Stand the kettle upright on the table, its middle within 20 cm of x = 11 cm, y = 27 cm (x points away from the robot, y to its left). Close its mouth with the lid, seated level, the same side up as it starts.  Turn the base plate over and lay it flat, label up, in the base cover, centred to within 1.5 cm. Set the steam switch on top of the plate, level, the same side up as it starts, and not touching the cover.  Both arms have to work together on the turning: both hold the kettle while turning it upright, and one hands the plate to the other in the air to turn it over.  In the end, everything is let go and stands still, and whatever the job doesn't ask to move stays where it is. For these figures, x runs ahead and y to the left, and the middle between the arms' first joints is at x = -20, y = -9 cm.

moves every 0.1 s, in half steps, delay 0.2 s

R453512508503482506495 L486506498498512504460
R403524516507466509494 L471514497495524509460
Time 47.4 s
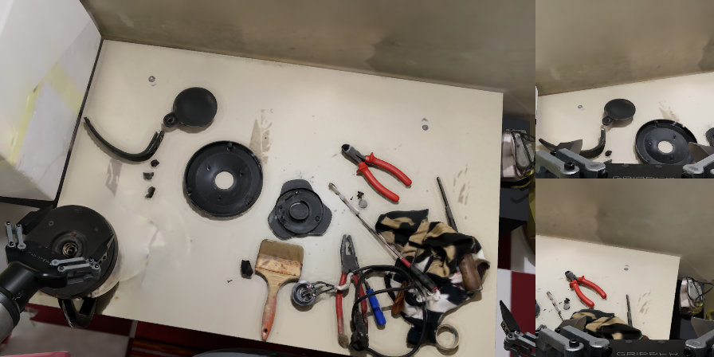C571 R595709277493560580600500508104e561668135 L433706307537556574590499456104e417672163

R385536516507460511500e562482499 L455520497493526511467e397462531
R385538516506462513500e569490508 L455520497495526509487e403456532
R387538514503462512500 L455522493493528511500
R383534516505462511500 L455520495493526511500
R383530518507462511500 L453516498493526511500
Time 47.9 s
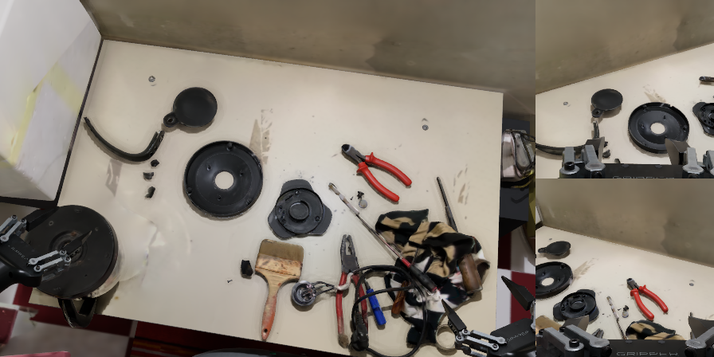C571 R567716281462552576591508541099e571667137 L426710306549562561576503436062e400665170

R383532518507464509500 L453518496493526509500
R385532518507466509500 L451516498495526511500
R383530518507464509500 L451516496493526511500
R385530518505466509500 L453514496493528511500
R386528520505466507500 L451514498493528509500
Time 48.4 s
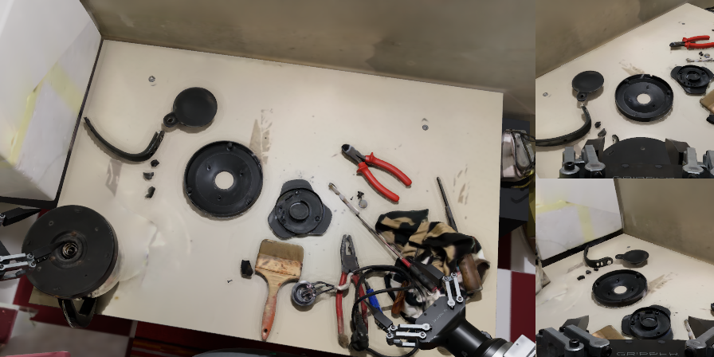C571 R540723285437544564574511566099e581675147 L417713305557568546560505420062e385658180

R385528518507468507500 L451516498493526509500
R385526518507470507500 L454516500495526509500e450446554
R383528516505470507500 L459518497495526509500e452438556
R383526518507472505500 L457522493493526511500
R383526518506474503500 L461524493491526511500
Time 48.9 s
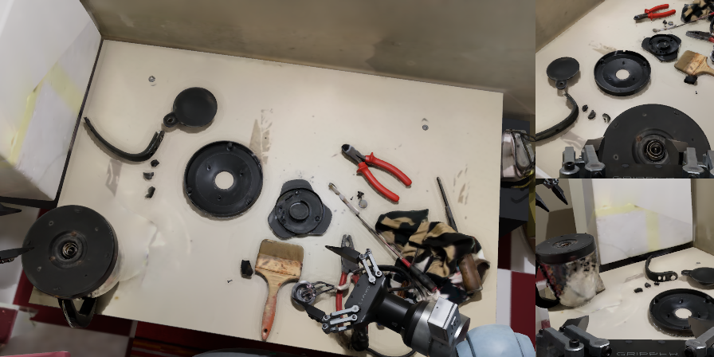C571 R508730289417535543549510587099e583690168 L406716305560575527534506406062e372647196

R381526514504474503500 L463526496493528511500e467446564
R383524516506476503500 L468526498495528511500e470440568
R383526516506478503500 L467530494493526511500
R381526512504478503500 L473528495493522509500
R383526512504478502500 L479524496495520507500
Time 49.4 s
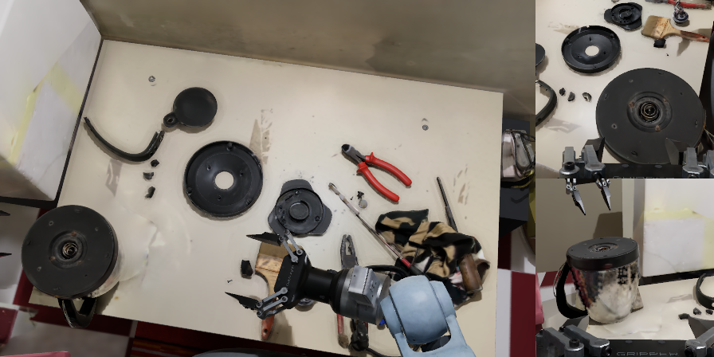C571 R478736294409531526529506596099e575700189 L398722303557581508509503400062e364635211

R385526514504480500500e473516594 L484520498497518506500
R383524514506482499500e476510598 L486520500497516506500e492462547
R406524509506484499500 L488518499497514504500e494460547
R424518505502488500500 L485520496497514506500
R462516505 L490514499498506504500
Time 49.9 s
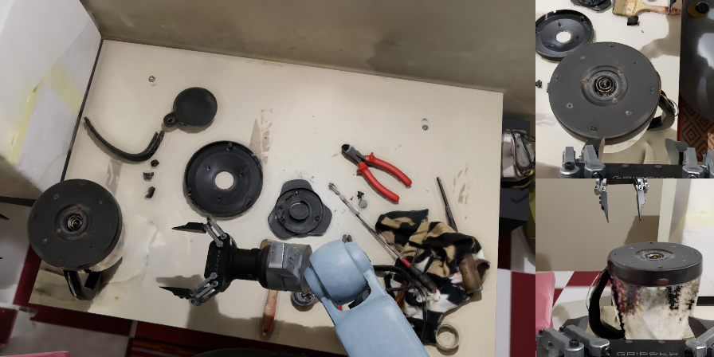C571 R452741297405529513514501599099e566704207 L395727303554584497494501400062e362628222

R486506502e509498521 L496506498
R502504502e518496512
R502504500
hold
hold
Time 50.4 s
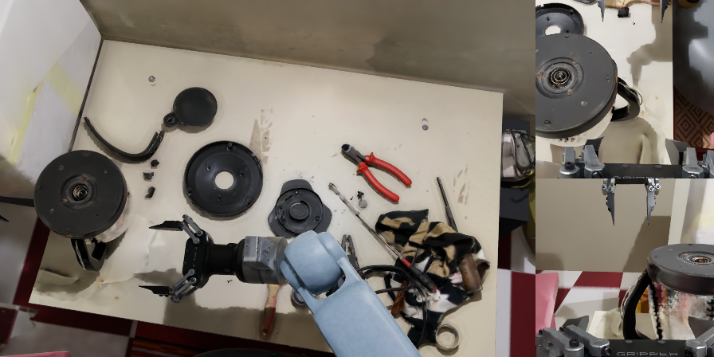C571 R445743297405529509510501599099e563705215 L393729303552585494490500401062e361625226

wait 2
R501502526500504498500 L504504518500488498500
R502504550500508496500 L506508534500474496500
R504504566502512496500 L507512539500468496500
R504506566502512496500e514492547 L507514539502468498500
R501508562500512496500e518488552 L507516539502470498500
R501514560499510494500 L511516539500470496500
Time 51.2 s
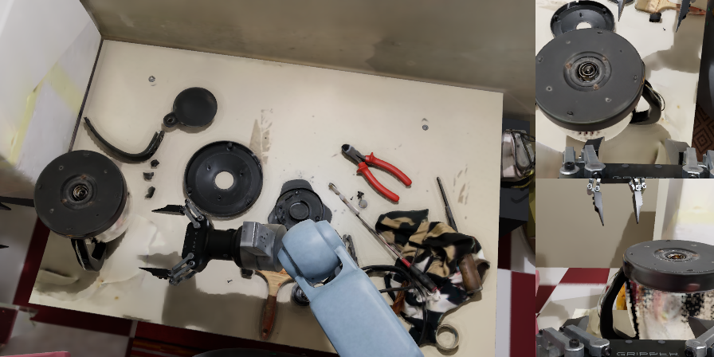C571 R445743307406531515517501599099e561704219 L394731309554584505509500400062e361625227

R483516546500508496500 L510534531500476496500
R466516538 L511550527500482498500
R453520524e484488550 L518564512498490500500
R450524518e486486554 L525568503
R470520506 L517546494
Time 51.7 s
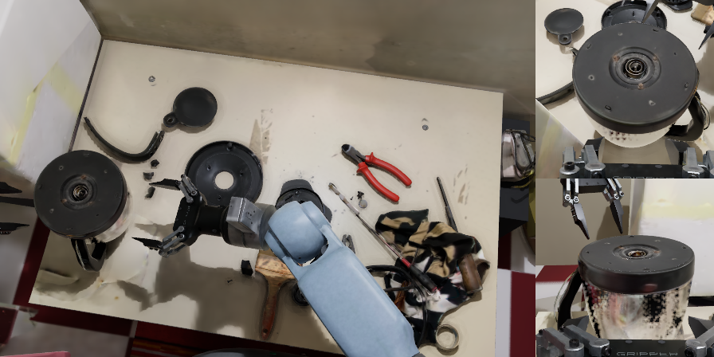C571 R440746319408533522524501597099e559703229 L397739319555582518531501405062e362622233

R474514505 L511536491
R471516508 L516534502
R462504503e492488533 L523522503500504498500
R468494498500498502500e504486534 L522510501
R488494483502490504500 L525502493500512498500
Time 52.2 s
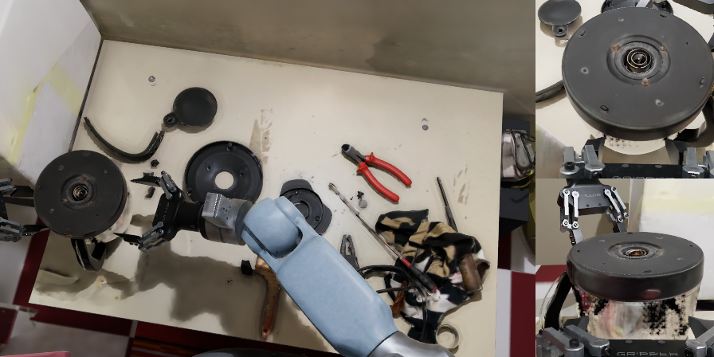C571 R431750322409534523524501597099e555701237 L402749321554582518531500405062e365615251

R503494473500486504500 L535498486500524500500
R510494465500482504500 L538494483500528500500
R508494463501482506500e529486525 L541492487500528500500
R499494472500486504500e523486525 L536490496500518498500
R499496472502486502500 L536488498502516496500
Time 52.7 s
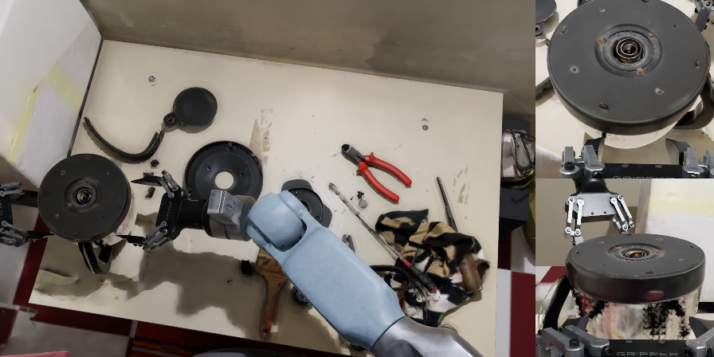C571 R433750320407532517518501598100e559698242 L404751318553584510519500402062e367614256

R498494466500486504500 L538488495502518498500
R498494466500486504500 L540488497502518498500
R491494473500490502500e512490517 L537488504502512496500
R491494473500490502500e512488519 L536488502501510494500
R490494469500488502500 L538486501503512494500
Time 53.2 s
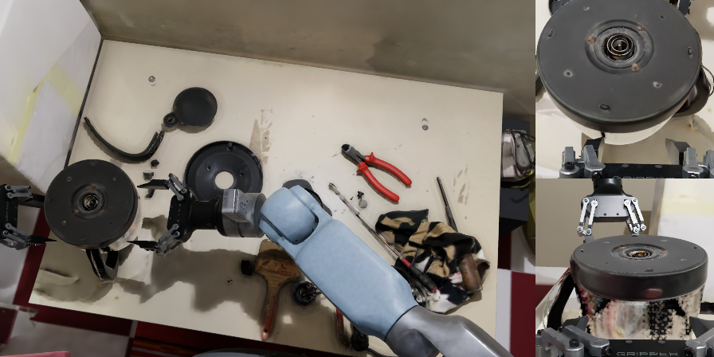C571 R437750318405530510511501599101e564696246 L406751315551586503507499400062e369613260

R492494467500488504500 L538486501503514496500
R492494469500488504500 L540486501502514496500
R490494469500488504500 L543486503502514496500
R486494471500492502500e504492514 L539486505503510494500
R485494474498494502500e503494510 L539484507503506492500
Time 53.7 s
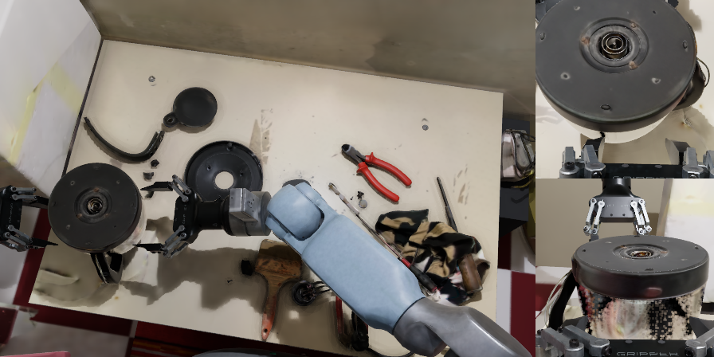C571 R439750316405529506506500600101e566694248 L407752313550587499500499400062e369613261

R483494474500492502500 L537484508503504492500
R483492474500492502500 L535484510503504492500
R481492474500494502500 L535484510503504494500
R481492474498494502500 L535484510503504494500
R481492474498494502500 L534484512503504492500
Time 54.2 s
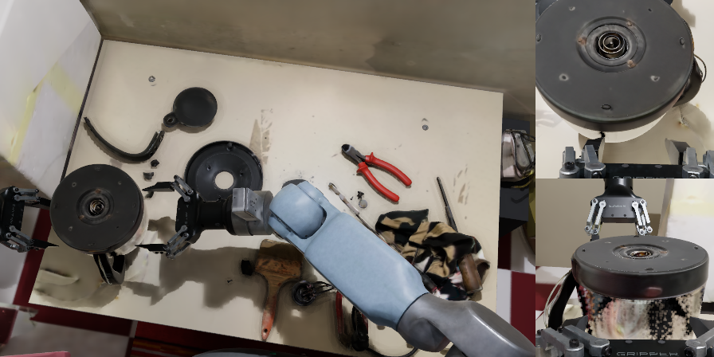C571 R439750316404529505506500600101e567693250 L407752313550587497497498400062e370613262

R481492474500494502500 L534484512503502492500
R481492474500494502500 L534484512503502494500e498502496
R481492474500494502500 L534484514505502493500
R481492474500494502500 L534484514505504491500
R481492474498494502500 L534484514505504491500
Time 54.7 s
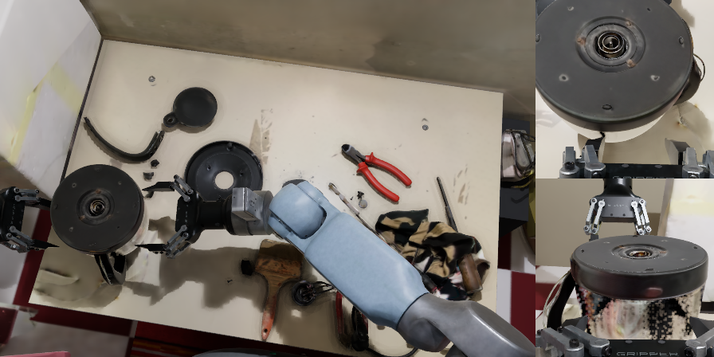C571 R439750316405529506506500600101e567693250 L408752312550587497497498400061e370613262

R481492474498494502500 L532484514503502494500
R481492474500492502500 L532484516503502494500
R481492474500492502500 L532484516503502494500
R490496485500496502500 L511492509502502498500
R498500496500500502500 L495498505500500500500
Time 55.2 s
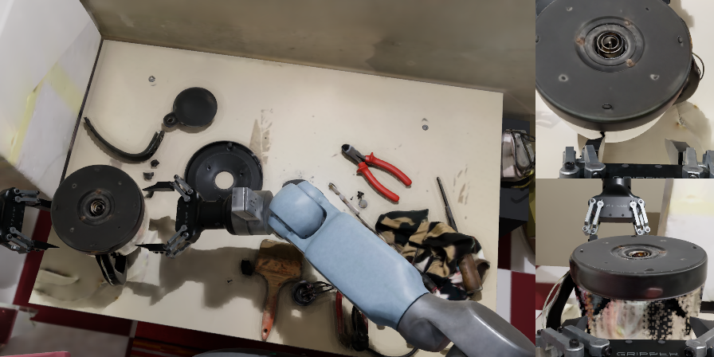C571 R439750316405529505506500600101e567693250 L408752312550587497497498400061e369613261

R500500498 L492498503
R498502500499498494500 L495496513502496500500
R498504504498496486500 L496496519502492500500
R495496509500494486500e508478533 L505494524502490500500
R493494509501496488500e506478534 L513494525502492500500
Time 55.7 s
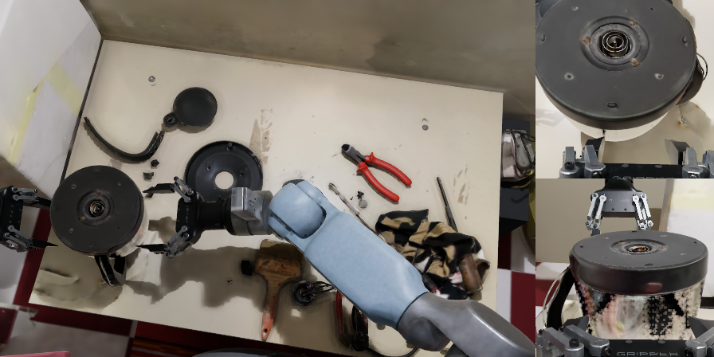C571 R440752316406532505505501600099e567693251 L407751313550586498499498400061e369613261

R497498504501496490500 L516494518504494500500
R494494499 L518494512
R490492497 L519492506502500498500
R487490493500498502500 L517492506
R487488495 L519492506502502496500
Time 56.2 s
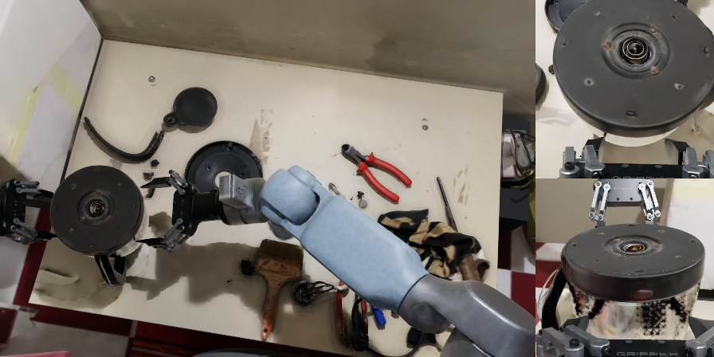C571 R439751318408540502503501600099e568689256 L409751317550587502505499400061e369613261

R483488494500498504500 L523492505
R483486494 L525490505502502496500
R483486494e499492512 L523490505
R485486494e501492512 L523492503501504494500
R487486493 L525490503501504494500
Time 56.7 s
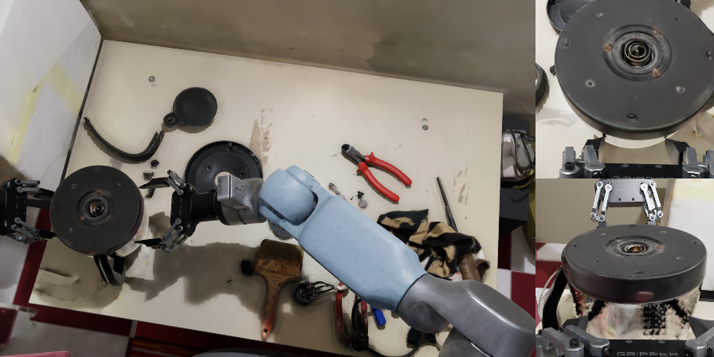C571 R438751318408540502503501600100e567689256 L409751317550587502506499400062e369613261

R487486495 L525490503
R487486495 L525490503
R487486493 L525490503
R487486495 L523490503
R487486495 L523490503
R491454491517500510500 L536460502517506492500
R491422489532502516500 L553428502531510486500
R488408483537502522500 L568418498536508482500
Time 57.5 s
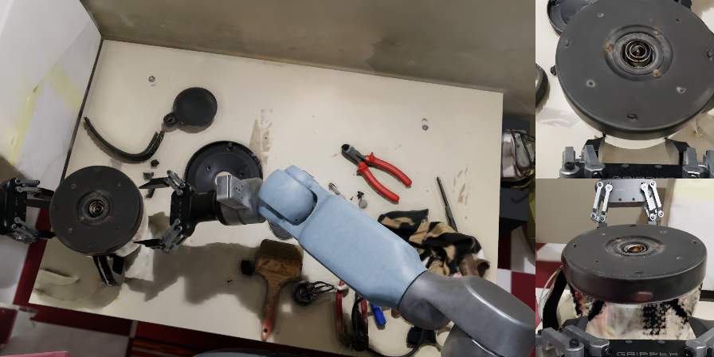C571 R439750318408539504503497600100e570688256 L409749318550586505503504400062e368616253

R484406482537500522500 L572420497538512483500
R484410482537500522500 L580420494540514481500
R479408480539500521500 L582422492540516481500
R481414474539500521507 L580430482538520483500
R480414468539498523500 L578434478539522485500
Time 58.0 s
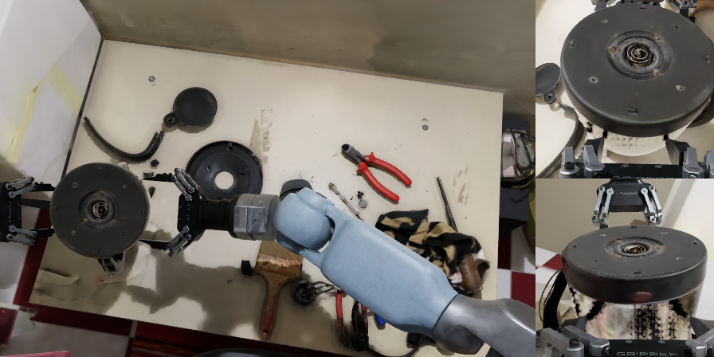C571 R443739318406528517508468595102e580689250 L414735318556578527500533406063e362629221

R480416466539496523500 L576440477539522485500
R482420464539496521500 L573446473537524486500
R481424460539494521500 L573452471537526486500
R481428458539494521500 L571456469537526487500
R481432458539492521500 L570462465535526488500
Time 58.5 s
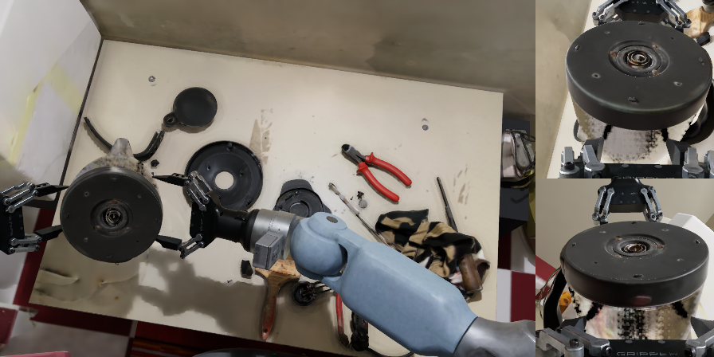C571 R449730317405511528515436576103e586690243 L421724316565561545491565424064e366638202

R483442458539492520500 L572466461533528486500
R485448461539492520500 L570470461533530486500
R485452456537492520500 L567476454531532488500e455392580
R484460454536490516500 L562480448531532488500e477444557
R483462458538490514500e487496524 L557484451529532490500
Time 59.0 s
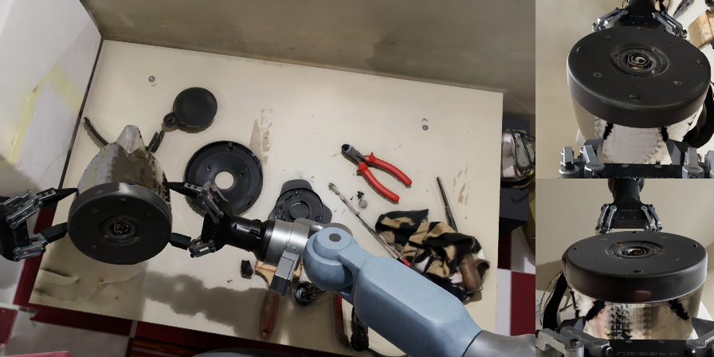C571 R453725314404493529522417552104e587691239 L426718314573546551484584448064e366635200

R481460460540490513500e486490536 L552484460529530492500
R479462460540488513500 L548484464529528492500e492500537
R477464458538486512500 L542488465528528495500e487484556
R477466458538486512500 L540488465528530497500
R475468459539486509500e477486545 L537490469528528497500
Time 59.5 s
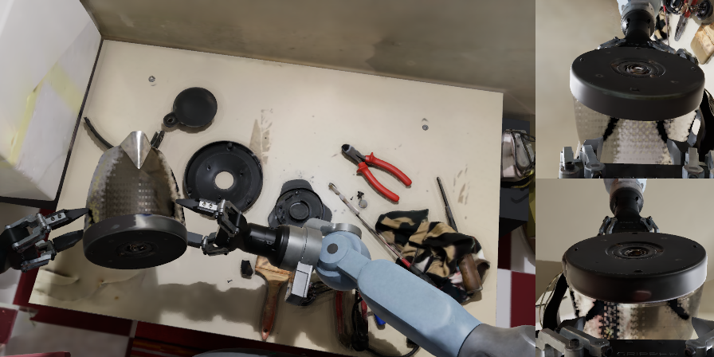C571 R458723310405479521526406521104e586690243 L432715307584529546479595479065e363631209

R475468461539486509500e475484547 L533490474530526498500e493484571
R475470459539482507500 L531490476530528498500e493482575
R475476457537484506500 L531494472528530501500
R471478459539484505500 L526494479531528502507
R471480459539484505500 L524492483532526502500
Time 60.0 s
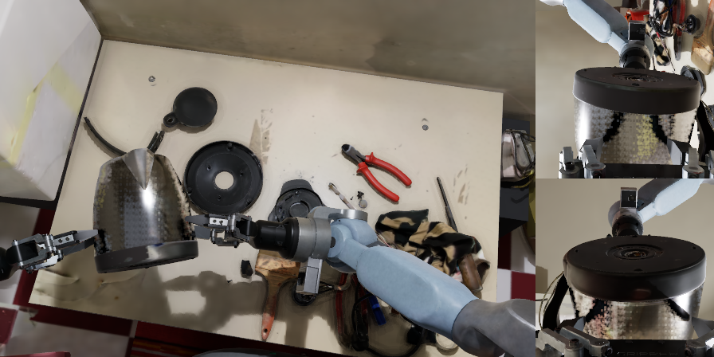C571 R462722306404472505527405486104e583687251 L437716300593519530476596512065e362629223

R471484463539484503500 L519494490532524502500
R457478445561476505500e455488544 L534496482551540504500e510560501
R460472471547482506500e459486541 L525492507543528503500e510554501
R458470469549480506500 L533494510551534504500e513558507
R453476459555480505500e460484539 L537510504560542511500e513564510
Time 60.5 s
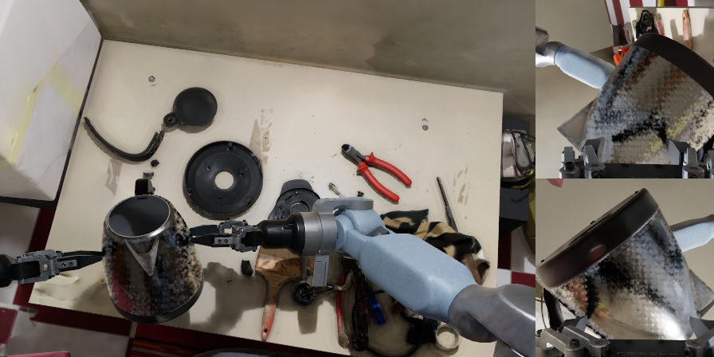C571 R463725303403477491524411462102e580685256 L437718295596519519476592531062e363635225

R454482487546486500500 L532504528551530506500
R496528500537496491514 L512526513534520512500
R494534501537496491500 L508532503530518513500
R484530502537496491496 L507534507532516512500
R484532504537498489500 L505540509532516514500
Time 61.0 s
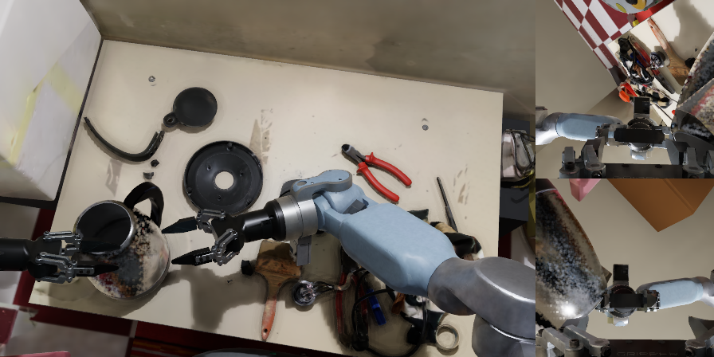C571 R456726297405485473529431434101e574681263 L442724294597526501481571568062e365644227

R487536506537498489500 L505542511530516516500e502504520
R487534506537496491500 L506542515530514518500e500496520
R485540510537498489500 L504548514531514520500
R483542512537500489500 L501562510531510522500
R479542511537500489500 L491578507529508525500
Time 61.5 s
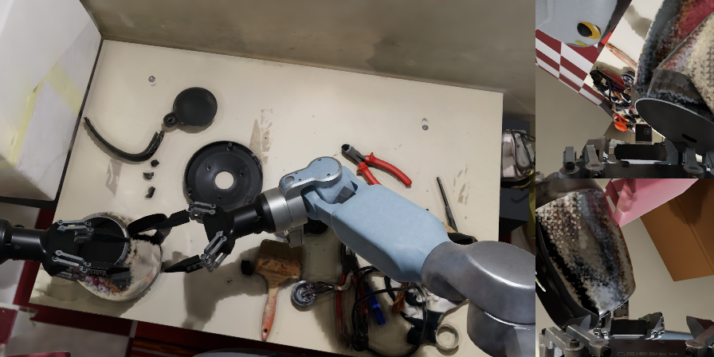C571 R452735298405503468527454415096e572678268 L444732297592538496485545588060e366647230

R473540507537500489500 L484604504530508535500e502506500
R473536507533502490500 L483636510540508544500e504512500
R472530505527502493500 L488632501529504539500e505516495
R476524503521500493500 L485636492521500540500e505518493
R484512498512498497500 L489660491520500546500e509528493
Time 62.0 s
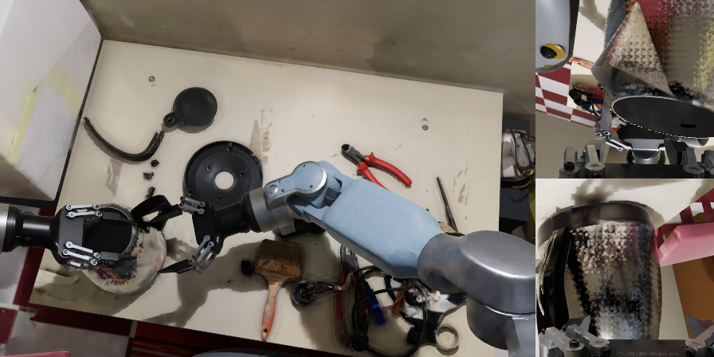C571 R447746301406523475521481404096e571676270 L446731302590544500490522597060e366645231

R485500492e495510493 L494658485515500542500e511534493
R482498488e493514489 L516608462501500522500e509530493
R500500500500500500500 L500500500500500500500
R500500500 L500500500500500500500
L509466495497500488500
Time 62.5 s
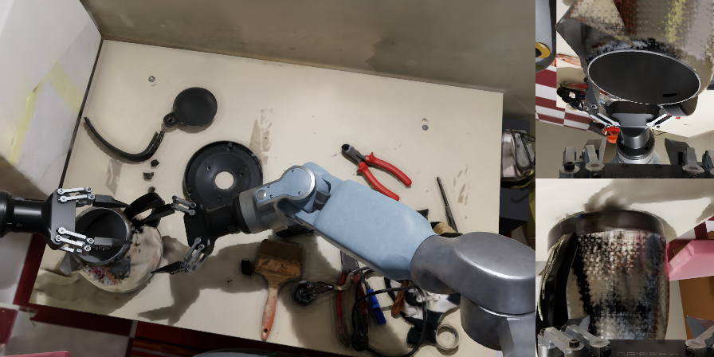C571 R444749302407527476522489403097e570676270 L444729308588548504489512599061e365642232

L495474513
hold
hold
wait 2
R524490501500502498500 L503474512500498504540
R548482500500504496500 L507448525499496506540
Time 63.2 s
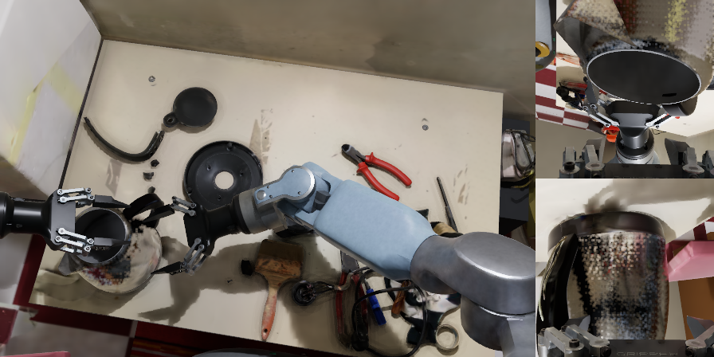C571 R444749302407527476522489403097e571676270 L445727308589546504489513599061e364641232

R584488510498514484500 L520460564496482519531
R598494514495522474500 L532492595495466529512
R598502514494526468500 L540520598496464531500
R587512518495528462500 L540538598494464531500
R583516518493528461500 L542550596493464525500
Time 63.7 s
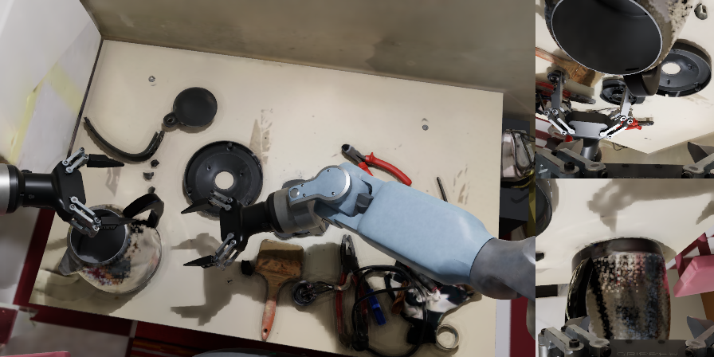C571 R463749306410541488505484401097e589669267 L447724323578561518468514594102e364637235

R583514520493530463500 L539546602495468523500
R589516523495532462500e549476474 L533552603494470521500
R591516521493532461500e539482475 L525554606494472521500
R592512525493532463500 L522560602492472519500e569562584
R594510527495530462500 L520562602492472517500e550506611
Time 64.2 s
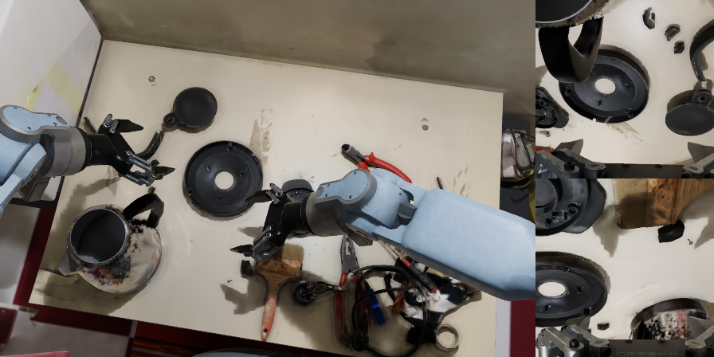C571 R487755314431572509470483406097e605660262 L454739347552579532438509578102e375660245

R598514528495532460500 L518570597492474519500
R594514529495532460500 L508574596491474525500
R575512521494526468500e495472525 L511564575492478519500e561476605
R556512513495520476500e489446546 L502548564496484517500
R534506512500510486500 L492528535497492510500
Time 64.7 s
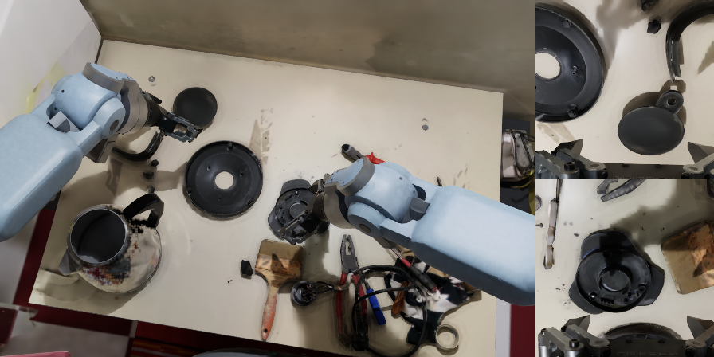C571 R513760321468593520438495422097e609657261 L461758372529589536419502559102e390664271

R515504506 L497508512
R504504498 L493500505
R502504498
R502504498
R502504498
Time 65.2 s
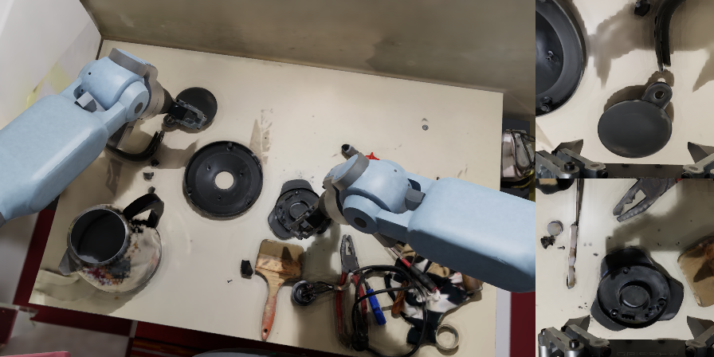C571 R517760323475594522435500424097e608652266 L460762377523590536417499556102e397663279

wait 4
R498522502498500500460 L505520511
R495540507498500500460 L513536523
R497538506500500498469e477488527 L514536518
R497532506500500498488e476478531 L508530515e521490524
R500524514 L504526514e515484524
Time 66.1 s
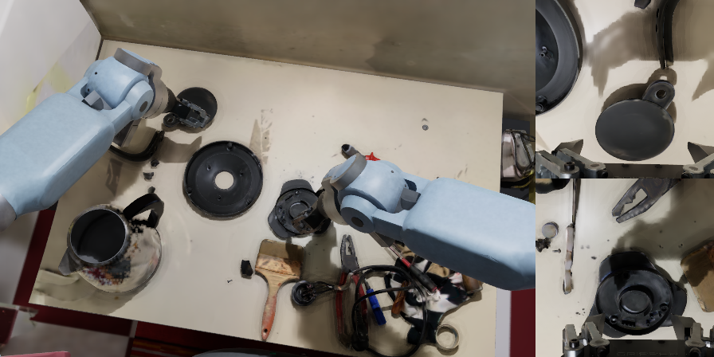C571 R517765323474594521434498425063e606653267 L462766379523590536417499556102e400664281

R497522512 L501524512
R495518509 L503520508
R494516503e481476526 L505516505
R496514502e480468531 L505514505
R503510510 L505512505e508486515
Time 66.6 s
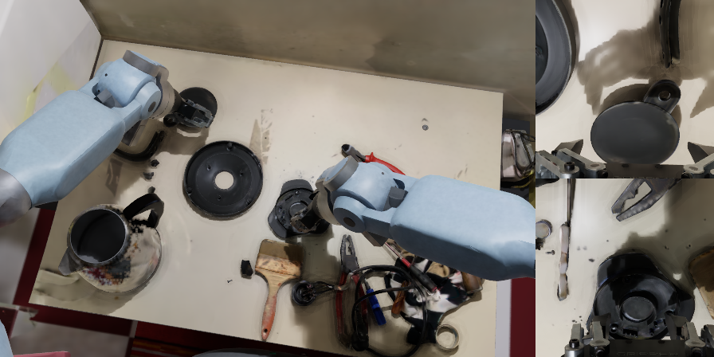C571 R515771325474594520434498425056e601652271 L463772382523591536417499556102e405663286

R503510510 L505512505e508484517
R497510506 L501510508
R496510502e484484518 L505510505
R496506500e486482518 L504506502
R503500506
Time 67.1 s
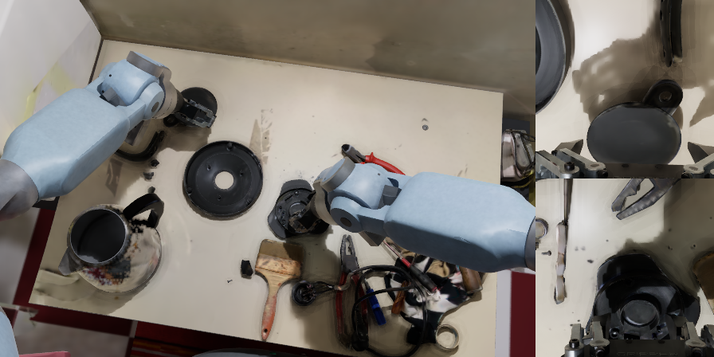C571 R515774326475595521434499425056e598649275 L464775383523591536417499556102e407662288

R500498504
hold
R498498502
R498498502
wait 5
R500500502500500500470 L500500500500498498477
R500500500500500500470 L500500500500498498477
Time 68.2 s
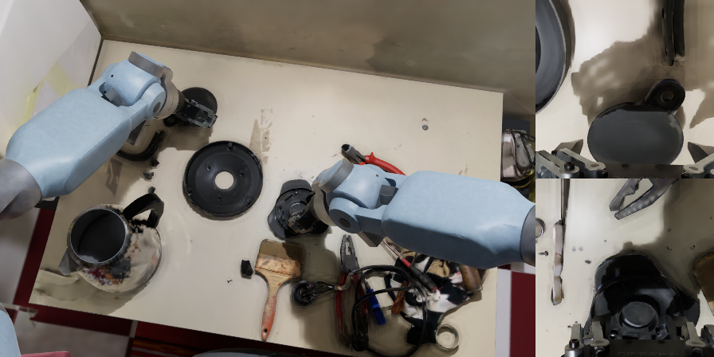C571 R515775326475595521434499425056e596647277 L464775383523591536417499556102e408662288

R500500500500500500478 L500502500500500500483
R500500500500500500483 L498500500500500500488
R500500500500500500483 L498500500500500500488
R500500500500500500483 L500500500500500500488
R500470498498502504490 L500480496
R500440498495504507490 L497460494
R495410495485516522490 L494434487502504498490
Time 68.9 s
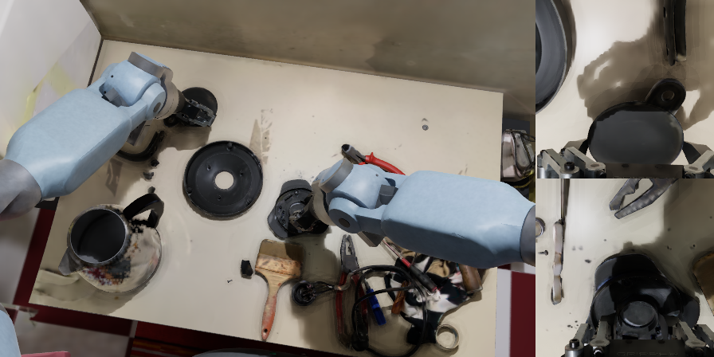C571 R515774326475595521434499425043e597646277 L464775383523591535417499556092e406661288

R484396488476524535490e554442479 L493416479502508498490
R492408487472528538490e551448476 L487414463502512498490e432434484
R491420489470528538490 L491414455503514496490e431426480
R494436485468530538490 L481424444502516498490
R495442489470530538490 L480430438500516498490
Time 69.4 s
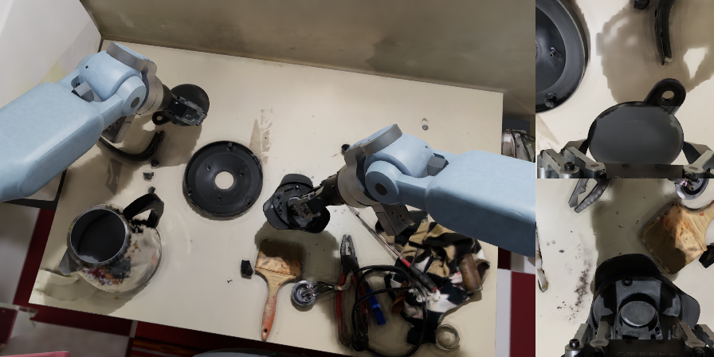C571 R513753323454589509426468441043e608636272 L461758377527590534420501560092e394652284

R496450486470530538490e531494470 L482434436502518498490
R494452485468532538490e527494473 L482436432502518498490
R499454488468530536490 L479440428500518498490e448436454
R499454488470530536490 L479440428500518496490e452436451
R496456484468530538490 L475444428502518498490
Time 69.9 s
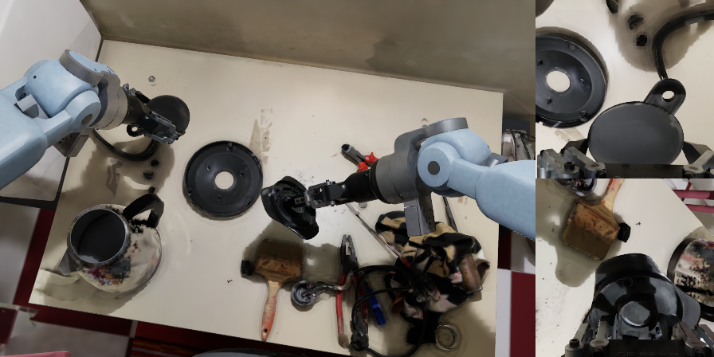C571 R510738319427569503433430476043e617635263 L454742361533589531429502571092e379638273

R494452481469530540490 L473448425502518498490
R492452483468530538490 L476454418500518498490
R492450481468530538490e520506467 L472460419502518500490
R489446479469528540490e518504468 L474468417502518500490
R493450477468528538490 L473474413500516500490
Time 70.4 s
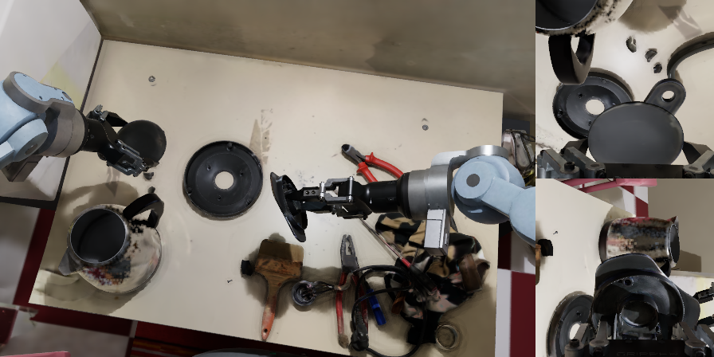C571 R509725316409541510461409515043e623639253 L447730342538589525441502581092e368626257

R493448477468530538490 L473482413500516502490
R489444475468530538490 L471490411500516502490
R489446477472524536490 L473502413500514502490
R490450481476522533490 L471510413498512504490
R492458487479518527490 L481514426498508504490
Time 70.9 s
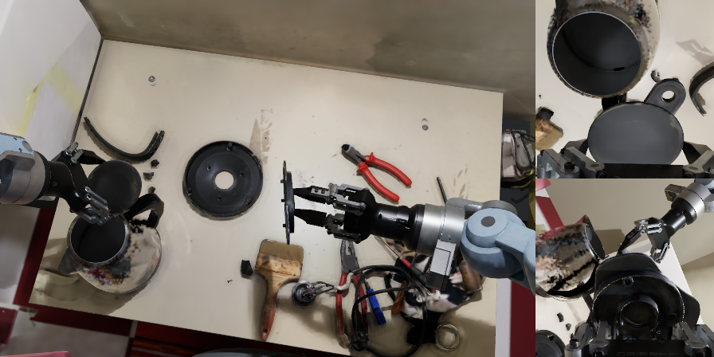C571 R507710312405512530505413548043e628641244 L437725319540589521454500589092e362618238

R492464485483514522490 L485512441500506504490
R495478491492508513490 L494508466
R497494492 L499502488
hold
hold
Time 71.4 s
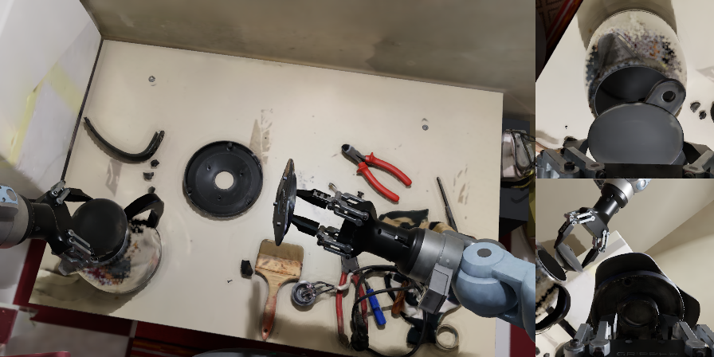C571 R506703309408501539523421557043e630643239 L434727308539590518459499591092e361614229

hold
L498504498
L494506497
L489508495
L488508497
L488510497
L489508495
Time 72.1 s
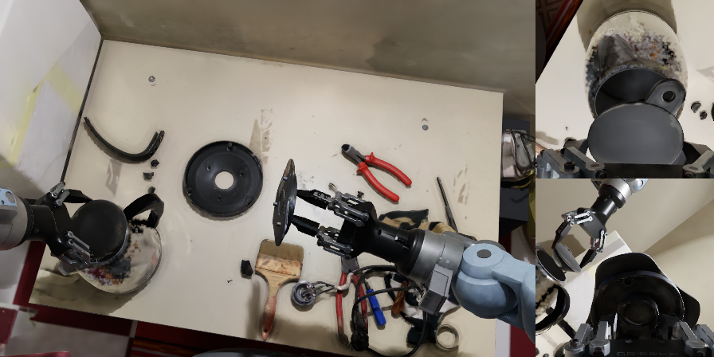C571 R506703309408501539523421557043e630643239 L433728307539590519459499591092e361614229

L487510495
L490510497
L490510497
L492510499
L494514499
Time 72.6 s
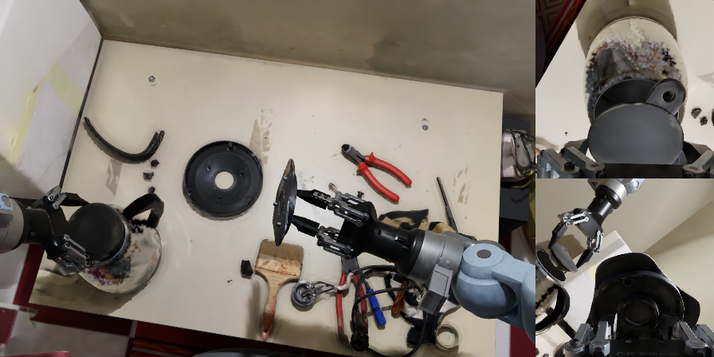C571 R506703309408501539523421557043e630643239 L431730306539590518459499591092e361614228

L494512499
L498512498
L498514500
L500514500
L500512500
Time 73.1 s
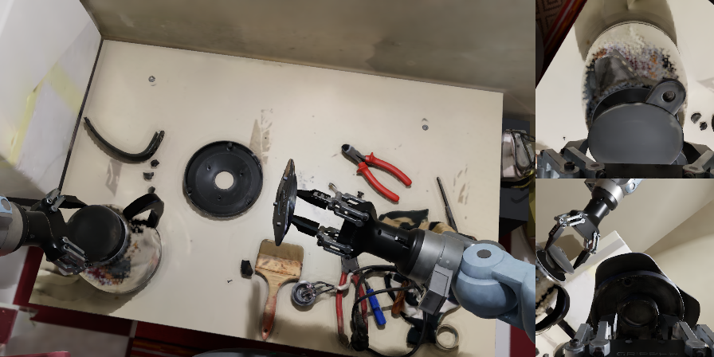C571 R506703309408501539523421557043e630643239 L430733306539590519459499591092e361614229

L500510500
L500510500
L500512500
L500510500
L498508498
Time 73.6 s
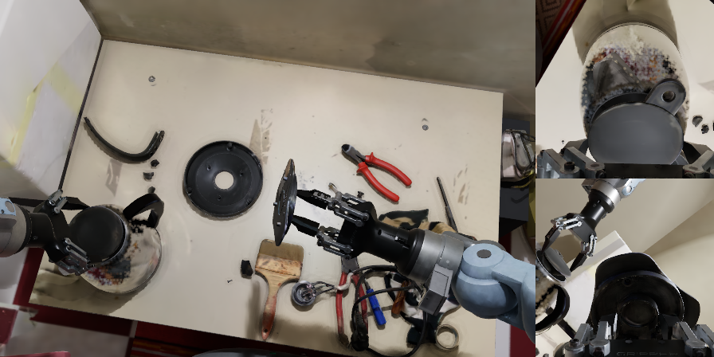C571 R506703309408501539523421557043e630643239 L430735307539590519459499591092e361615231

L500508500
L500510500
L500508498
L500508498
L500508500
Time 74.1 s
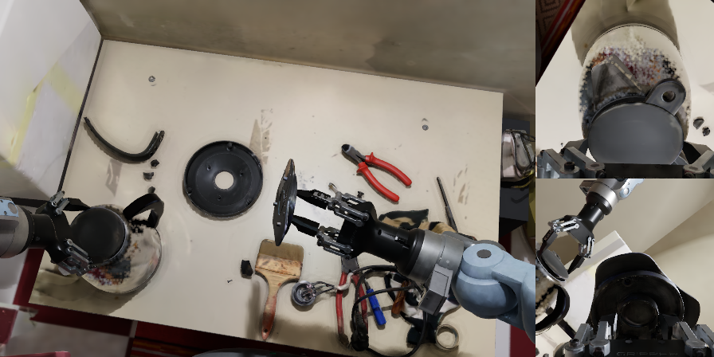C571 R506703309408501539523421557043e630643239 L430737306539590519459499591092e361615232

L498510500
L500500500
L500500500
hold
hold
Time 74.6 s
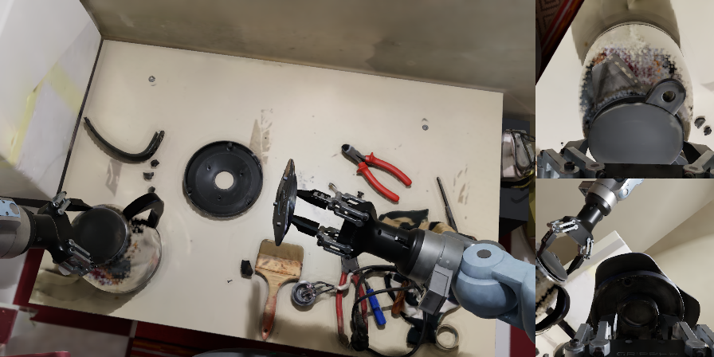C571 R506703309408501539523421557043e630643239 L431737306539590519459499591092e361615232

hold
L500500500500500500514
L500500500500500500512
L500500500500500500510
hold
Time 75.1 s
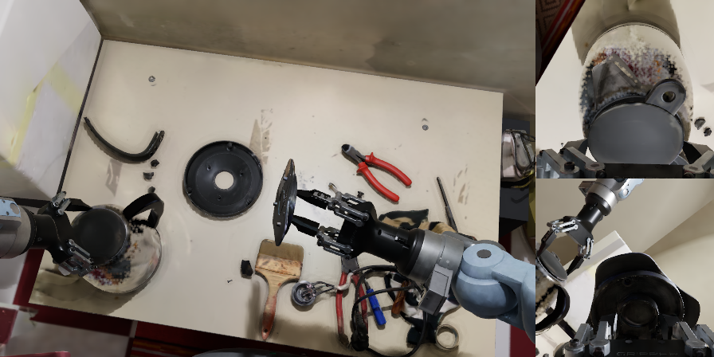C571 R506703309408501539523421557043e630643239 L431737306539590519459499591096e361615232

hold
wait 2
L510466503497500494500
L521430504497500490500
L550408516491498479500
L581408516482498468500
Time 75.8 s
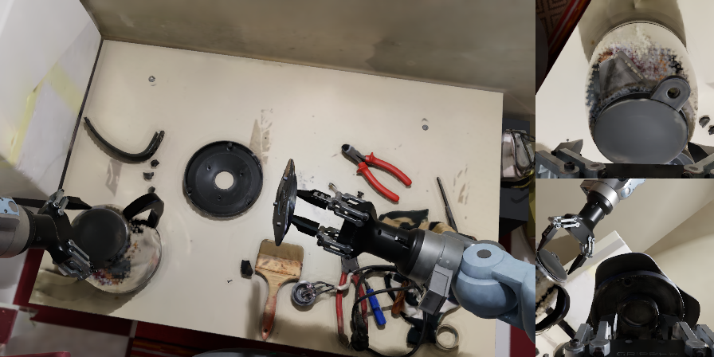C571 R506703309408501539523421557043e630643239 L432734306541590517459502591103e362615232

L600424526479500458500
L606438529476498455500
L608452527472498455500
L610456527472498455500
L610458525472496453500
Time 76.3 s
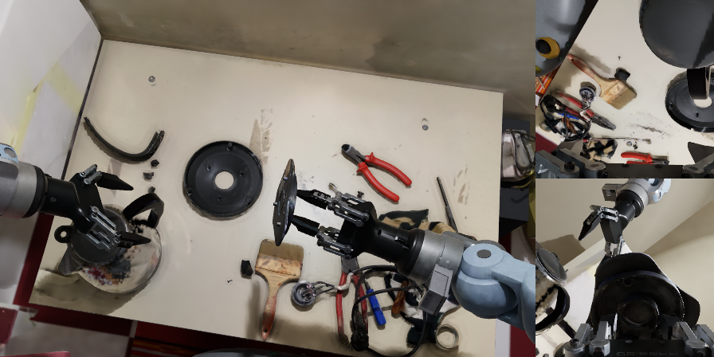C571 R506703309408501539523421557043e630643239 L456714309569572501464533587103e363619240

L607460521472496455500
L607458517472498455500e530564565
L609452517472498455500e535574560
L589456517475498463500
L568464514482498470500
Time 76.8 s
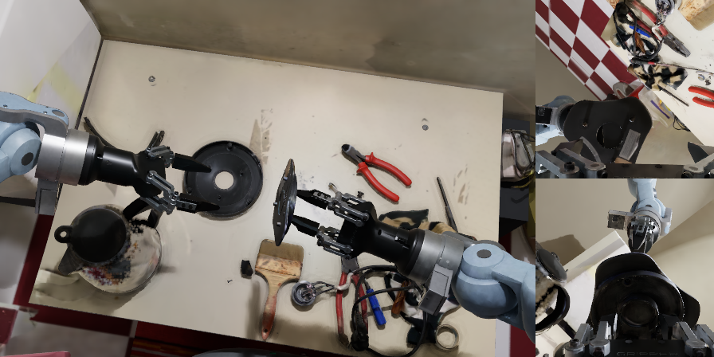C571 R506703309408501539523421557043e630643239 L489699315594531489486568572103e369631259

L536480512492498483500
L508496503
L497498504
hold
hold
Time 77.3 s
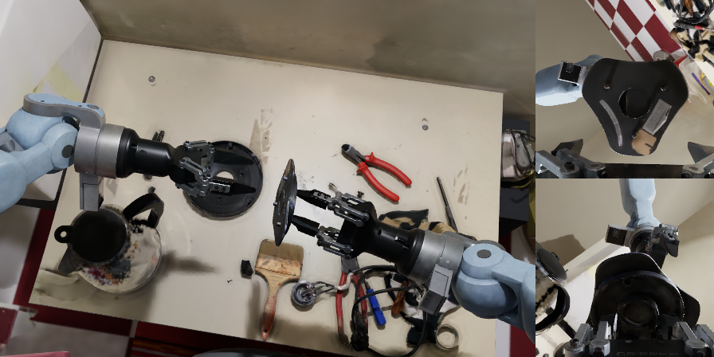C571 R506703309408501539523421557043e630643239 L498695316598518487495575566103e374638266

hold
hold
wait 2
L504500500500500500460
L510500499500500500460
L512500501500500500460
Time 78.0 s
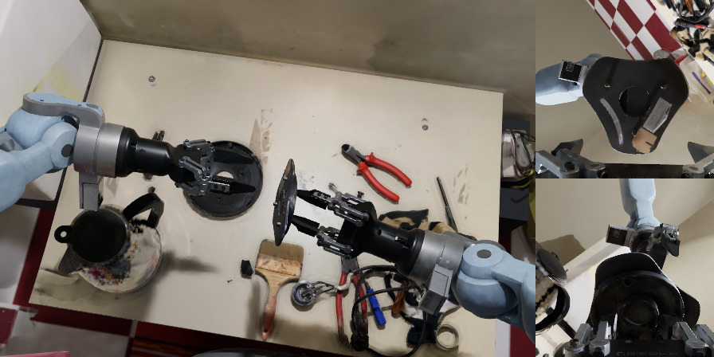C571 R506703309408501539523421557043e630643239 L498695317598518487495575566098e374638266

L516500498500500500461
L516500498500500500473
L516500496500502500485
L516500496
L516500498
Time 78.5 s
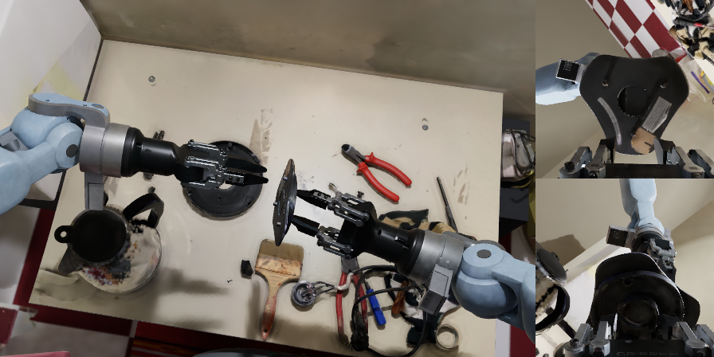C571 R506703309408501539523421557043e630643239 L500695317598518488495575566037e375639266

L516500498
L516500496
L516500496
L516500496
L514500496
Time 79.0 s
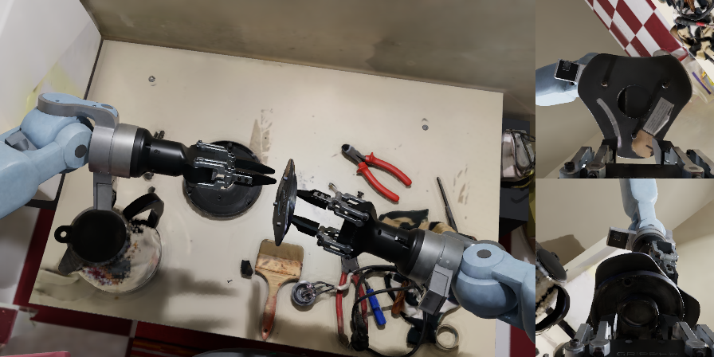C571 R506703309408501539523421557043e630643239 L503695317598518488495575566035e376640268

L512500497
L512502497
L512500497
L512500497
L512500497
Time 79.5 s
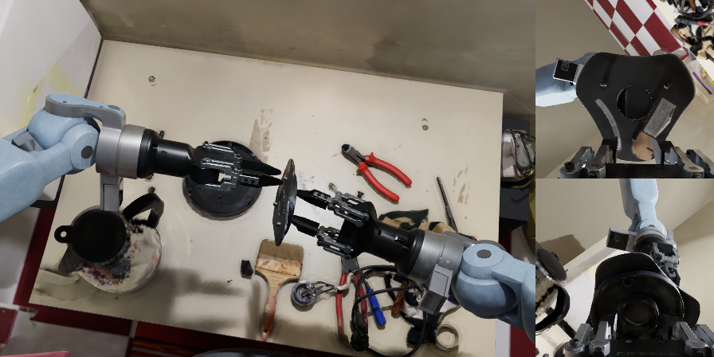C571 R506703309408501539523421557043e630643239 L506696316598518487495575566035e376641269

L512500497
L510500497
L510500497
L510500497
L508500497
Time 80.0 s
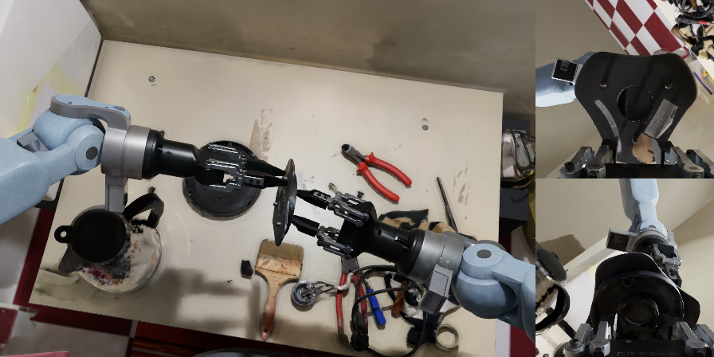C571 R506703309408501539523421557043e630643239 L507696316598518487495575566035e377641269

L500500500
hold
hold
hold
hold
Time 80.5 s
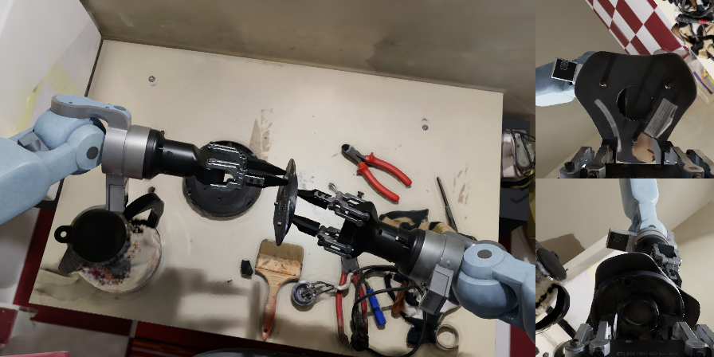C571 R506703309408501540523421557043e630643239 L507696316598518488495575566035e377641269

L504500498500500500464
L504500498500500500464
L502500498500500500476
L502500498500500500493
L502500498500500500493
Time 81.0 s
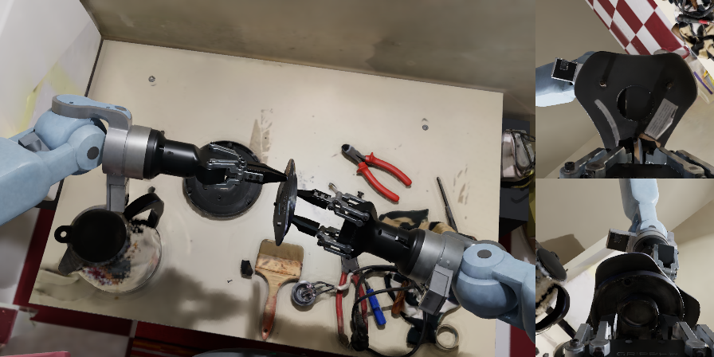C571 R506703309408501539523421557043e630643239 L507696316598518487495575566007e377641269

L502500498500500500493
R500500500500500500514
R500500500500500500513
R500500500500500500511
hold
hold
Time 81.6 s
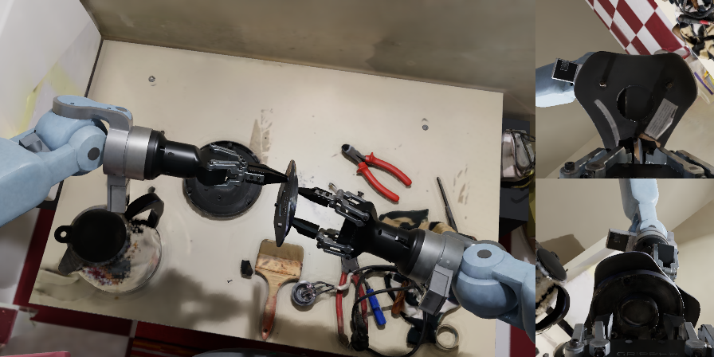C571 R506703309408501539523421557053e630643238 L508696316598518487495575566007e377641269

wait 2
R532496496 L471508510497494506493
R561490491 L444514519491488511493
R580482494 L433540532483474524493
R574472493 L444564539476464533493
R568462492 L461574531472464536493
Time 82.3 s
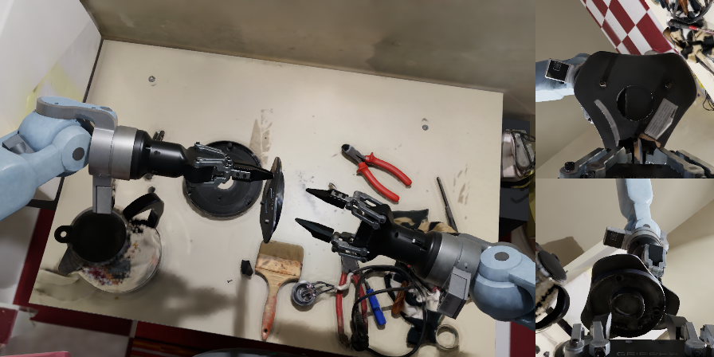C571 R513701308408501539524421557055e632640234 L501699319597524494485577562007e374639266

R563456488 L473578525470464538493
R561450491 L479576525472464538493
R561448491 L479572527474464535493
R536468496e507460477 L480570531474464535493
R510490499e501474506 L482570532472464536493
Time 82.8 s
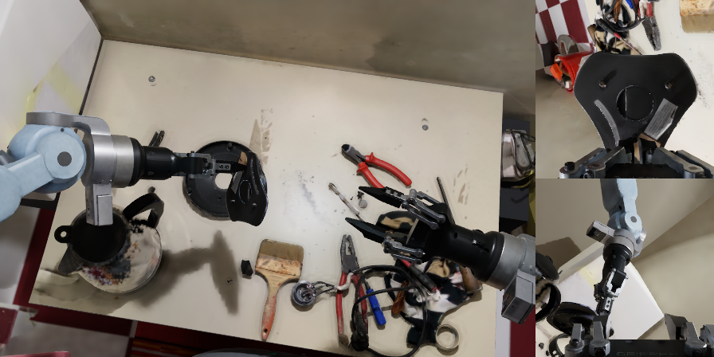C571 R530690305408501539523421557055e637630222 L491719329581557516441576528007e372636262

L480568533472464536493
L476570537474464535493e537542542
L469572540474464535493e546548547
R504502502 L471572540474462535493
L467574542474460537493
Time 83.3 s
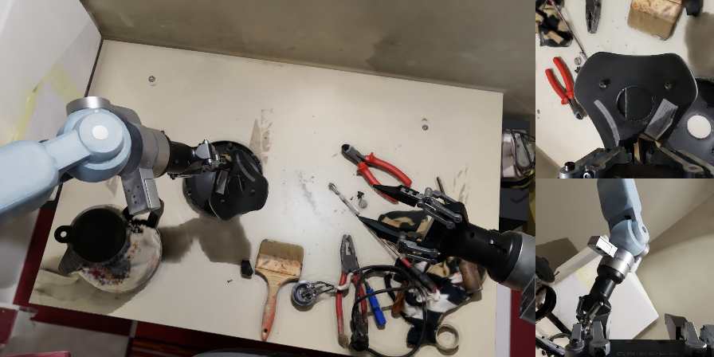C571 R532688305408501539524421557055e638623223 L484739337550584520416553486007e379642272

L471572544474460535493
L469574540474462535493
L466574538474464535493
L472562534480470531493
L474550531485474524493e576532531
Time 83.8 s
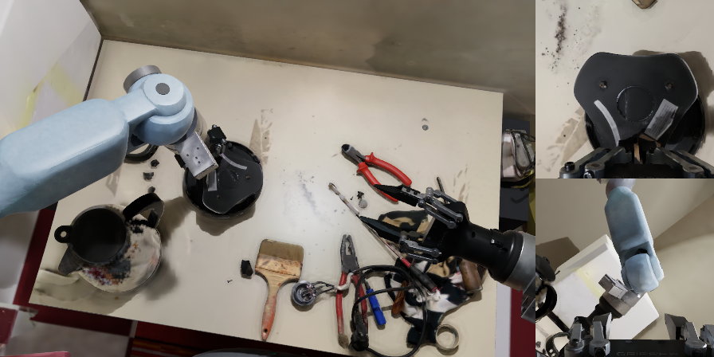C571 R533688305408501539523421557055e638622224 L476760346511599506418512445007e398653287

L482526520493486513493e540520513
L491508511498494504493
L495500505
L498500504
hold
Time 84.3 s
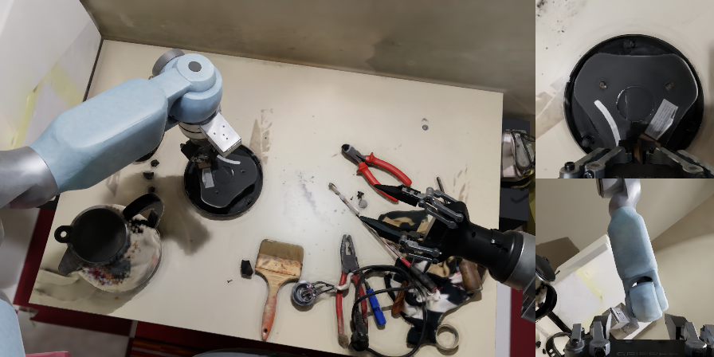C571 R533688305408501539523421557055e638622224 L472767350499600500424499435007e410658293

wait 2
L497502504
L495504505
L495510505
L498512502
L500514498
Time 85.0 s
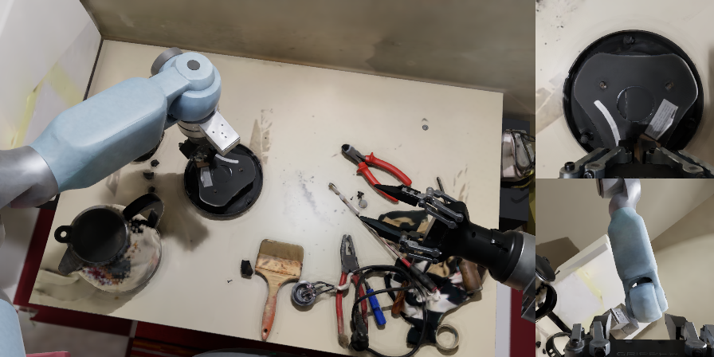C571 R533688305408501539523421557055e638622224 L472767350499600500424499435007e411658293

L500514498
L500514498
L498514498
L500512498
L498512498
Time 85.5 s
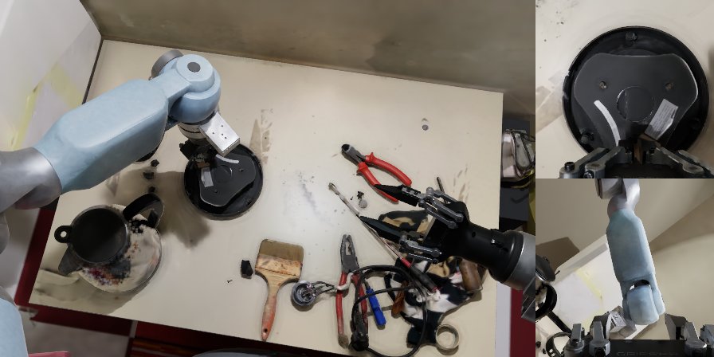C571 R533688305408501539523421557055e638622224 L472769351500600500424500435007e412659293

L500510498
L498510496
L500510496
L498508496
L500506498
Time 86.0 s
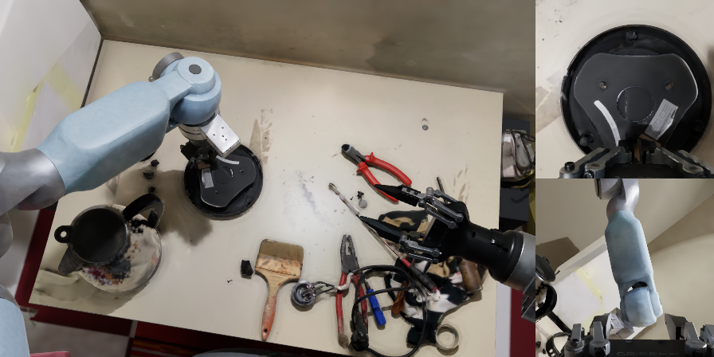C571 R533688305408501539523421557055e638622224 L472771351500600500424500435007e412660293

L500504498
L500504498
L498504498
L498504498
hold
hold
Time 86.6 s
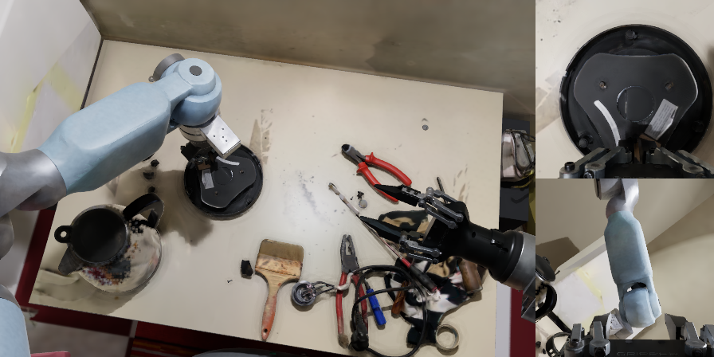C571 R533688305408501539523421557055e638622224 L472772351500600500424500435007e413660293

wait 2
L500496500500500500525
L500492500500500500525
L504468485500504500520
L507444475500508500506
L523446443502520498500
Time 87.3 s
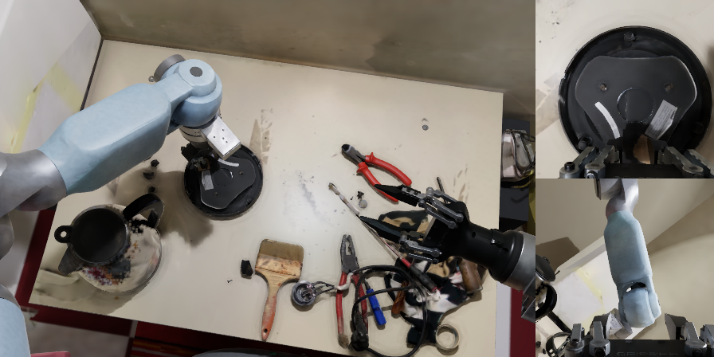C571 R533688305408501539523421557055e638622224 L472771350499600500423499436028e412660292

L538462413502528498500
L541488388498532500500
L540504384498534500500
L536510385498534500500
L537508387500532500500
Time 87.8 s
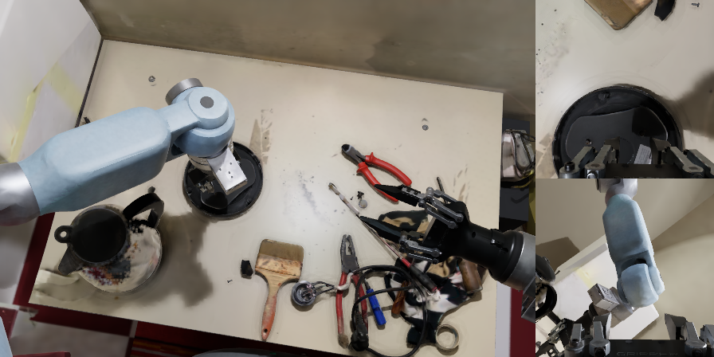C571 R533688305408501539523421557055e638622224 L478763332500600501412500452031e404657290

L537504389500532500500
L536500385498532500500
L532496399498528500500
L532494414498526500500
L516496452500514500500
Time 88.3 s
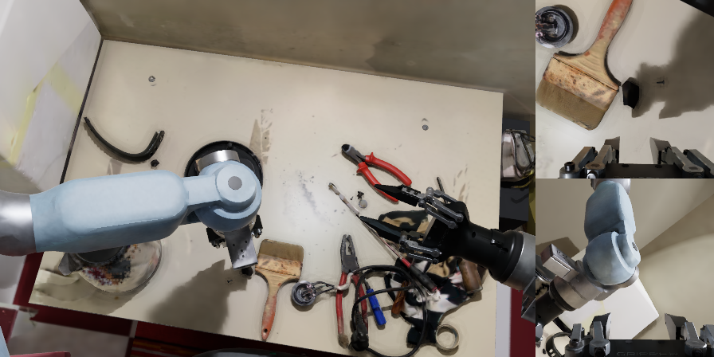C571 R533688305408501539523421557055e638622224 L487765306499600501402500478031e403659288

L506498481
hold
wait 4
L500508500500490500500
L500518502500480500500
L500526500498476500500
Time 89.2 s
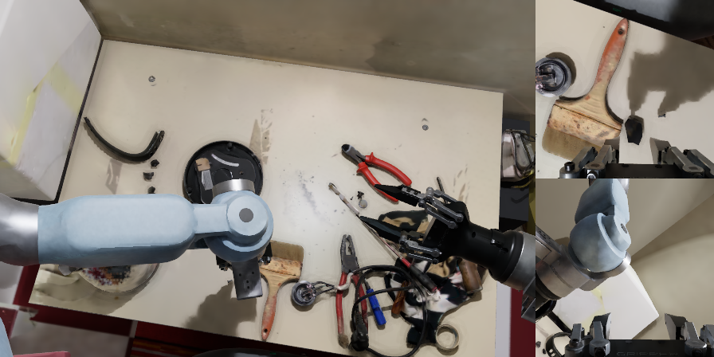C571 R533688305408501539523421557055e638622224 L490764297499600501401500485031e405660287

L504526502498476500500
L504526502500486500500e508504503
L504522502e509498507
L500518500
L502516502
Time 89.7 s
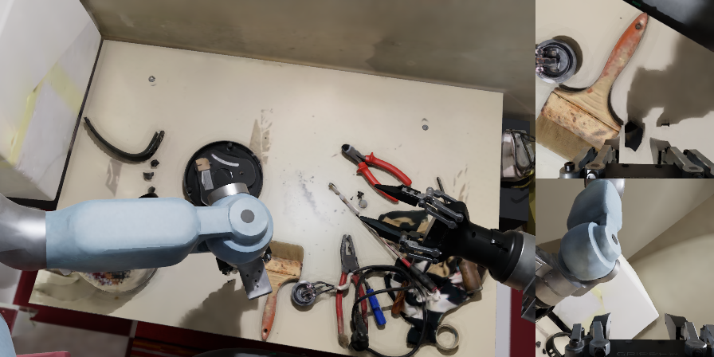C571 R533688305408501539523421557055e638622224 L489771297499600501405499470031e406663286

L504514500
L502514498
L502514500
L502514500
L504510500
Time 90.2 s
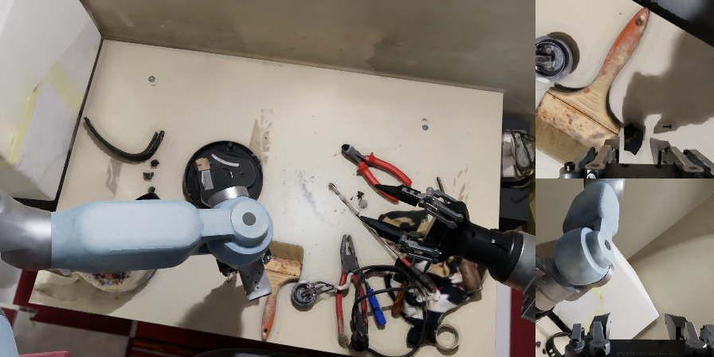C571 R533688305408501539523421557055e638622224 L489774298499600501405499469031e407664287

L504506498
L504502500
hold
hold
L502502500500502498476
L502502498500502498476
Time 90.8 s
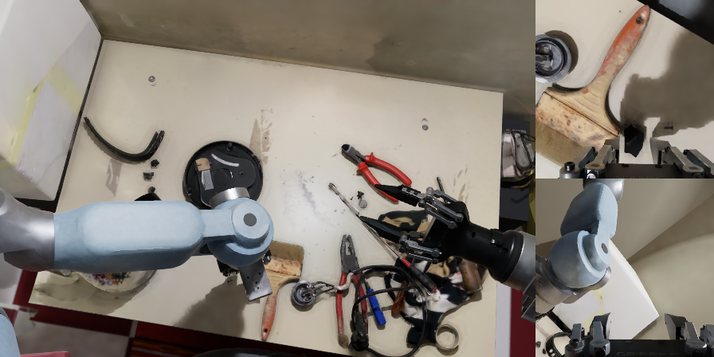C571 R533688305408501539523421557055e638622224 L489775298499600501405499469031e407664287

L498500498500500500483
L496500500500500500489
L496500500500500500489
L498500500500500500489
L495466509
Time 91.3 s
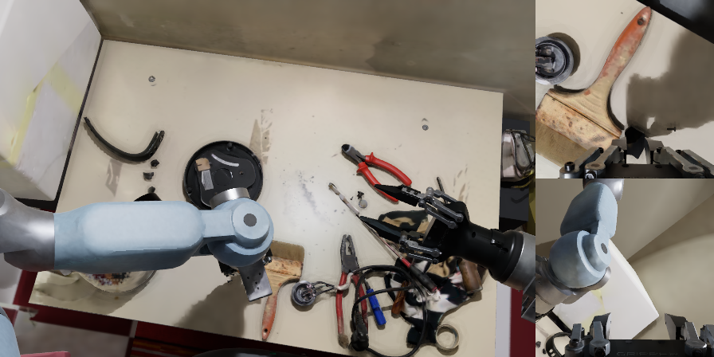C571 R533688305408501539523421557055e638622224 L490775298500600501405500470019e407664287

L490432517
L480434567
L468456603
L451478627
L449488629
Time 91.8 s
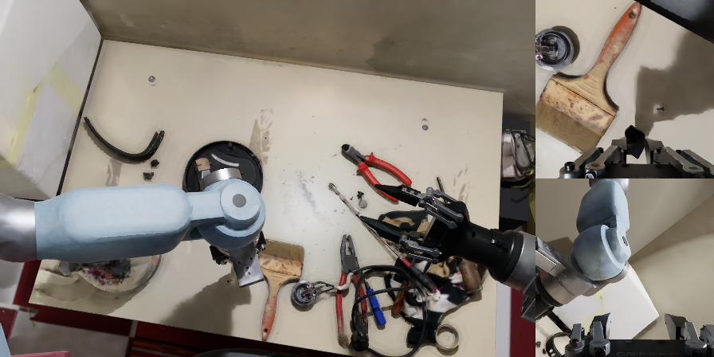C571 R533688305408501539523421557055e638622224 L486766304499600500404499472019e403659288

L447488629
L445482630
L457498610
L466518589
L485518544
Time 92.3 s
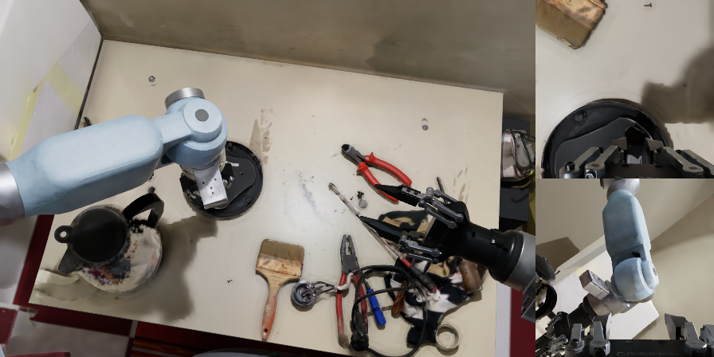C571 R533688305408501539523421557055e638622224 L471763336499600501404499471019e402652290

L494506519
L506498503
L506498503
L506498501
L506498501
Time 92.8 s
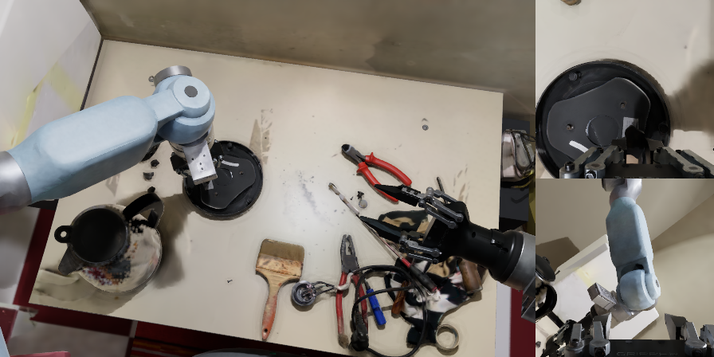C571 R533688305408501539523421557055e638622224 L469766341499600501405499470019e404653292

L504498502
L504498502
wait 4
L500508500
L500514500
L498518500
L496518497
L496514497
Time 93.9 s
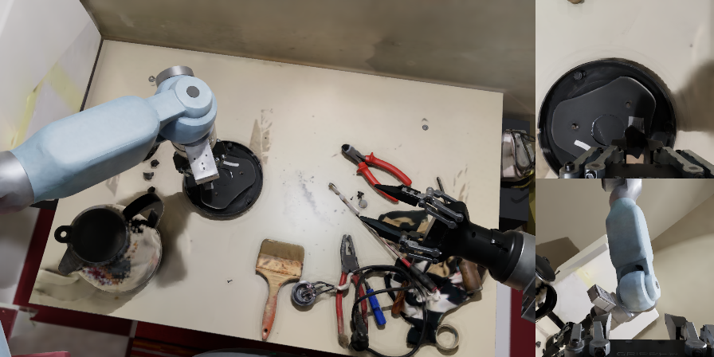C571 R533688305408501539523421557055e638622224 L470767342500600501405500470019e405653292

L498514496
L498514496
L497516494
L496512497
L496506497
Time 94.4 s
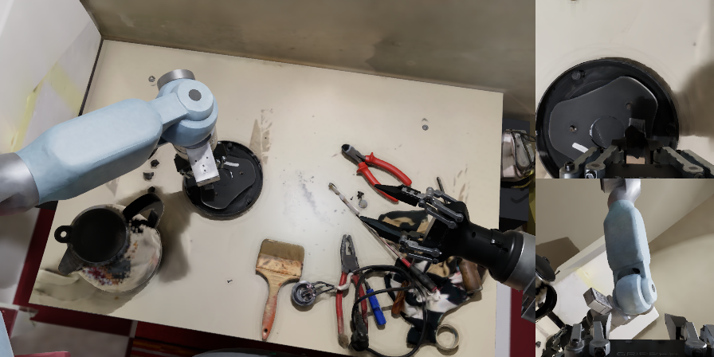C571 R533688305408501539523421557055e638622224 L470769342500600501405500470019e406654292

L496504497
L498504496
L496504498
L496504497
L498502498
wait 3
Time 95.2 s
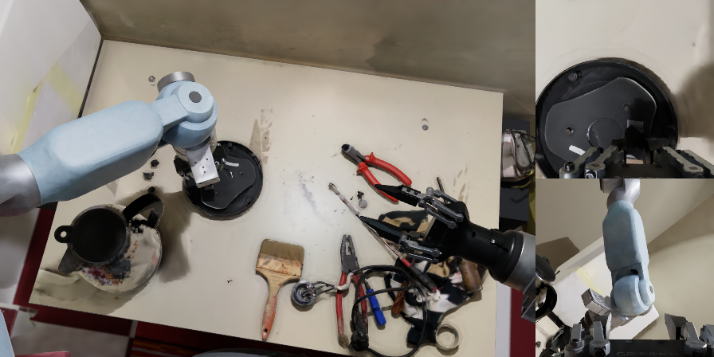C571 R533688305408501539523421557055e638622224 L470771341500600501405500470019e406655292

L500500500500500500520
L500500500500500500520
L500500500500500500516
L500500500500500500505
hold
hold
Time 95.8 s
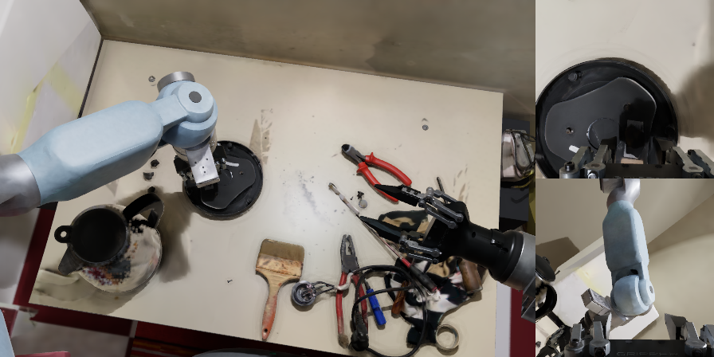C571 R533688305408501539523421557055e638622224 L470771341500600501405500470037e406654292

hold
L498470500
L498442502
L500412518500498500500
L501398528
L498400547504496498500
L491408558504494498500
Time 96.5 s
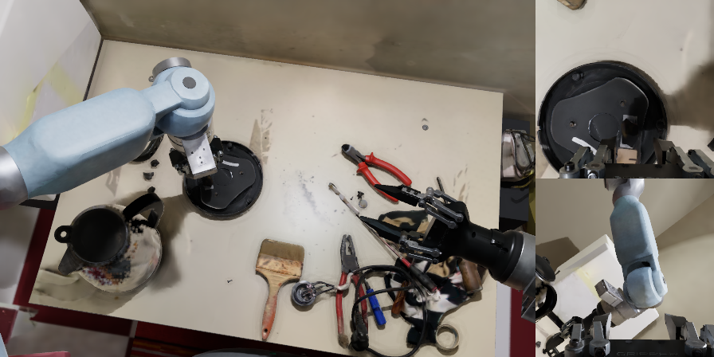C571 R533688305408501539523421557055e638622224 L469759342498600499405498470038e403650292

L489408558502494500500
L489404558502492500500
L494440537
L500476518
hold
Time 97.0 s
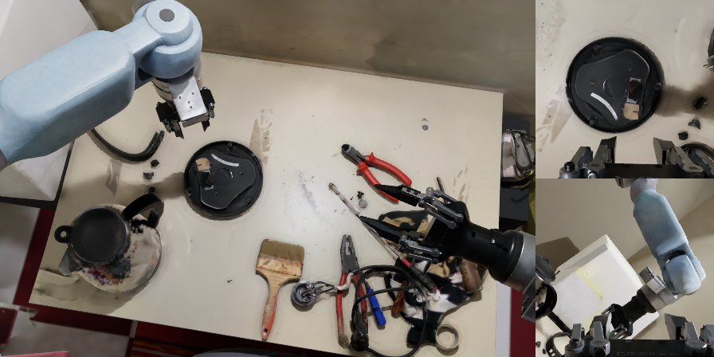C571 R533688305408501539523421557055e638622224 L467737353499600500406499465038e402641295

hold
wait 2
R470530500487500495515 L464480468491490495532
R441560497477500493515 L428462436483480492532
R422570489473498493511 L404458425481474490522
R424572489473500495500 L417462417480478488506e418458435
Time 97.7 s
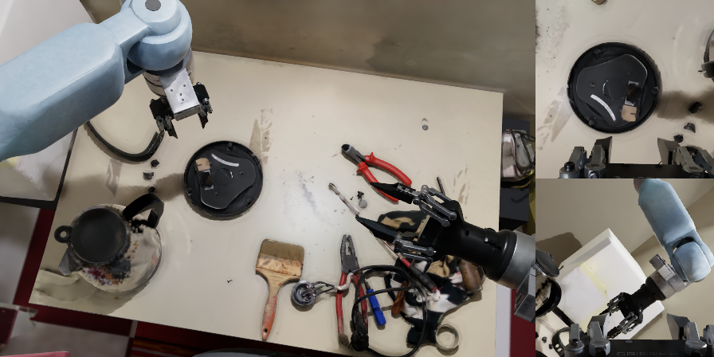C571 R528694306409507540522425562067e636623229 L460732348502600494409500458063e396638290

R424572487473500495500e478536555 L417468413481478490500e423456429
R424574487471498493500e476540551 L415470414483478490500
R426570491471498493500 L418476407481480490500
R427570493473500493500 L420482403481480490500
R429574495473500493500 L424486402480482488500
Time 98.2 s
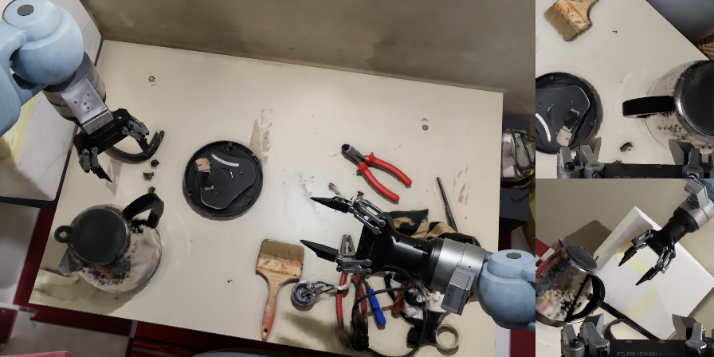C571 R511711304409521537518440578070e631629243 L441725328514597479419500442069e378630274

R429576493473500493500 L422490401480482488500
R431574494473500491500e459552541 L420496403483478490500
R431574492473500493500e456556536 L416500401481476490500
R431572496473500495500 L411516414482470488500
R431576496473500491500 L404530425482462488500
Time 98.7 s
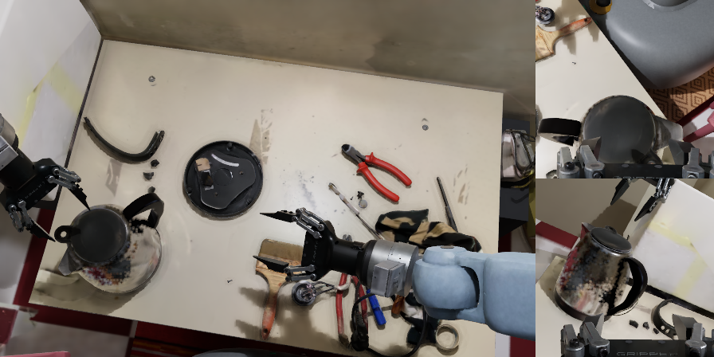C571 R491731303412536530515462591070e618641259 L419721301532589466432497427069e365623250

R432574500473500491500 L410558473491452493500
R429572496473500493500e441560525 L420582522498446496500
R432576500475502493500e440566517 L450596550502450500500
R432574500475502493500 L465604563504456503500
R430572502477500495500 L499608555504468502500
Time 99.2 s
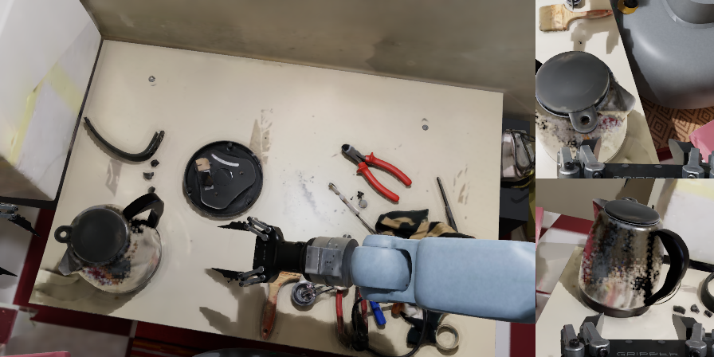C571 R474748302414547520513483598070e604652268 L402734298549584477462497408069e363620241

R432570506479502494500 L509616541502472504500
R446560506485502494500 L524602517500484502500
R456544505492502497500e455548491 L528582499498494500500e515548524
R479524507e480534486 L516544496e507532507
R494512503 L504514500
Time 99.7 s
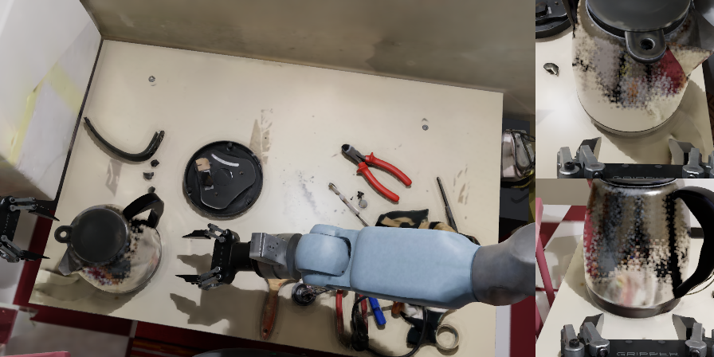C571 R457764302417554511513500599070e587664273 L404759309552585492485500401069e366629252

R500502502 L497500504
hold
hold
hold
hold
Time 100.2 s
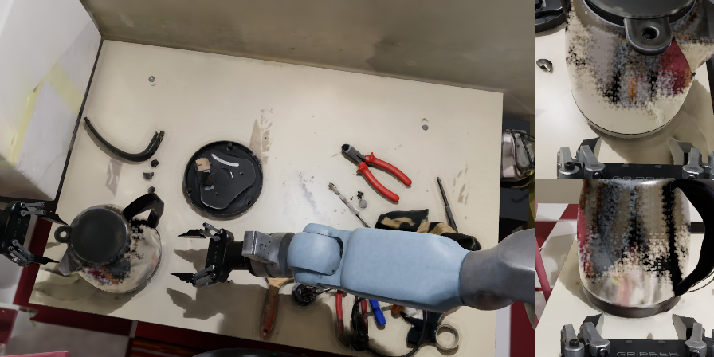C571 R456766302417554512514501599070e584669271 L405763309552585492486499401069e368634254

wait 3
R482516500 L510524503
R468530502 L519544504
R474526503 L518540500
R483524508 L511534495
R483522510e480528484 L510532497
R478518505e479532480 L515530494
R483512506 L515518494
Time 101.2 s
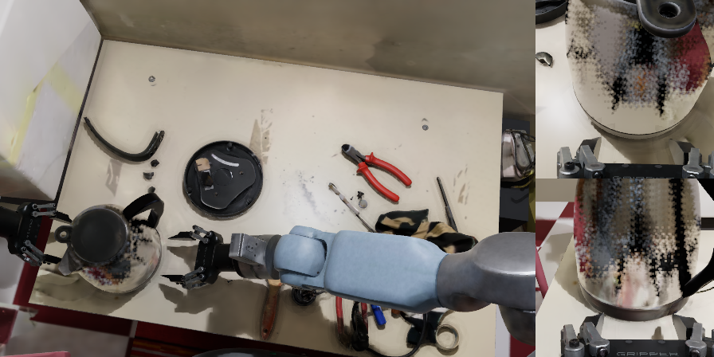C571 R449771302417554511514501599070e578672271 L408770310552585493486500401069e369637256

R485504508 L515510494
R487500506 L517506494
R490498503500498502500 L519504494500502498500
R488494499e498516486 L520502498
R486492498e500518482 L524500499501502494500
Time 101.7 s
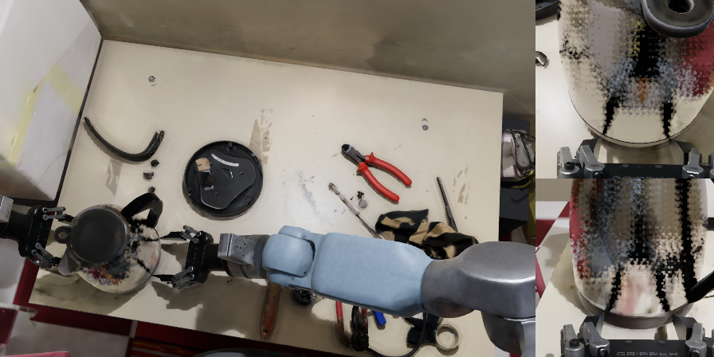C571 R446773303417554511514501599070e575676269 L411774309551585493486500401069e370640257

R483488494501500506500 L528498501501502494500e502512496
R483486494 L530498500499502494500
R485488494 L530496500499502494500
R485488496 L528496501501502494500
R485488496 L528496501501502494500
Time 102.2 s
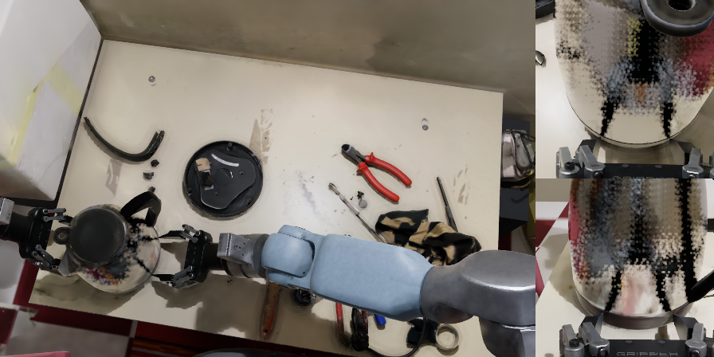C571 R445774303417554511514500599072e575678266 L411774309551585493486500401070e370640257

R485488496 L528496501501502494500
R485488496 L528496501499502494500
R485488496 L528496501499502494500
R485488496 L528496501501502494500
R485488496 L528496501501504494500
R481484494 L536494502501504492500
R471480493499498506500 L546492500501504490500
R463478494499498508500 L554492499501504490500
R459474495501498508500 L563492500501504488500
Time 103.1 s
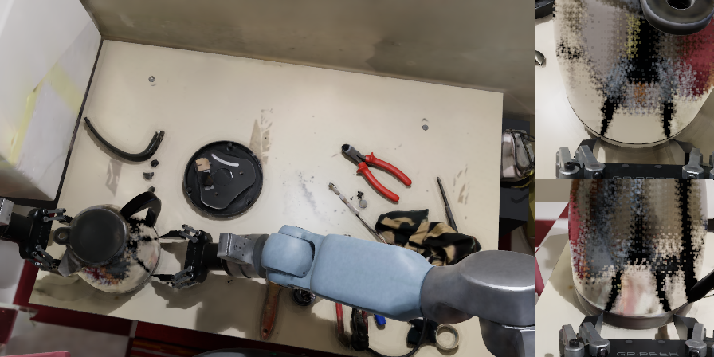C571 R445774303417554511514500599072e575679266 L411774309552585493486500401070e370640256

R459472493501498508500e487514490 L564490498501506488500
R459470493501498508500e488516487 L566488498501506488500
R461462493499498510500 L568480498501506488500
R465456492499498510500 L570474498500506486500
R463446492501498510500 L572468499502506486500
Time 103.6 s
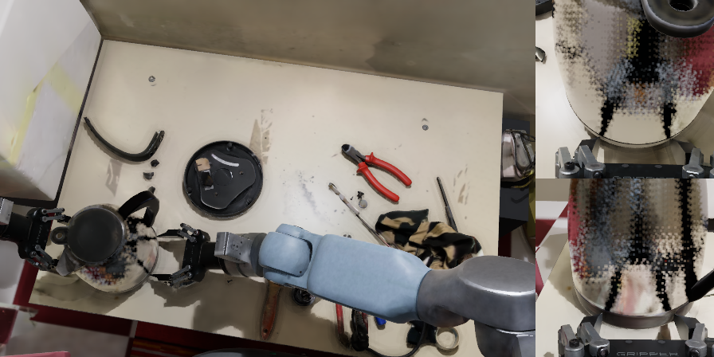C571 R444774304417554511513500599073e574680265 L410775309551586493487500401071e370640256

R459438493501498510500 L570464500502506486500
R455432497501498512500 L569462502500506486500
R453430498501498512500e499504494 L569462502500506486500
R453438498503498512500e497508494 L569470502502506486500
R451446496502498514500 L568480500500506486500
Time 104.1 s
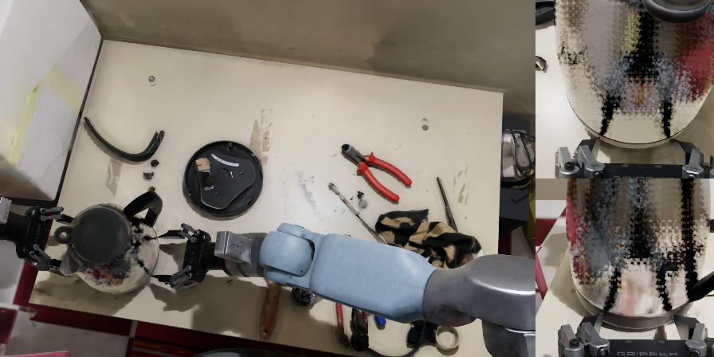C571 R445772303418556511513501599073e576679265 L411770309551586493487500401071e369637255

R453450496502498514500 L570484498500506486500
R451450496502498514500 L570484500500506486500
R451450496502498514500 L570486500500506486500
R453450496501498512500 L570486500502506486500
R453450498501498512500 L570486500502506486500
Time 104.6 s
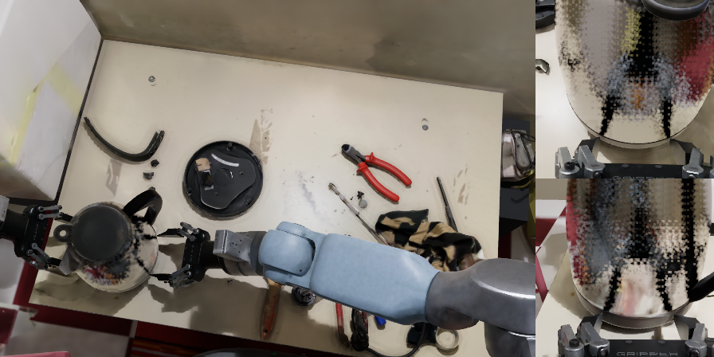C571 R445770303418556511513501599074e577680264 L411769309551586493487500401071e368636254

R451450496502498514500 L570484500500506486500
R451448496502498514500 L568486498500506486500
R451448496502498514500 L568486500500506486500
R451448496502498514500 L568486500500506486500
R451448496502498514500 L568486500500506486500
R451450496502498514500 L568494500500506486500
R451452496502496514500 L568504500500506486500
R449458496502496514500 L568510500500506486500
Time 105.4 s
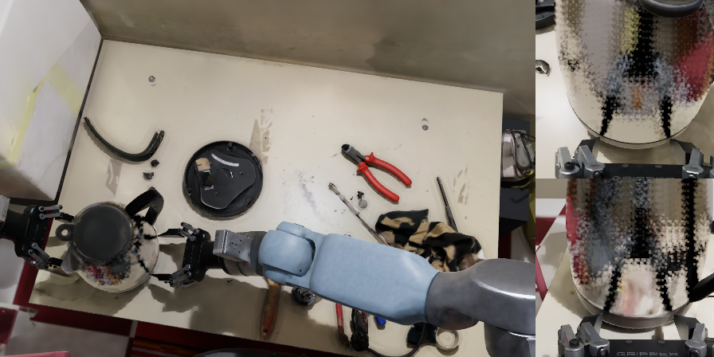C571 R445771303418556511514501599073e577680263 L411769309551586493487500401071e368637254

R447464496502498514500 L568510498500506486500
R445466495504498514500 L566506496500506486500
R449468494504496514500 L568504496500506486500
R449462494502496514500e481514490 L570498496500506486500
R451462494501498512500e482516488 L570498496500508486500
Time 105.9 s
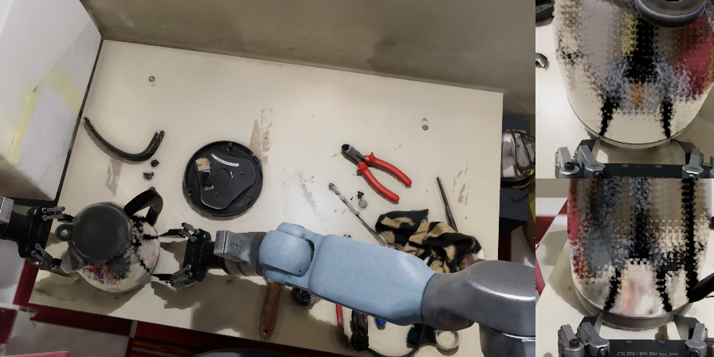C571 R445774304418556511514501599074e576681263 L411773309550586494488500401071e369639255

R451466492501498512500 L572498495500508486500
R453468492501498512500 L574498495500508484500
R457472491501498510500 L574498493500508484500
R459476491501498510500 L576496493500506484500
R460476489501498510500 L576494493500506486500
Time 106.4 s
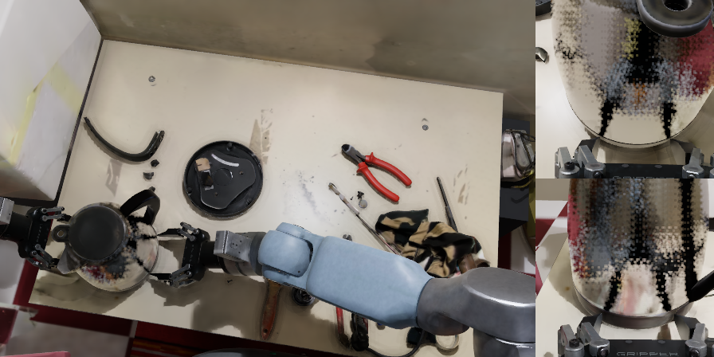C571 R444774304417555511514500599074e574683261 L410774310550586494488500401071e370640256

R460474489501498508500 L576494493498508484500
R462474488501498506507 L576492493498508484500
R464474488501498506500 L576492493500508486500
R466474488501496508500 L576492493500508486500
R466472488501496508500 L576492493500508486500
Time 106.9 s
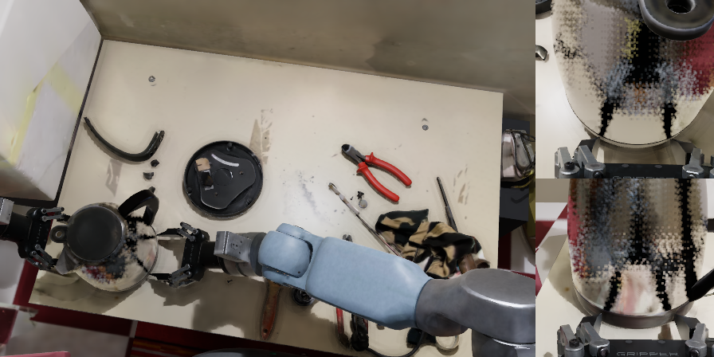C571 R444774304417554511514500599074e574684261 L410775310550586494488500401072e370640256

R466472488501498508500e485508496 L576492493498506484500
R464472488501498508500e483508496 L574492493498506484500
R464472488499498508500 L574492493500508484500
R464472488499496508500 L574490493500508486500
R464472488501496508500 L574490493500508486500
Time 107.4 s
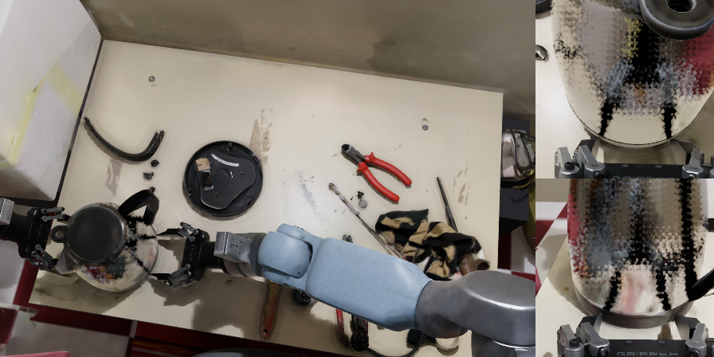C571 R444774304417554512514500599074e574684260 L410775310550586494488500401072e370640256

R464472488501496508500 L574492493498508486500
R464472488501498508500 L574492493498508486500
R464472488501498508500 L574492493500508486500
R464472488501496508500 L574492493500506486500
R464472488501496508500 L574490493500508486500
R477480491500498504500 L551492492499506488500
R489488493500498502500 L529494492499504492500
R497494494500500500500 L513494492499504494500
R506498497 L497496494498502498500
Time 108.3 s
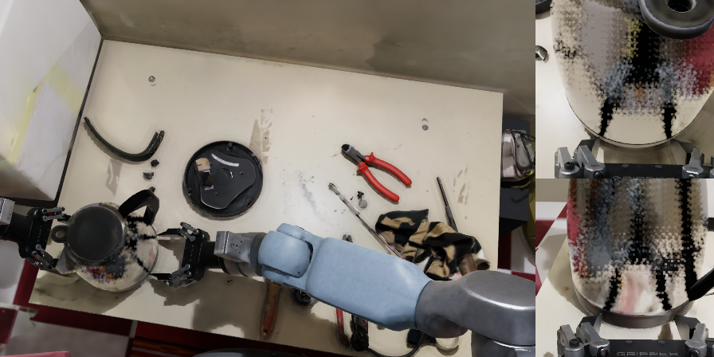C571 R444774304417554511514501599074e575684260 L410775310550586494488500401072e370640256

R524486495 L484480498
R542476495 L472464501
R556458497e568486480 L465438506
R558440495e576480477 L467418508
R560426493 L465406512
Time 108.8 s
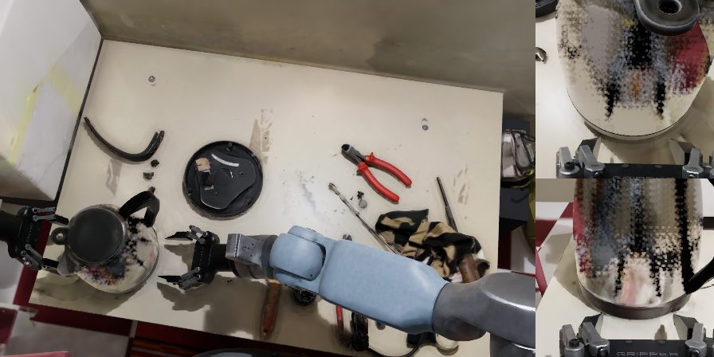C571 R450772303417554511514501599072e581682259 L406770308551586492486499401070e369637254

R563424488 L463402513
R536448496 L479440511
R506478499 L497480506
R496494497 L510500497
L506500497
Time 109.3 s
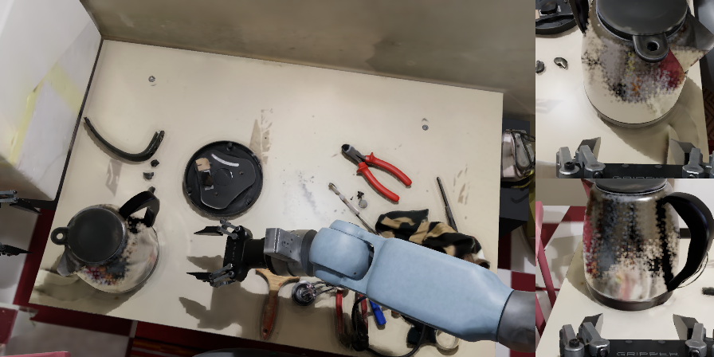C571 R464759301417554512514500599072e598676255 L398751311551586493487500401070e365627248

L504500500
L504500500
L504502500
hold
hold
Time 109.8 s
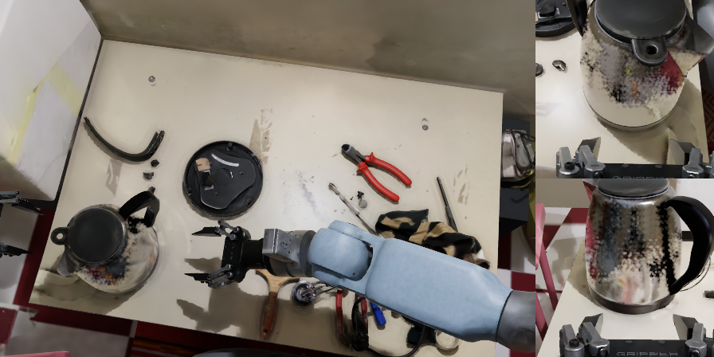C571 R463758301416554511514501599072e597676255 L399751310551585493487500401070e365627248

hold
hold
hold
hold
hold
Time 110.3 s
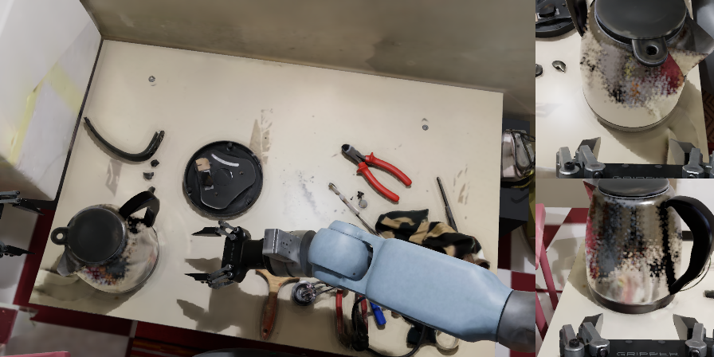C571 R463758301416554511514501599072e597676255 L399751310552585493486500401070e365627248

hold
hold
hold
hold
hold
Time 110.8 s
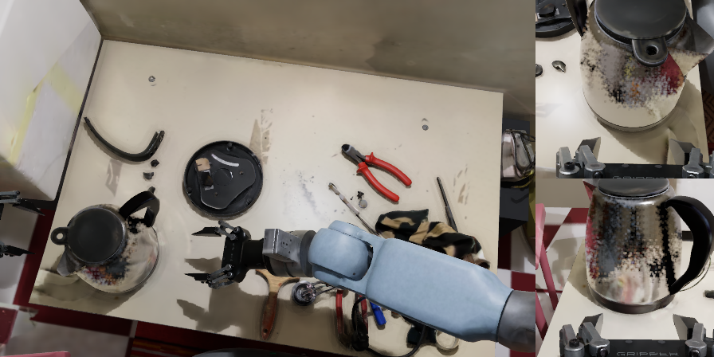C571 R463758301416554511514501599072e597676255 L399751310552585493486500401070e365627248

hold
hold
hold
hold
hold
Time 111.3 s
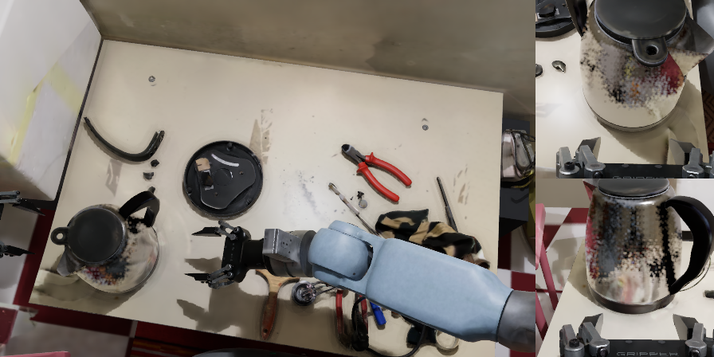C571 R463758301416554511514501599072e597676255 L399751310552585493486500401070e365628248

done
